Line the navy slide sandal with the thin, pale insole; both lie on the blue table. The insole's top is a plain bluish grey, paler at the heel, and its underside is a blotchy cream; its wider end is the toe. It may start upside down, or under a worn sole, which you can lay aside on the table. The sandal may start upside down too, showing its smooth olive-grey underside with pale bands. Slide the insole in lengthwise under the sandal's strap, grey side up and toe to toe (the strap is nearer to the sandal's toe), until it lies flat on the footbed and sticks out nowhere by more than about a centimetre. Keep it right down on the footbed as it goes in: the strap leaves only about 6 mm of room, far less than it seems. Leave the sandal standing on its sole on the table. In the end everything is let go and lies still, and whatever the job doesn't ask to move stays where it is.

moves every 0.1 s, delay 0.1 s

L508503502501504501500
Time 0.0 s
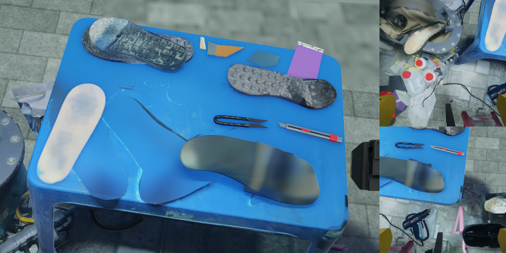C560 R585646325498587550600501503094 L407646317498587550600499506094

L516506504501507501500
L537511509504516503500
L553514513507524505500
L565518514507530506500
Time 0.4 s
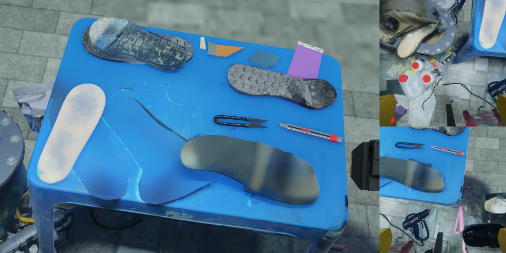C560 R585646325498587550600501503094 L415650320503586550600500495094

L568521514507531506500
L569523515507532507500
L569524514507533508500
L569525516507534508500
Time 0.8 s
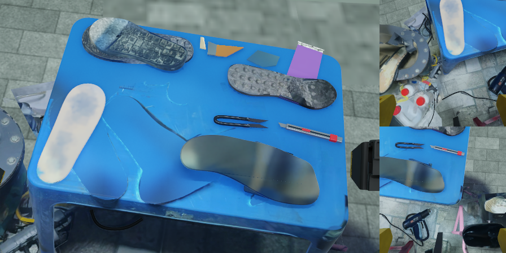C560 R585646325498587550600501503094 L439658326518582554591506460094

L569528517506534509500
L570530516506535509500
L571529516506535509500
L572529515507536509500
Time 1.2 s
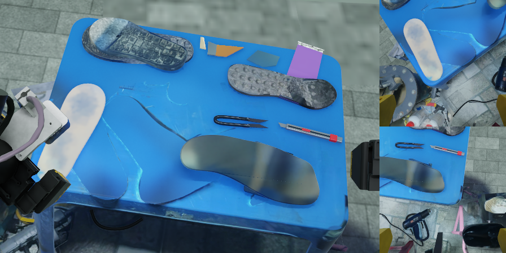C560 R585646325498587550600501503094 L462667333530581551571517431094

L575527515507538507500
L578520517509539505500
L580513519510539504500
L582511518510540503500
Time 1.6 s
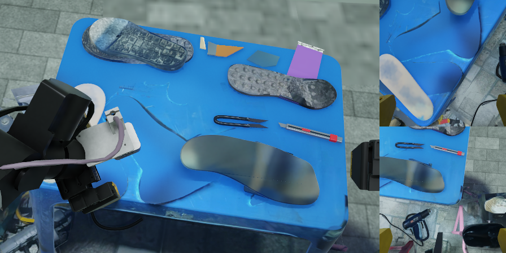C560 R585646325498587550600501503094 L484680339539583540539524411094

L582512518510540503500
L577512516510539502500
L572512513509537502500
L560509509508532501500
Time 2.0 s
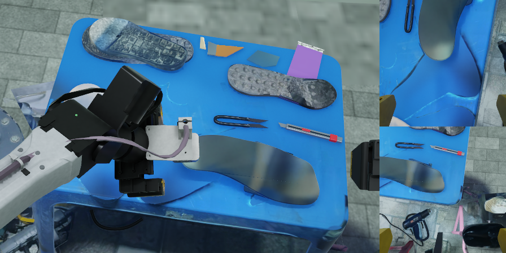C560 R585646325498587550600501503094 L507688346547584528503530405094

L553506507507527499500
L539501503506521499500
L530498502505516498500
L520496500503511497500
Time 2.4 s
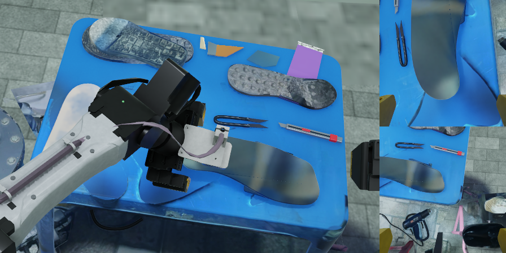C560 R585646325498587550600501503094 L520692350549585520479534408094

L515495499502507497500
L511496498501505497500
L511496498501504497500
L510497498500504497500
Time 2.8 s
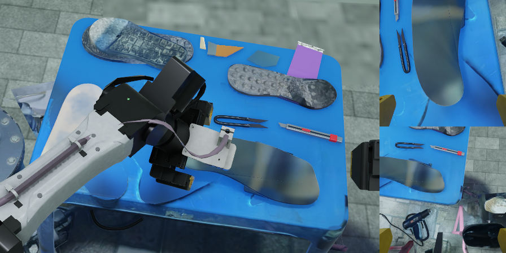C560 R585646325498587550600501503094 L522692351551584520475536410094

L510497498500504497500
L509498498500503498500
L506499497
L504500498
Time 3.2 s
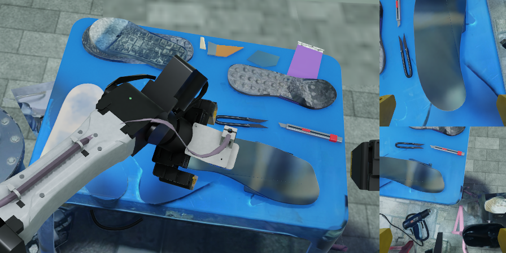C560 R585646325498587550600501503094 L524691350553583519474537411094

hold
hold
hold
hold
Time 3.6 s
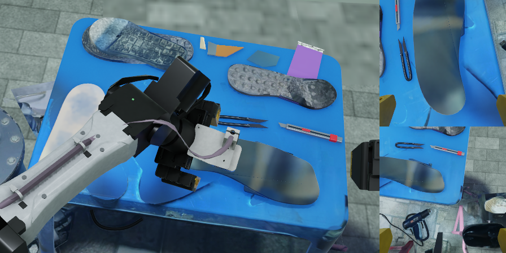C560 R585646325498587550600501503094 L525691350553583518473537411094

hold
L501509505499501498500
L504517510498502497500
L505529515497502496500
L503536519497502495500
L498532519498501496500
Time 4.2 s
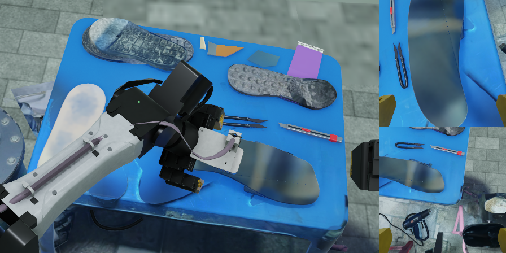C560 R585646325498587550600501503094 L528697352556582515472536411094

L494527516
L494523511
L494522509
L494519506
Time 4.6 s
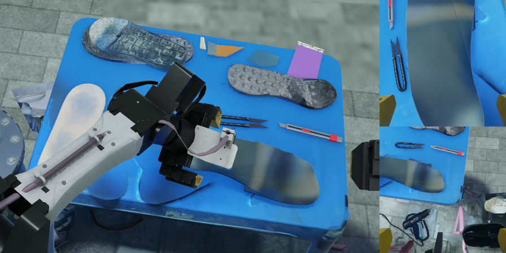C560 R585646325498587550600501503094 L528704356559580514472536411094

L493516506
L493512505
L493509504
L493509504
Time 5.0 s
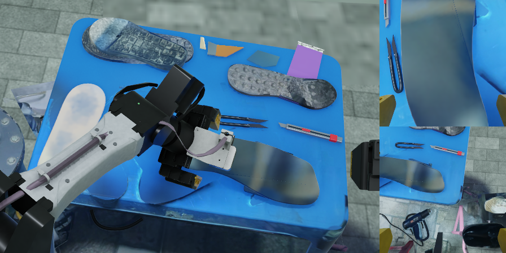C560 R585646325498587550600501503094 L528707357559580514472536411094

L493509503
L493509503
L493509503
L493508502
L496506501
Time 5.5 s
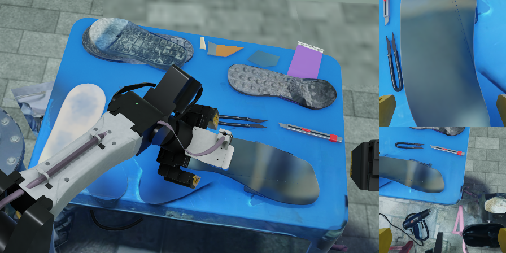C560 R585646325498587550600501503094 L527708358559580514472536411094

L499503500
hold
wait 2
L505503499
L511505499
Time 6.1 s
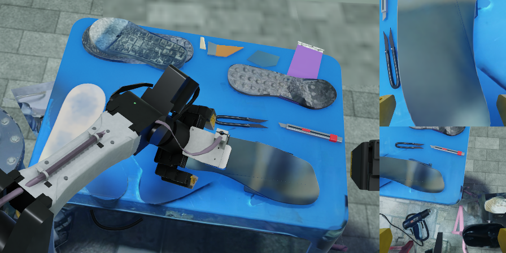C560 R585646325498587550600501503094 L526709358558580513472535411094

L517504499
L523498499
L528491497
L530488496
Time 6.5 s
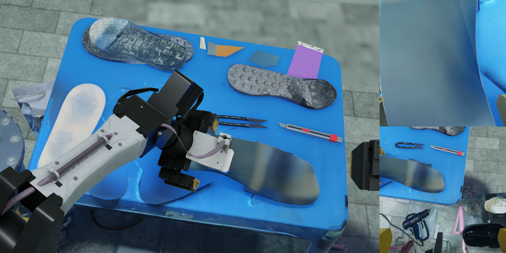C560 R585646325498587550600501503094 L529714358558581512471533410094

L522488498502498499469
L512490500502497500469
L506491500501498500480
L505491500501498500480
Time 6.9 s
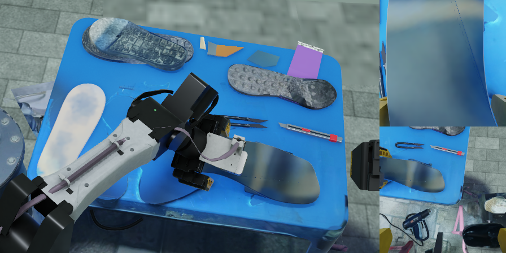C560 R585646325498587550600501503094 L534714358559580512471534411083

L505491500502498500480
L506491500
L505491500
L505491500
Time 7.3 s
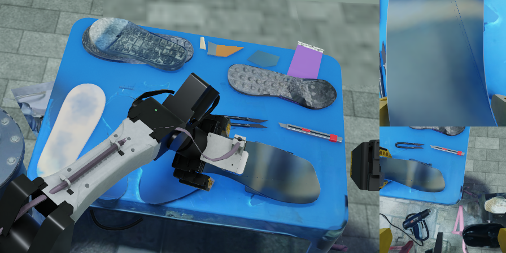C560 R585646325498587550600501503094 L534713358558581512472534410084

L503493501
L501494501
L501495501
L501495501
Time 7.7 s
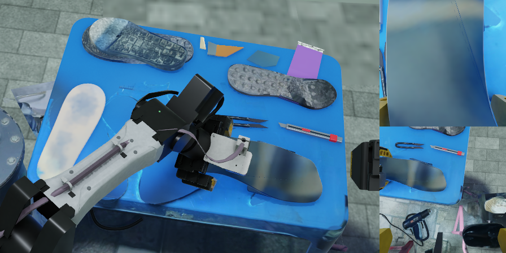C560 R585646325498587550600501503094 L535713357557581514472535410084

L501496501
L501495501
L500496501
L500496500
L500497500
L500497500
L500497500
L500497500
L500497500
L500497500
L500498500
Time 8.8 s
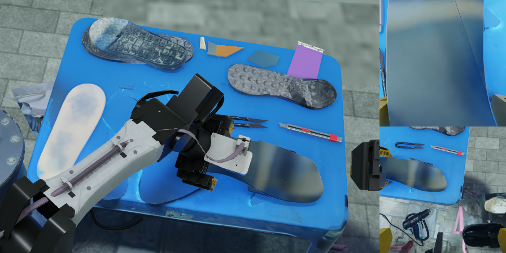C560 R585646325498587550600501503094 L535712357558581514472535410084

L500498500
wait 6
R497502502502501503500 L497490497
R494504504504502506500 L494482495
R486508508510505514500 L492471492492496495490
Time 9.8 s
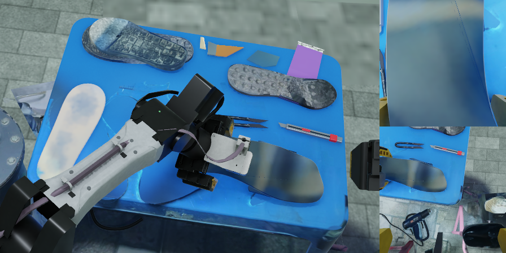C560 R585647326498587550600501503094 L535713357558581513472534410084

R477508510515508521500 L491459491485492489490
R470510510517509528500 L492457491478487484490
R466511511517509533500 L492461493473484482490
R464514512514507537500 L495467494470483480490
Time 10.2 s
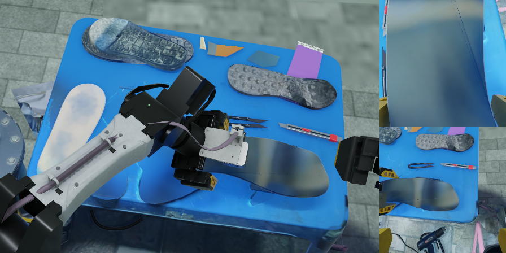C560 R580651331489576564598518497094 L533705355564576507482525405084

R462515512512505539500 L496473491467483480490
R460516511510502541500 L497476488465484481490
R458516510509499542500 L497475488464484481490
R457516510506495542500 L497472489464484480490
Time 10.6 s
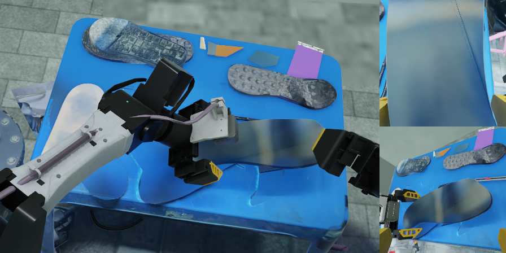C560 R572657338471555578586550497094 L533699354579562502502500400084

R457517509503492542500 L495472489464484481490
R457519509500488542500 L494472489462484481490
R457522509497485542500 L494474489462485482490
R456527509492480540500 L493477490460485483490
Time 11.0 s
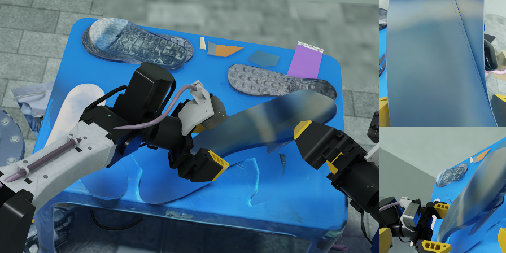C560 R561661344449528581561578511094 L533692353591540501514471405084

R455529508489477539500 L493480491459485484490
R458527507487476534500 L492482493459485484490
R460528504484475530500 L492483495459484485490
R467522502485477524500 L492483498458484485490
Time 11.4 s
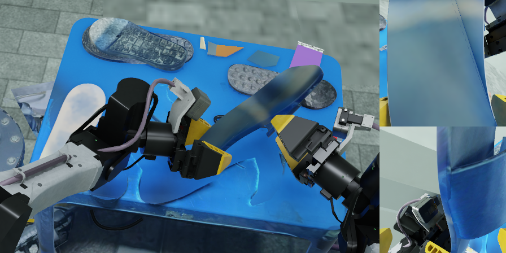C560 R549668351428507569528594520094 L532686350598519505515441421084

R472519501486480520500 L494483500459483485490
R479511499489484514500 L495482504460481484490
R484505499492488510500 L495482505461480484490
R490496500496492506500 L497483505463481484490
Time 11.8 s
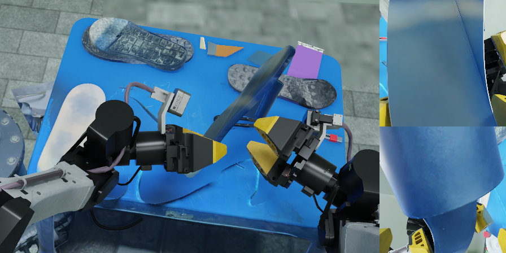C560 R542676351417499556507599512094 L529682348599504514510415448084

R493493501499495503500 L498482505466481484490
R494492502500496502500 L498483507472482486490
R495492502501497501500 L497484508477484488490
R495493502502497501500 L497485509484486490490
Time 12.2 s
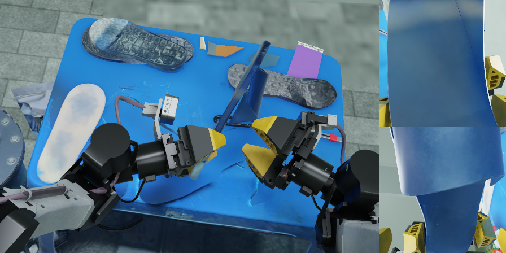C560 R541676351415498553503600508094 L529680347596496527502403477084

R496493502502497500500 L497486509489488492490
R496495501 L497488508494491495490
R498497501 L497489506497492497490
L498489504500494498490
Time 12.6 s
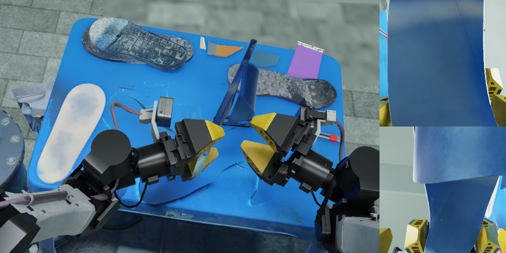C560 R540675351414497551502600510094 L529679348594494534497401489084

L498490504501494498490
L499491503501495498490
L499493503501495499490
L499495503501497499490
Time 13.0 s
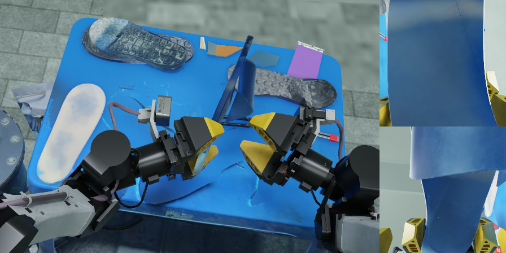C560 R540675351414497551502600509094 L529677349593493537497401490084

L499497502
hold
hold
hold
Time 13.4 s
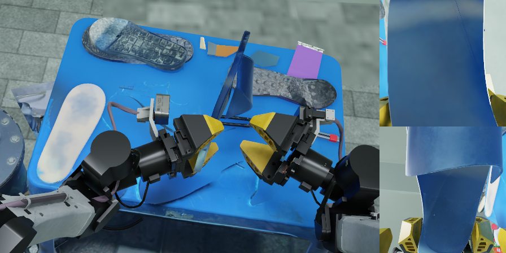C560 R540675351414497551502600509094 L528676350592492539496401489083

hold
R496500501499496500500
R491501503498492500500
R483502505497488501500
R477503505496486501500
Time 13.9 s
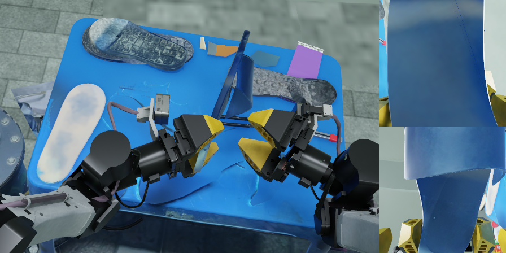C560 R538674353412498547502600509094 L528676350592492539496401489083

R476503504496490501500
R479501503497494501500
R486501502498497501500
R492501503
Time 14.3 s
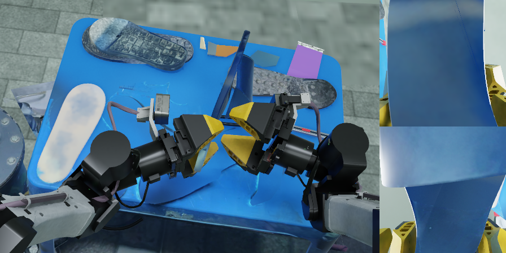C560 R531675354407498537501600507094 L528676350592492539496401489083

R497502503
R499502502
R500502502
R500502502
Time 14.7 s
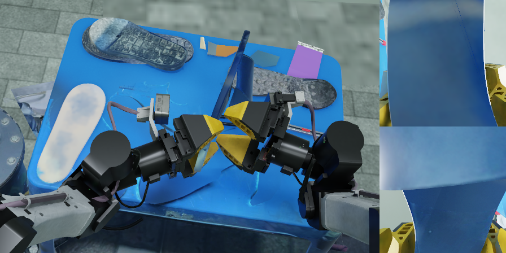C560 R529674354407498536500600506094 L528676350592492539496401489083

R500502502
R500502502
R500502502
hold
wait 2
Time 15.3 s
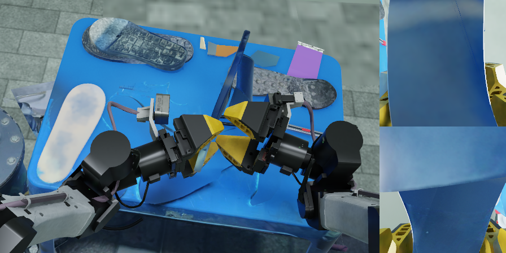C560 R529675354407498536500600505094 L528676350592492539496401489083

hold
hold
hold
hold
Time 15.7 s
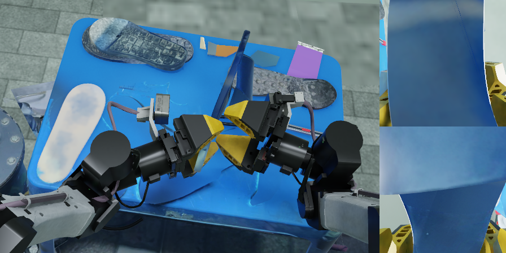C560 R529675355407498536500600505094 L528676350592492539496401489083

hold
R497500501
R495499502
R492499503
R491499504
R493500504
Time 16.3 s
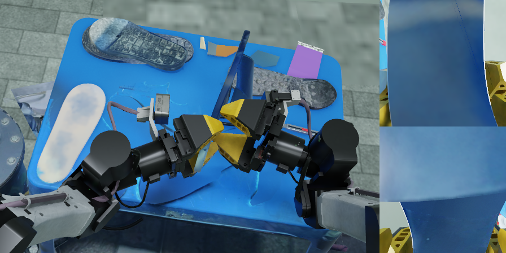C560 R527675355407498536500600505094 L528676350592492539496401489083

R495501504
R498501503
hold
hold
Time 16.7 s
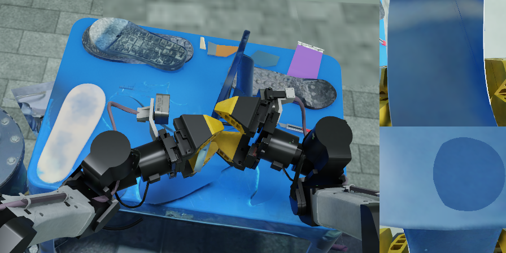C560 R525675356407498536500600505094 L528676350592492539496401489083

hold
hold
R500500500500500499472
R500500500501500499472
R500499499502500499478
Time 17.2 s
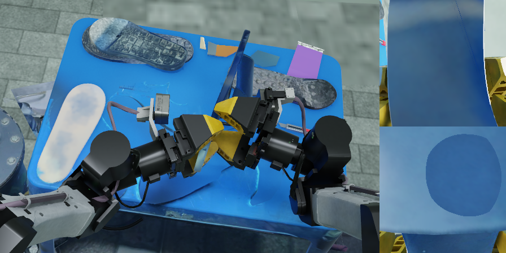C560 R525675356407499537500600504089 L528676350592492539496401489083

R500499499502500500478
R501499499501500500478
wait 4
L501500500500500500514
L501501500500500500511
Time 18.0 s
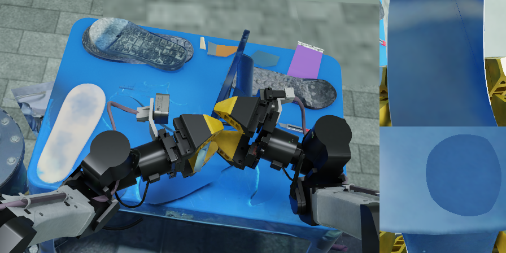C560 R525675356407499536500600504088 L528676350592492539496401489084

L501501500499500500509
hold
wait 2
R508501496500500499490 L493502497
R516502493 L485503495
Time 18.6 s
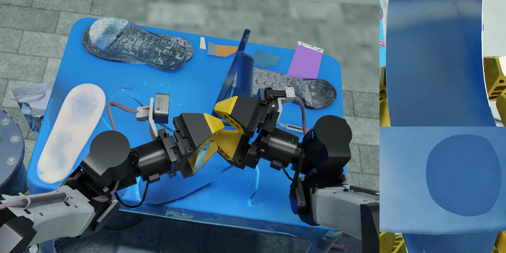C560 R525675357407499537500600505088 L528675350592491539496401487093

R517508493505504491490 L464507490498500504500
R515511496511507482490 L447507488499501507500
R507508498519506474490 L441507499501503516500
R504503504527506468490 L445512508502505525500
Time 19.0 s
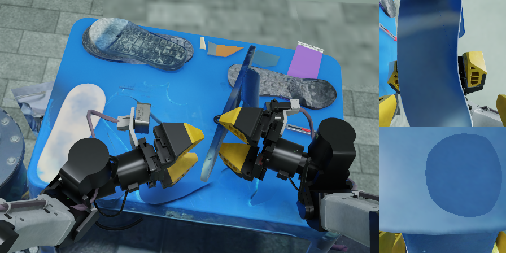C560 R530683354409510539511599498088 L518679346592499539502400493093

R503503509529503465490 L454514510505508529500
R501500513530500463490 L460509510509511529500
R499496515530495462490 L466501516513513528500
R499493516529492462490 L466494521516514527500
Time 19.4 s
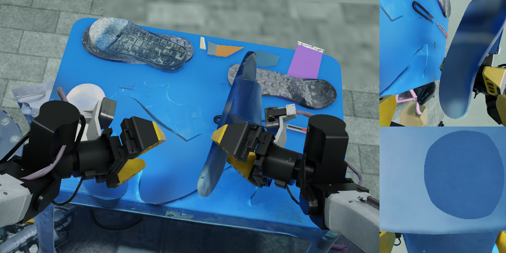C560 R531692353417535543543590509088 L500691349587537531537407507093

R500492516526489463490 L466494524517514527500
R500493516524486463490 L465500527516514528500
R500494515521483464490 L464512530514512531500
R500497515519481465490 L461526532511511534500
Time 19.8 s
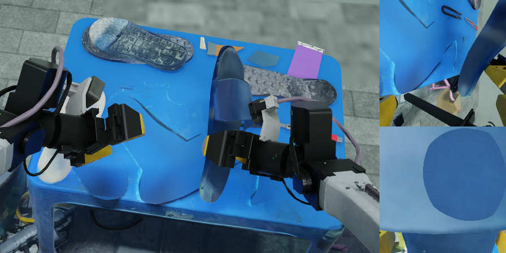C560 R531696354429557540569566529088 L489689353576562522564423497093

R500503515515479467490 L457532532509510536500
R500508513512477468490 L455532533508509536500
R500509512510475469490 L453530533507509537500
R499507512509474471490 L452530532506508537500
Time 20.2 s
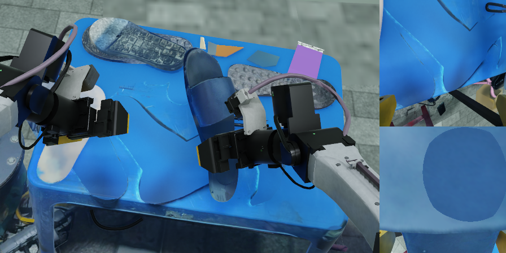C560 R531699356443576532578538550088 L477695359552584516585449488093

R499505512508472473490 L454530530505507535500
R499505512506471474490 L455529527503506533500
R499506511504470475490 L460526523502505529500
R498506510503469476490 L465523520501504525500
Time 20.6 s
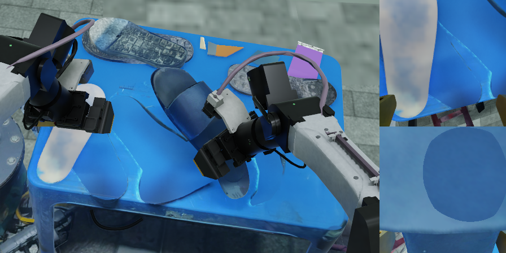C560 R531703357460589519568515572088 L466701366524596515596479480093

R498507509502468478490 L472519514501502519500
R499507509500468479490 L477516511500501514500
R499510508499468480490 L483513507499500510500
R499513508498468480490 L487512505499500507500
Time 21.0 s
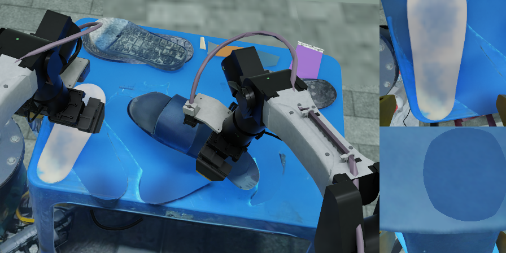C560 R531707358478597506543504590088 L460703369509598516597495476093

R499520506499473484490 L490513503498499505500
R499527506499479488490 L491514502498499504500
R501526502499487493490 L492513502498499503500
R500522503500494496490 L492513501497499503500
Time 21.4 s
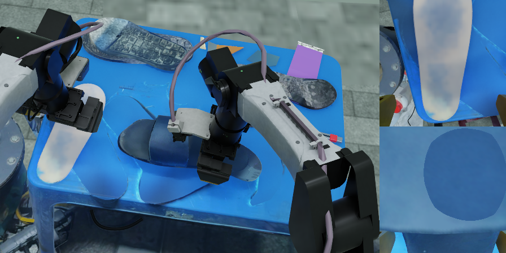C560 R531715359493600500518502598088 L459703370506598517597498475093

R499514501500497498490 L493512501497499502500
R499513495 L495508501
R499512493497500499490 L498502501
R498511493497500499490 L500497501
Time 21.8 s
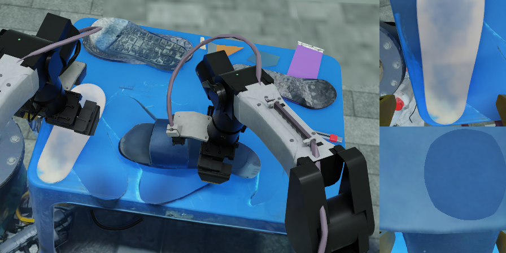C560 R531718362494600503514498599088 L457707370504599514597499476093

R498508493496500499490 L501497500
R498506493497500499490
R498506494497500500490
R498505494497501500490
R498505494497501500490
R498504495
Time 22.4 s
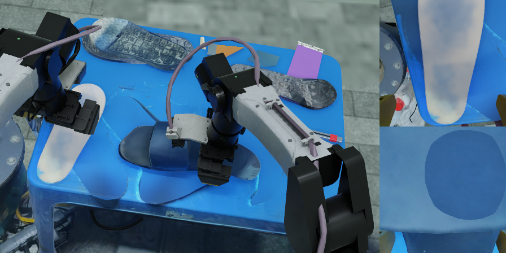C560 R531719361495600502513499599088 L457706370504599514597499476093

R499503496
R499501498
hold
hold
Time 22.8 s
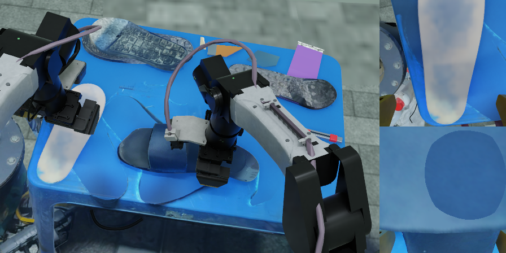C560 R531720361495600501513500599088 L457706370504599514597499476093

hold
hold
hold
R500503500
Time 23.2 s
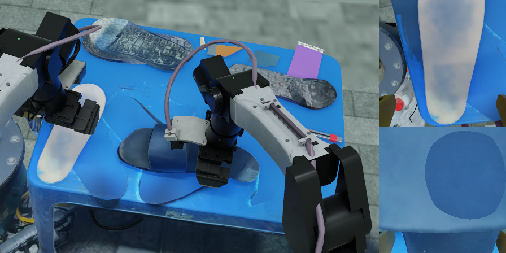C560 R531720360495600501514500599088 L457706370504599514597499476093

R500506500
R500506499
R500508500
R500508502
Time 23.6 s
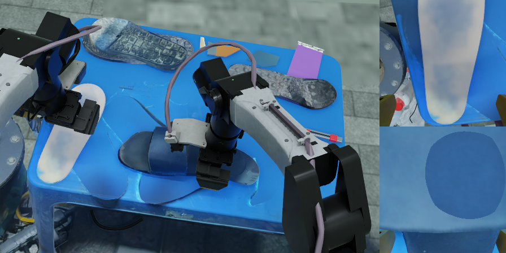C560 R531722359495600499514502599088 L457706370504599514597499476093

R499507503
R500507502
R500509502
R500509501
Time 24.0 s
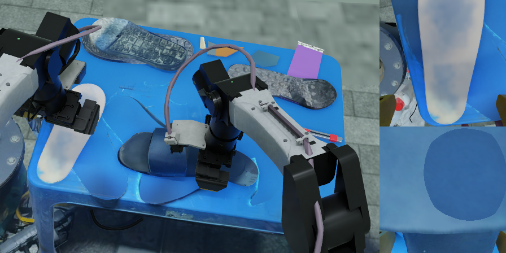C560 R531723359495600499514502599088 L457706370504599514597499476093

R501512501
R500500500
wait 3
R500500501500500500514 L501513499498500501500
R500500501500500500507 L502525499495500502500
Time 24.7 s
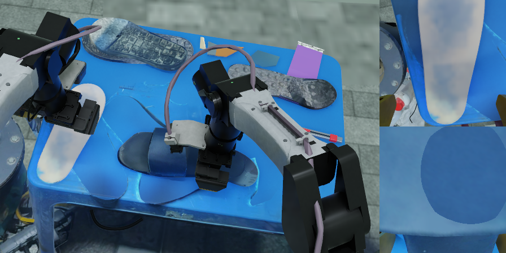C560 R531723359495600499514501599088 L457706370504599514597499476093

R500500501500500500506 L502537498492500503500
L503548498490500503500
R501485501 L503545499492500502500
R501470501 L503535500495500501500
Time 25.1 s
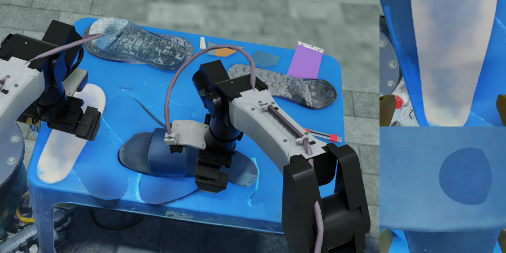C560 R531723359495600499514502599093 L457715369502600507597500476093

R500471505 L504520501
R506465507505500501500 L504518502
R515460503504500501500 L503521502
R515460504505500501500 L503522500
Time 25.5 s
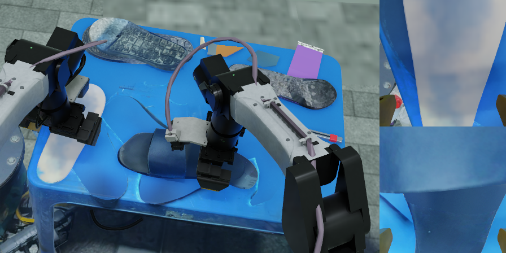C560 R532719357496600494514506599093 L457718370502600506597500476093

R520452508508500503500 L502522497
R524450508508499503500 L501521496497500502500
R526452505507499502500 L502520497497500501500
R518462507508498502500 L502519496497500501500
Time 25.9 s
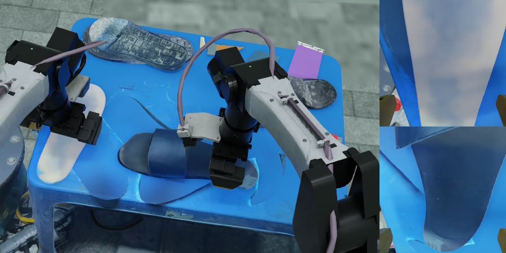C560 R537711356496600494515507599093 L457719370502600507597500476093

R514466506507498502500 L502516496497500501500
R514469504506498501500 L502511497
R515468504506499501500 L502504499
R515468506507499502500
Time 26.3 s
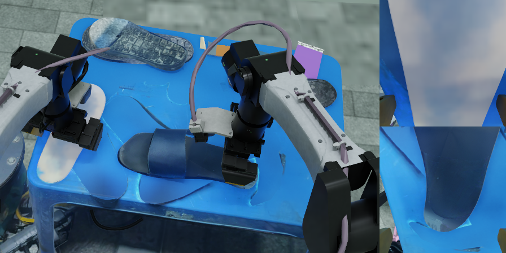C560 R541706356496600494515507599093 L457723369501600504597500476093

R513468506507499502500
R511470505507499502500
R510471505507499501500
R510472504507499501500
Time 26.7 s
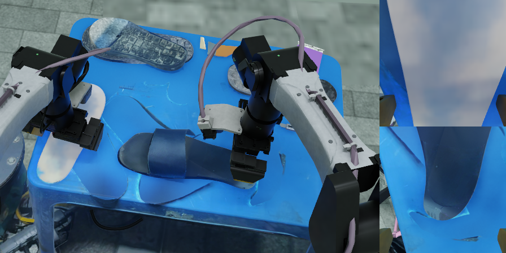C560 R544703356495600494515506599093 L457723369501600504597500476093

R511472504507499501500
R510473505507499501500
R508476505506499501500
R506478505506499501500
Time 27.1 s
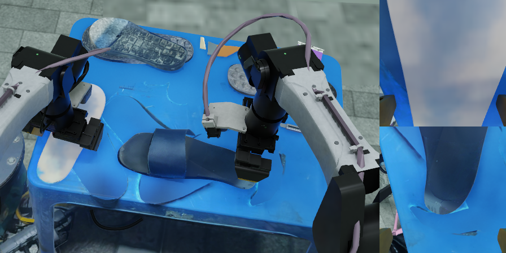C560 R546701356495600495515506599093 L457723369501600504597500476093

R505479505506499501500
R505480505506499501500
R505480505506499501500
R505482504505499501500
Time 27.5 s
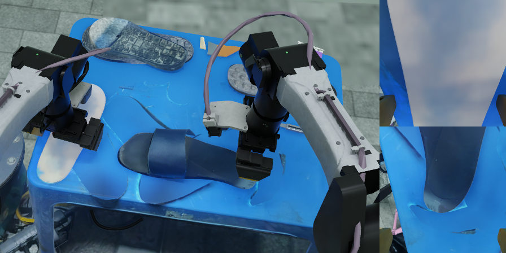C560 R546700356495600496514505599093 L457723369501600504597500476093

R503487503504500500500
R501495501
hold
R501503500
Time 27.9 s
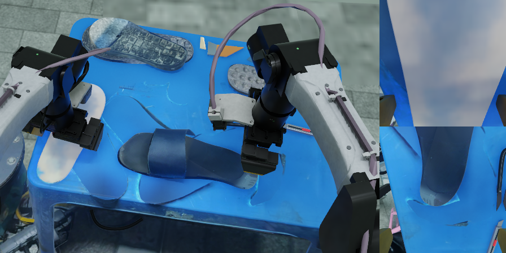C560 R547695357494600501514500599093 L457723369501600504597500476093

R501503499
R501503499
R500503499
R501502499
R501502499
R501502499
R501502499
R500502499
R500502499
R500502499
R500502499
R500502499
R500502499
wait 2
L500500500500500500462
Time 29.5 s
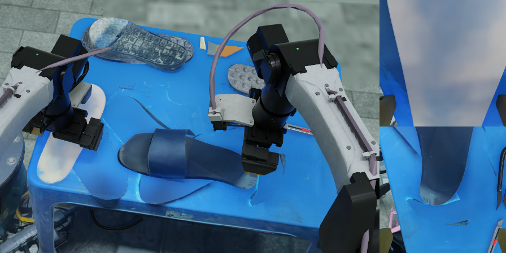C560 R547695357494600501514500599093 L457723369501600504597500476093

L500500500500500500462
L500500499499500500480
L500501499499500500480
L500500499500500500480
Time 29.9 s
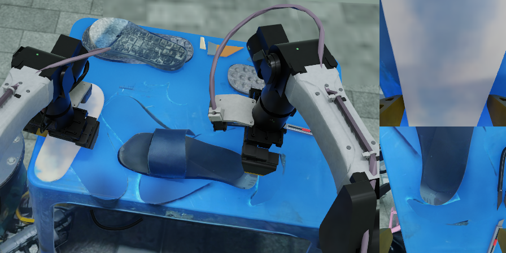C560 R547695357494600501514500599093 L457723370501600505597500476076

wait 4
R499499500501503503500 L500491499
R497498500502506505500 L500482499
R493493499505513512500 L508464500504496492490
R489483500509520518500 L516448502509492483490
R486475499511526523500 L524439500514488474490
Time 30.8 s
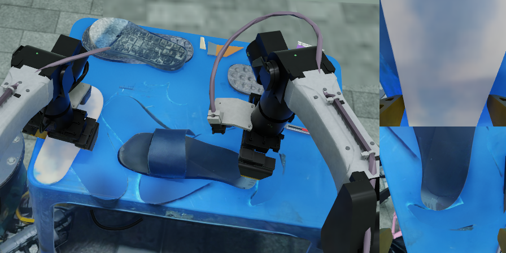C560 R547698356491600502521500598093 L458723368502600503597498477076

R484471499512529526500 L530428502518486468490
R482473497509529528500 L531424499517485464490
R482476494506528530500 L531428496513486463490
R481477495504527532500 L531435492509489461490
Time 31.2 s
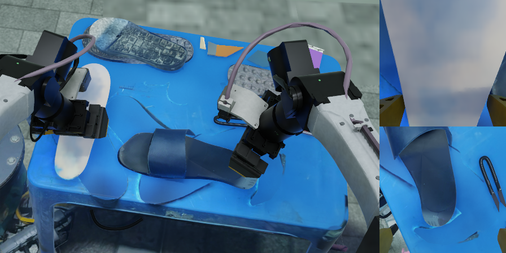C560 R543693357472594522547494588093 L467709368529593523596474487076

R481476494502526534500 L531437491508492460490
R481475494501524536500 L531434489506496459490
R481474493500522538500 L531430489505499459490
R480474493498519539500 L531427488504503459490
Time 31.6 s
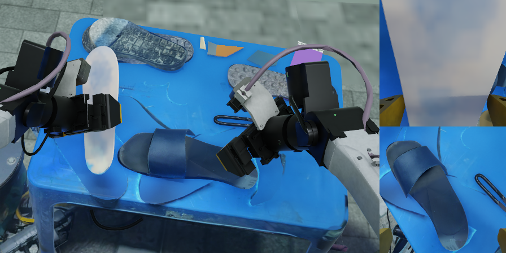C560 R539688357453579538569506572093 L478697367558573536580441490076

R480474492496516541500 L531426486503506459490
R479473491493512542500 L531425484501511460490
R480473489491509543500 L532425481500516462490
R479472489489505543500 L531426479499520467490
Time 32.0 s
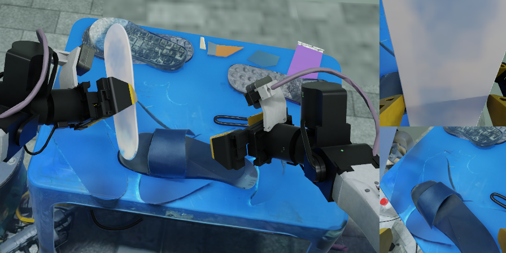C560 R534682357434557550573533559093 L489680368583540538550416480076

R479472487488501543500 L530432477498523471490
R479472487485496542500 L527444479498522478490
R479473485482492541500 L524453483498521483490
R479475485479487539500 L516464488498516488490
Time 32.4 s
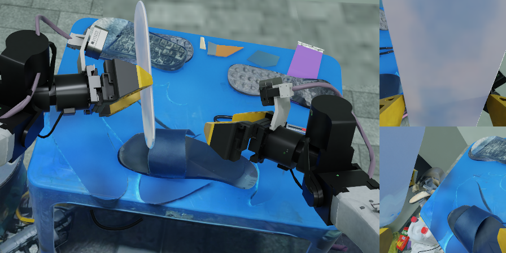C560 R528673356418527551555562556094 L498664364597512522519406471076

R478483485475483536500 L511469492500512491490
R479490486472479530500 L505474495501507495490
R479491486471476525500 L503478497502504497490
R482491487474477519500 L501479499504503497490
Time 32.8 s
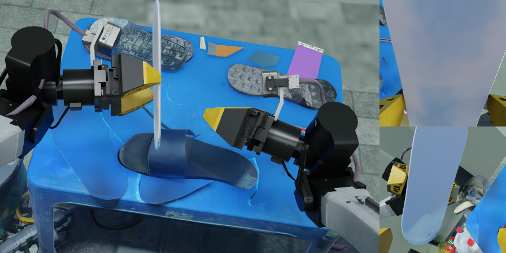C560 R522664354407501537521583551094 L502660362599505512509404474076

R484488490478479514500 L501479500505502497490
R486487493484483510500 L501480500506502498490
R489489495488487507500 L501480501506501498490
R492494497492491503500 L501484501505501498490
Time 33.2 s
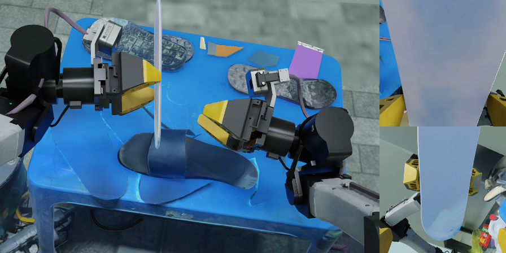C560 R519662351403491521500593537094 L502658361599504511507404473076

R494496500495494501500 L500490500504501499490
R495495501499496501500 L500494499
R496495502501497500500 L499496500
R496496502502497500500 L499498500
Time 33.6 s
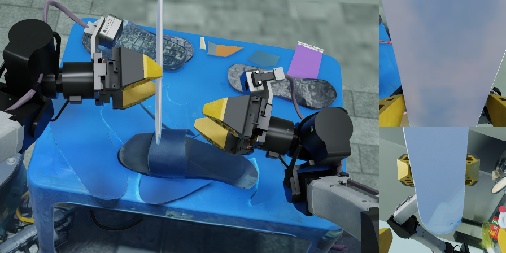C560 R518661350402491517496595530094 L502656362599503510506405471076

R497496501502498500500 L499498500
R498499500 L499498500
L499498500
L500498500
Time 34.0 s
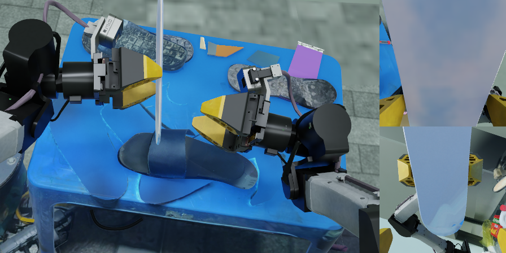C560 R517661350401491515496595530094 L502656361599503510506405470076

L499498500
L499498500
L500498500
L499498500
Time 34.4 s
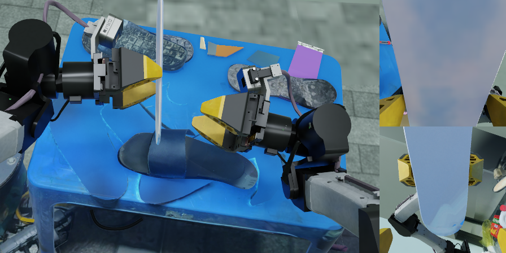C560 R517660350401491514496595531094 L502656361599503510506405470076

L500498500
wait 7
R490499499
R480498497499500500500
R472498498
R470495501
R476493504502504501500
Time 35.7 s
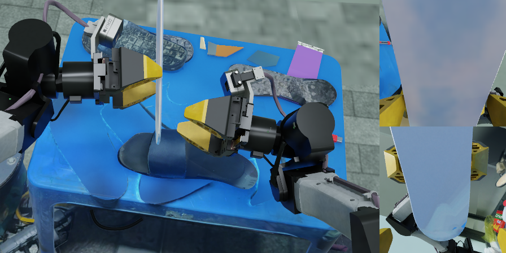C560 R510661348401492511495596528094 L502655361599503510506405470076

R482494506502505501500
R489496507501505500500
R493498507501505500500
R498498506501504500500
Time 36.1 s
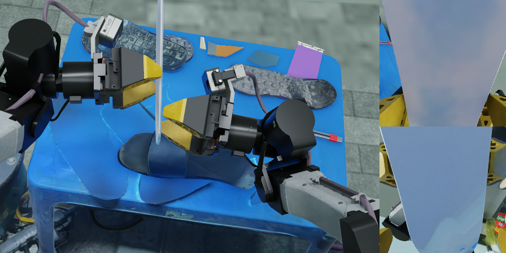C560 R503660347401491511495595529094 L502655361599503510506405470076

R500499506501504500500
R501499505500503500500
R501499504
R501500504
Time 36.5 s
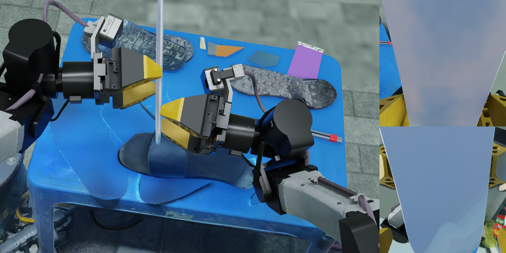C560 R503660348401491512495595530094 L502655361599503510506405470076

R501500504
R501499503
R501499502
hold
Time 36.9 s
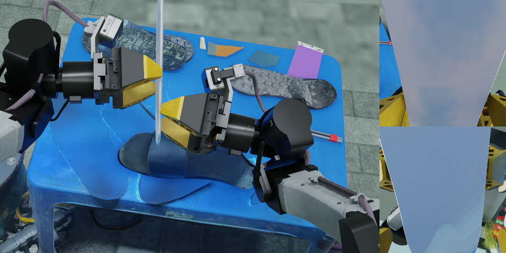C560 R503660349401491514496595530094 L502655361599503510506405470076

hold
hold
hold
R498497499
R496496499
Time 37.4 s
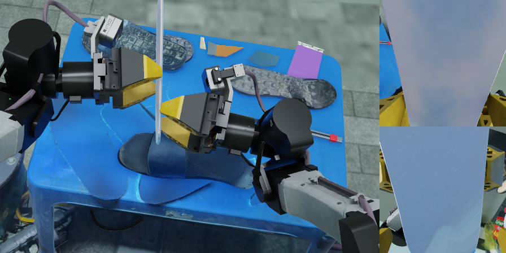C560 R503660349401492514496595530094 L502655361599503510506405470076

R497496499501500500460
R497496498501500500460
R498496498501500500475
R499498497501500500481
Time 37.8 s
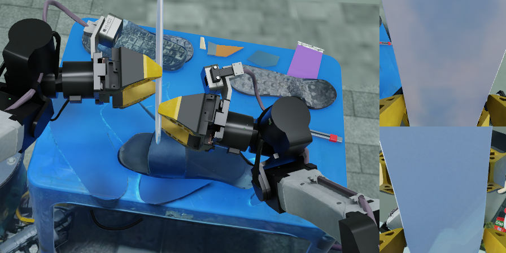C560 R502660349401492515496595530068 L502655362599503510506405469076

R499498498501500500481
R499498497501500500481
R499498498
R499498498
R499498498
R499499498
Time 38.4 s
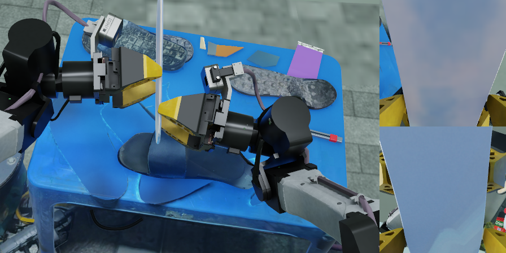C560 R502660349401492515496595530068 L502655362599503510506405469076

R499499498
R499499498
R499499498
R499499498
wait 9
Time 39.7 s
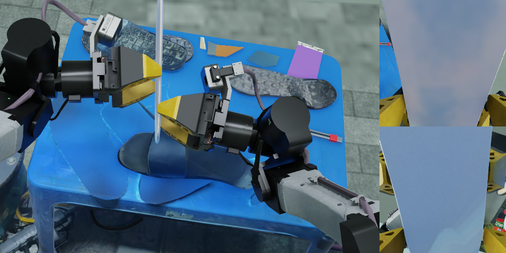C560 R502659349402492516497595530068 L502655362599503510506405469075

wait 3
L500501500499500500519
L500501500499500500519
L500501500499500500514
R504501503 L499502501
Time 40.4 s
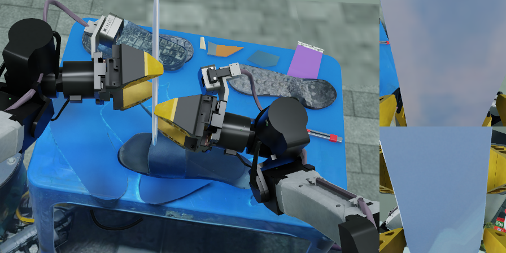C560 R501659348401491514496595531068 L503655361600503510505405470093

R505501503 L498502502
R504501503 L498501502
R512502502 L490501501
R520502502 L482501501
R533509504503507494490 L464505498498498502500
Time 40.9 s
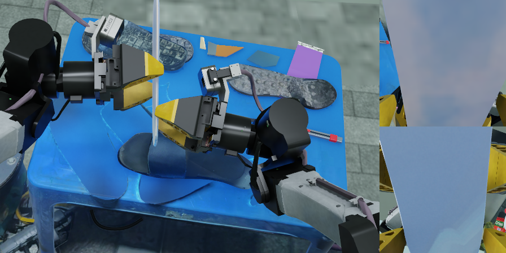C560 R502659348401491514496595532068 L502655361600503509505405470093

R541515504508514489490 L447510497495496503500
R542517503516518483490 L460522498488492508500
R540517505523520479490 L483534499483489512500
R539519509526519474490 L503543499482487517500
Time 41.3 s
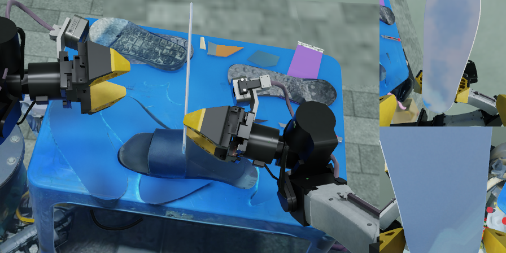C560 R514665348403503525511594532068 L489658361598509516512402483093

R540522512526518471490 L510546502483486520500
R541523513525516467490 L510543505485486523500
R541523513524513465490 L509536510489487525500
R541522513522509463490 L508534514492489527494
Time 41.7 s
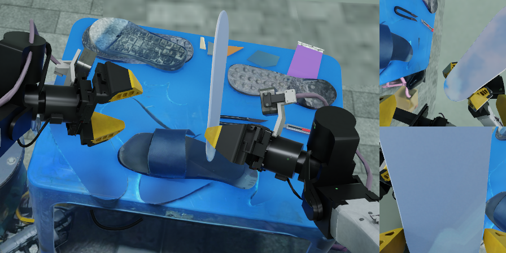C560 R526672348412523542542580544068 L492672358591535520533407514093

R541520514520505461490 L508543515490492529494
R540515515519501460490 L506551514490494530460
R540508517519497459490 L505552514491496529460
R540507517517493460490 L503544512494497524460
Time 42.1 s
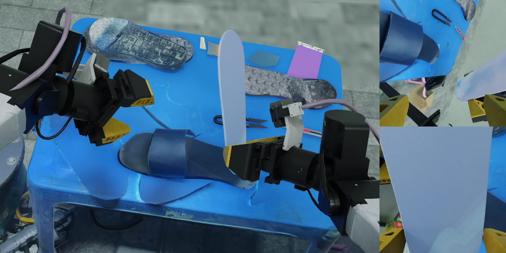C560 R538683348427548548568555549068 L495680359576562518555423531060

R540509517514490460490 L502536511496498520461
R540513516510486461490 L500530509496499515461
R539520515505483462490 L499527507497500512480
R539523514502481464490 L499524505498500508500
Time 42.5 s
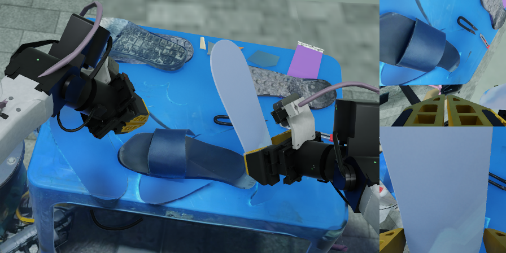C560 R548686349443568546576523561068 L497686361564576515568436536000

R539522513501478465490 L499522503498501506500
R539520512499476468490 L500520501498501504500
R538520512497474470490 L500520501497501504500
R538521511495472473490 L500520500497501503500
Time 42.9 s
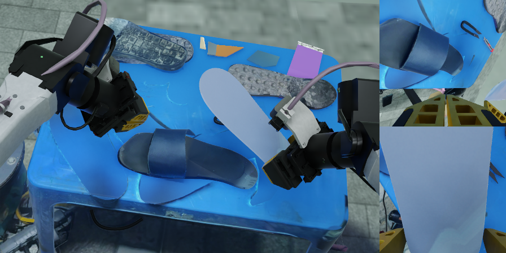C560 R559692351459585532564502577068 L496686362561578516569438536000

R537522510493470475490 L500520500497501503500
R537525509491469476490 L500518499497501503500
R536527508490468477490 L500512499
R530533507492474482490 L500505499
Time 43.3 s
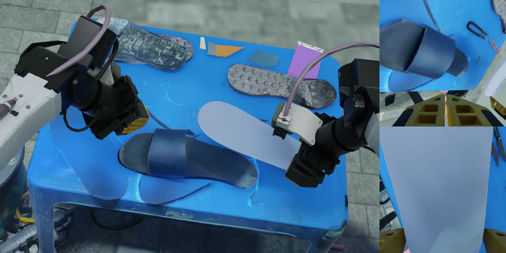C560 R568698352474595514539497592068 L496691362559579514571440537000

R524537505494481486490
R517535502495489492490 L500497501
R511532502496494495490 L500498501
R508528498496498497490
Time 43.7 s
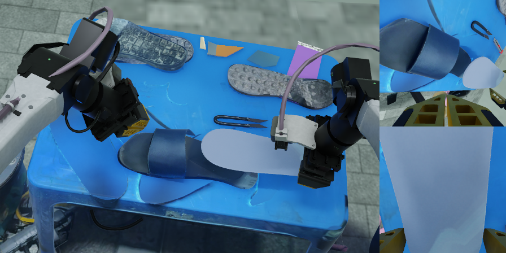C560 R573706354484598507519496598068 L496691362559580513572441537000

R506527495494500498490
R505521494494500499490
R504518495494501499490
R504516495495501500490
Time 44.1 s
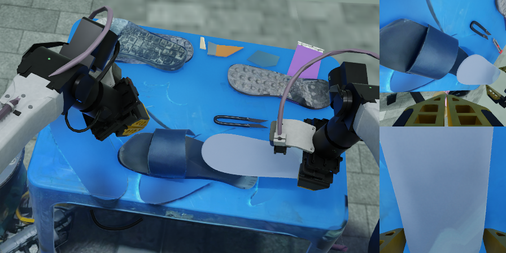C560 R574709355485599507517495598068 L496691362559580513572441537000

R504516496495501500490
R504515496495501500490
R504515496495501500490
R503512496496501499490
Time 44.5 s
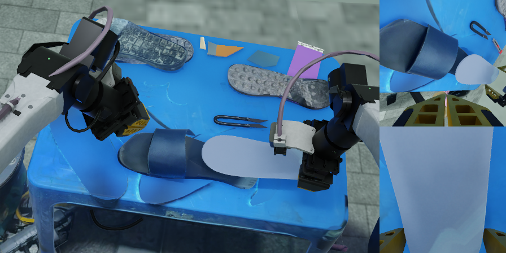C560 R574711354485599506517497598068 L496691362559580513572441537000

R502507498
R501502499
hold
hold
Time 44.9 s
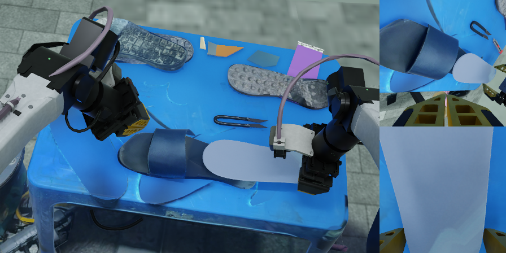C560 R575713354486599504518499598068 L496691362559580513572441537000

hold
hold
R499503500500500501506 L505510500500500500506
R498506500 L510520501
R496511500500500502500 L517535501501500501500
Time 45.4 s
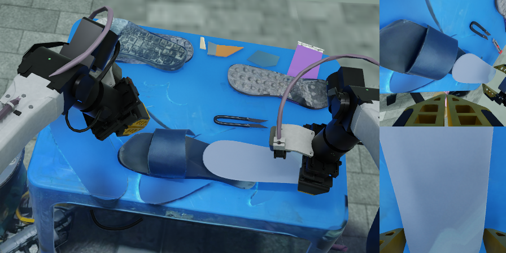C560 R575713354486599503518499598068 L497691363559579515571440536000

R494514499 L521551497499499503500
R494512499499500501500 L518557494497498504500
R494509499499500500500 L514555493495498504500
R495506500 L507543494496497504500
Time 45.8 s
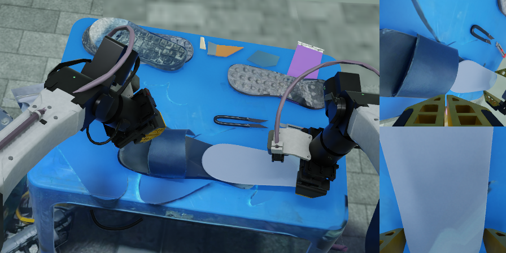C560 R575717353486599503518499598068 L505703364560578517572438532000

R496506500500500499500 L503533496497497503500
R496505500 L500524495497498502500
R496504500 L499519495497498502500
R496503500 L499516494497498502500
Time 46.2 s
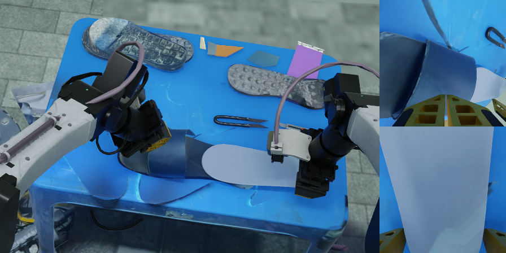C560 R575718353486599503518499598068 L507711365559579516572440534000

R496503500 L499514494497498502500
R497503499 L498513494498499501500
R498502499 L498513494498499501500
R499501499 L497512494497499502500
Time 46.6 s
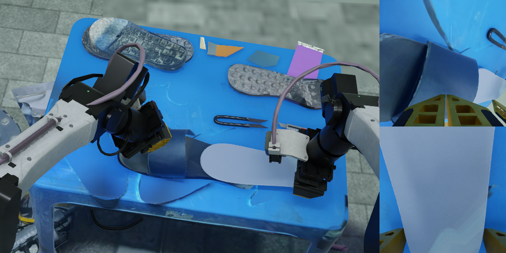C560 R575718354487599504518499598068 L507712365559579517572440534000

L498510494497499502500
L498509495497499502500
L498509495
L498508495
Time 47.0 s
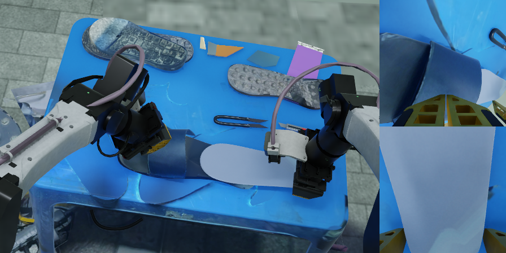C560 R574718354487599503518499598068 L507712364558579517572440535000

L498508495
L498507495
L499506495
L499506495
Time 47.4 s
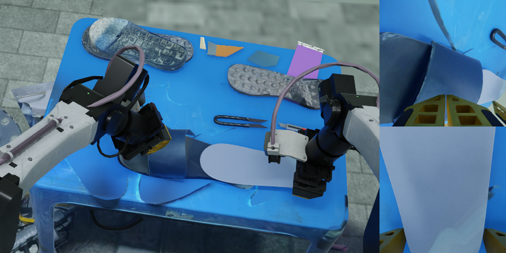C560 R574718354487599503518499598068 L507713364558579517572440535000

R497500500 L499506495
R494500500 L499506495
R488500501499500499500 L499506496
R484499502 L499506496
R481499503 L499505496
R480497506 L499505496
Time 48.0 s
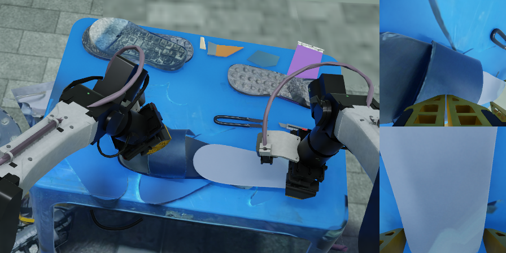C560 R570719353488599502516500599068 L507713364558579517572440535000

R478496509 L499505496
R477495511 L499505496
R476493513503502500500 L499505497
R476492513503502500500 L499505497
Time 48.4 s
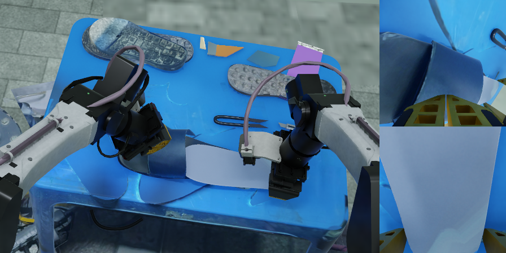C560 R562720353489599500515502599067 L507713364558579517572440535000

R476492514503503500500 L499505497
R474492514503503501500 L499505497
R471492513503503502500 L499505497
R469492513503502504500 L499505497
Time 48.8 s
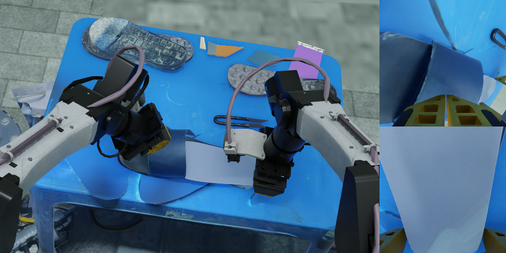C560 R556720355492600501516500599067 L507713364558579517572440535000

R467493512502502505500 L499505497
R467494511502502506500 L499505497
R466495510502501507500 L499505497
R465495510502501507500 L499505497
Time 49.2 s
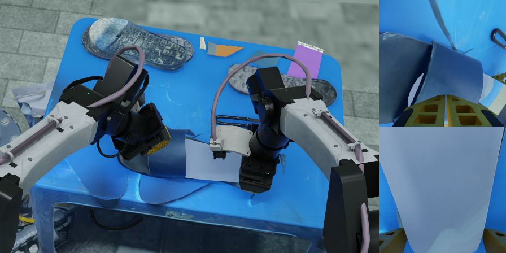C560 R550720356493600502517500599067 L507713364558579517572440535000

R465496510502501508500 L499505497
R466496509501501508500 L499505497
R470497507501500508500 L499504497
R473497506501500508500 L499504497
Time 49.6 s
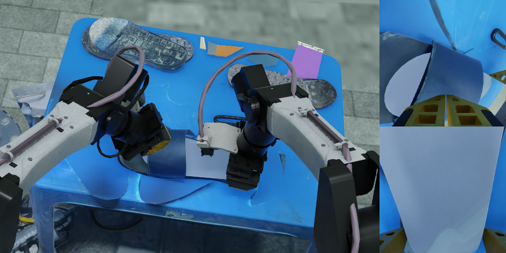C560 R544720357493600503518498598067 L507713364558579517572440535000

R477497505500500508500 L499505497
R480497505500500508500 L500504497
R482497505500500508500 L499505497
R484497504500500508500 L499505497
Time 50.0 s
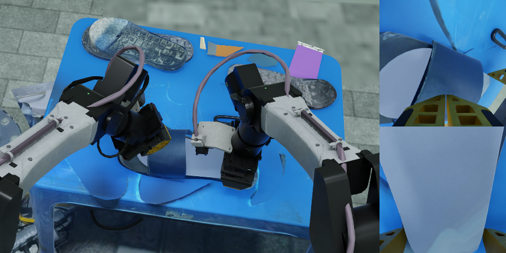C560 R542720358493600503518498598067 L507713364558579517572440535000

R484496504501499507500 L499505497
R484496504501499507500 L499505497
R485497503500499507500 L499505497
R489498503500500506500 L499504497
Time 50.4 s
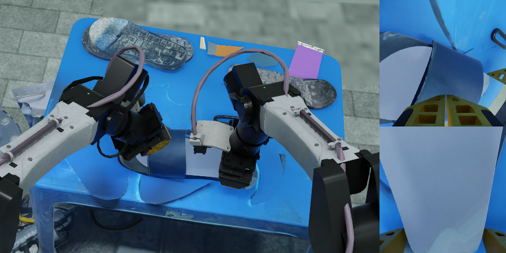C560 R541720358491600503518499598067 L507713364558579517572440535000

R492498502500500504500 L500505497
R495498501 L500504497
R497498501 L499504497
R499498501 L500504497
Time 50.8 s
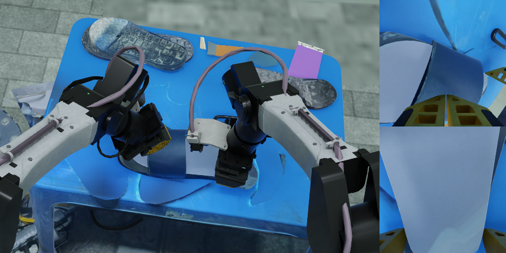C560 R538720358486599502518500598067 L507713364558579517572440535000

L499504497
R503499501 L499504497
R504499501 L500504497
R504499501 L499505497
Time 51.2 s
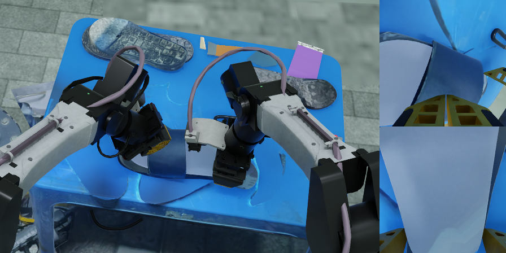C560 R537720358485599502518501598067 L507713364558579517572440535000

R504499501 L499504497
R505499501 L500504497
R505499501 L499504497
R504499501 L499504497
R504499501 L500504497
R504499501 L499504497
R504499501 L499504497
R504499501 L500504497
R504499501 L499504497
R504499501501500499516 L499504497
R503499501501500499516 L500504497
R502499500501500499509 L500504497
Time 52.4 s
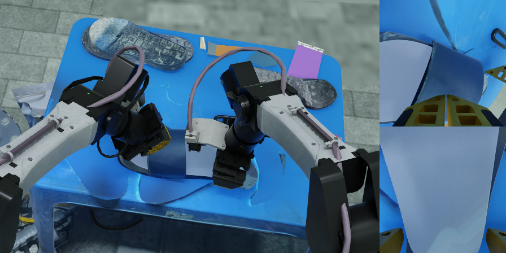C560 R537720358486599502518500598077 L507713364558579517572440535000

L499504497
L500504497
L499504497
L500504497
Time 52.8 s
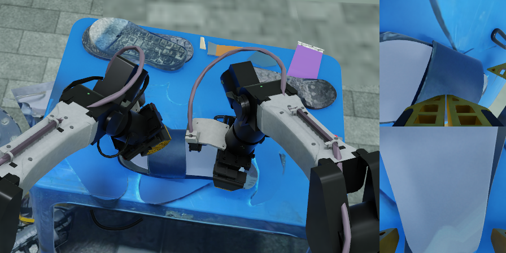C560 R538720358487599503518499598082 L507713364558579517572440535000

L499504497
R500492499 L497498497
R500486498 L496492496
R504469498 L490476495
R507451501 L485460494
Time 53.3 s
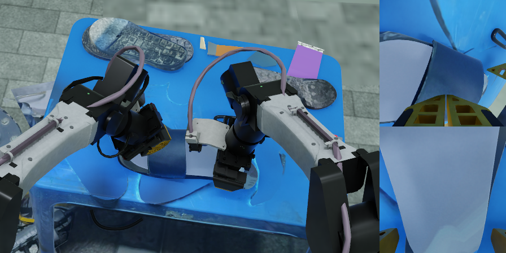C560 R538720357487599501518501598082 L506712364558580516572441536000

R518437505505500502500 L479444496
R529432506506500503500 L478423505507501496500
R534442504505500502500 L481410514512501492500
R530453503505499502500 L485403520516500490500
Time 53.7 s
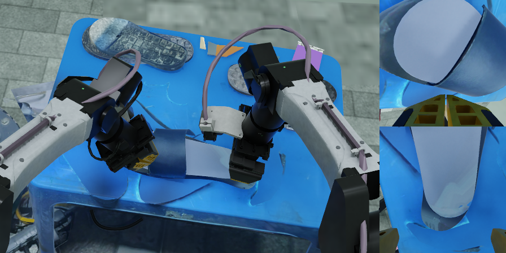C560 R545703356488599500518502598082 L499711355550586503577454544000

R518469501503498502500 L491413519516501489500
R511477500502498502500 L495428515514501490500
R504484502502499502500 L499444513512502491500
R501487502502499502500 L499451513511501492500
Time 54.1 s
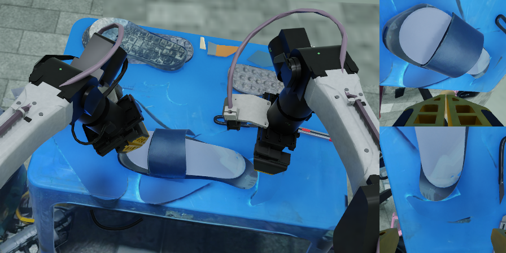C560 R552695357488599502518501598082 L496698356552585508576450542000

R499489502502499502500 L500452513511501492500
R499490501502500502500 L500452514511501492500
R499490501502500502500 L500452514511501492500
R499490501 L500453514511501492500
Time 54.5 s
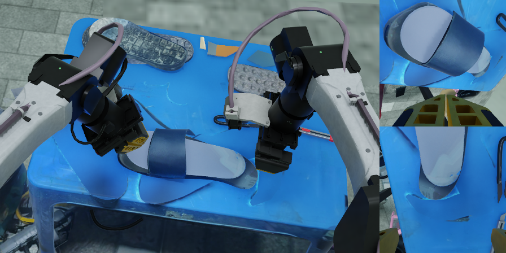C560 R552695357488599502517500599082 L496697356552585508576450541000

R499490501 L500459511510501493500
R499492501 L501471506507501495500
R499496501 L502485502504501497500
L502498501
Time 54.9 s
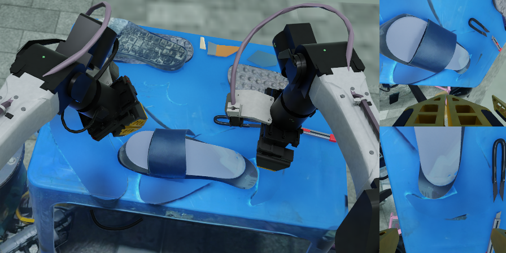C560 R552692357487599504517499598082 L495686359557581515573442536000

L501504501
L500505501
L500505501
L500505500
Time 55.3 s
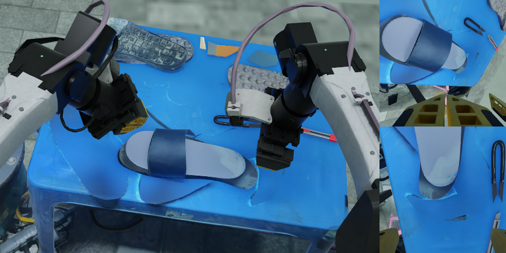C560 R552692357486599504517499598082 L496685360558580516572441535000

L500505500
L499505500
L499505500
L499505500
L499505499
L499505499
L499505499
L499505499
L499505499
L499504499
L500503500
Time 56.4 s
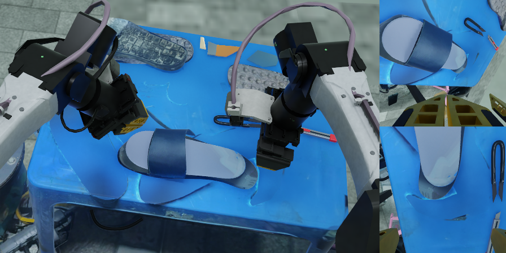C560 R552692357486599504517499598082 L496685360558580516573441535000

hold
hold
L500502501499500500540
L500501500499500500540
L500501501499500500540
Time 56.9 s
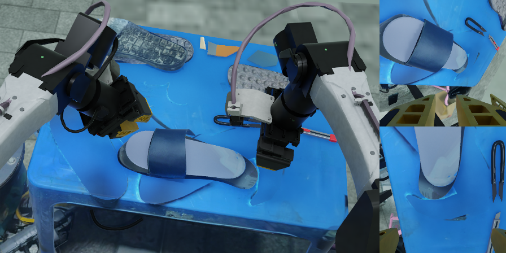C560 R552692357486599504517499598082 L496685359558580515573441535028

L500501501499500500540
L500501501500500500540
L501499501500500500526
L501498501500500500510
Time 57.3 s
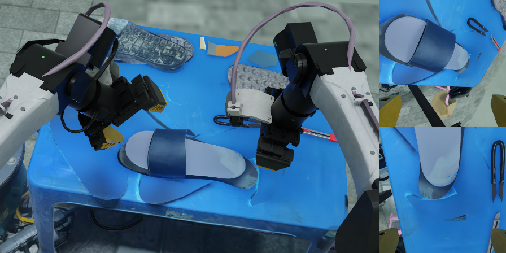C560 R552692357486599504517499598082 L495686359557580515573441536087

L501497501
L501498500
hold
hold
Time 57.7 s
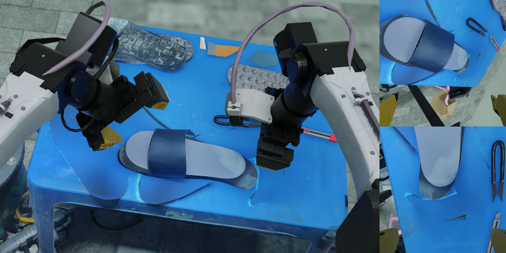C560 R552692357486599504517499598082 L495686360558580515573441536093

hold
hold
hold
hold
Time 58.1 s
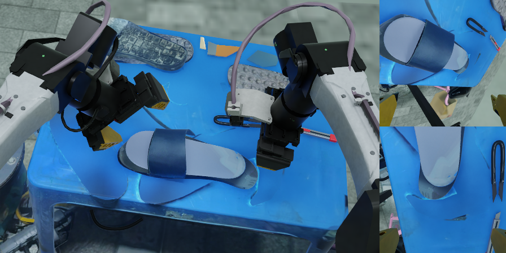C560 R552692357486599504517499598082 L495686360558580515573441536093

hold
hold
hold
hold
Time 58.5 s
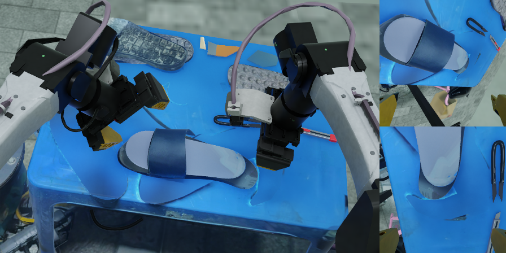C560 R552692357486599504517499598082 L495686360558580515573441536093

hold
hold
hold
hold
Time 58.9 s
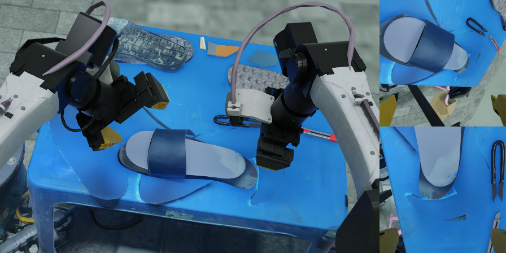C560 R552692357486599504517499598082 L495686360558580515573441536093

done
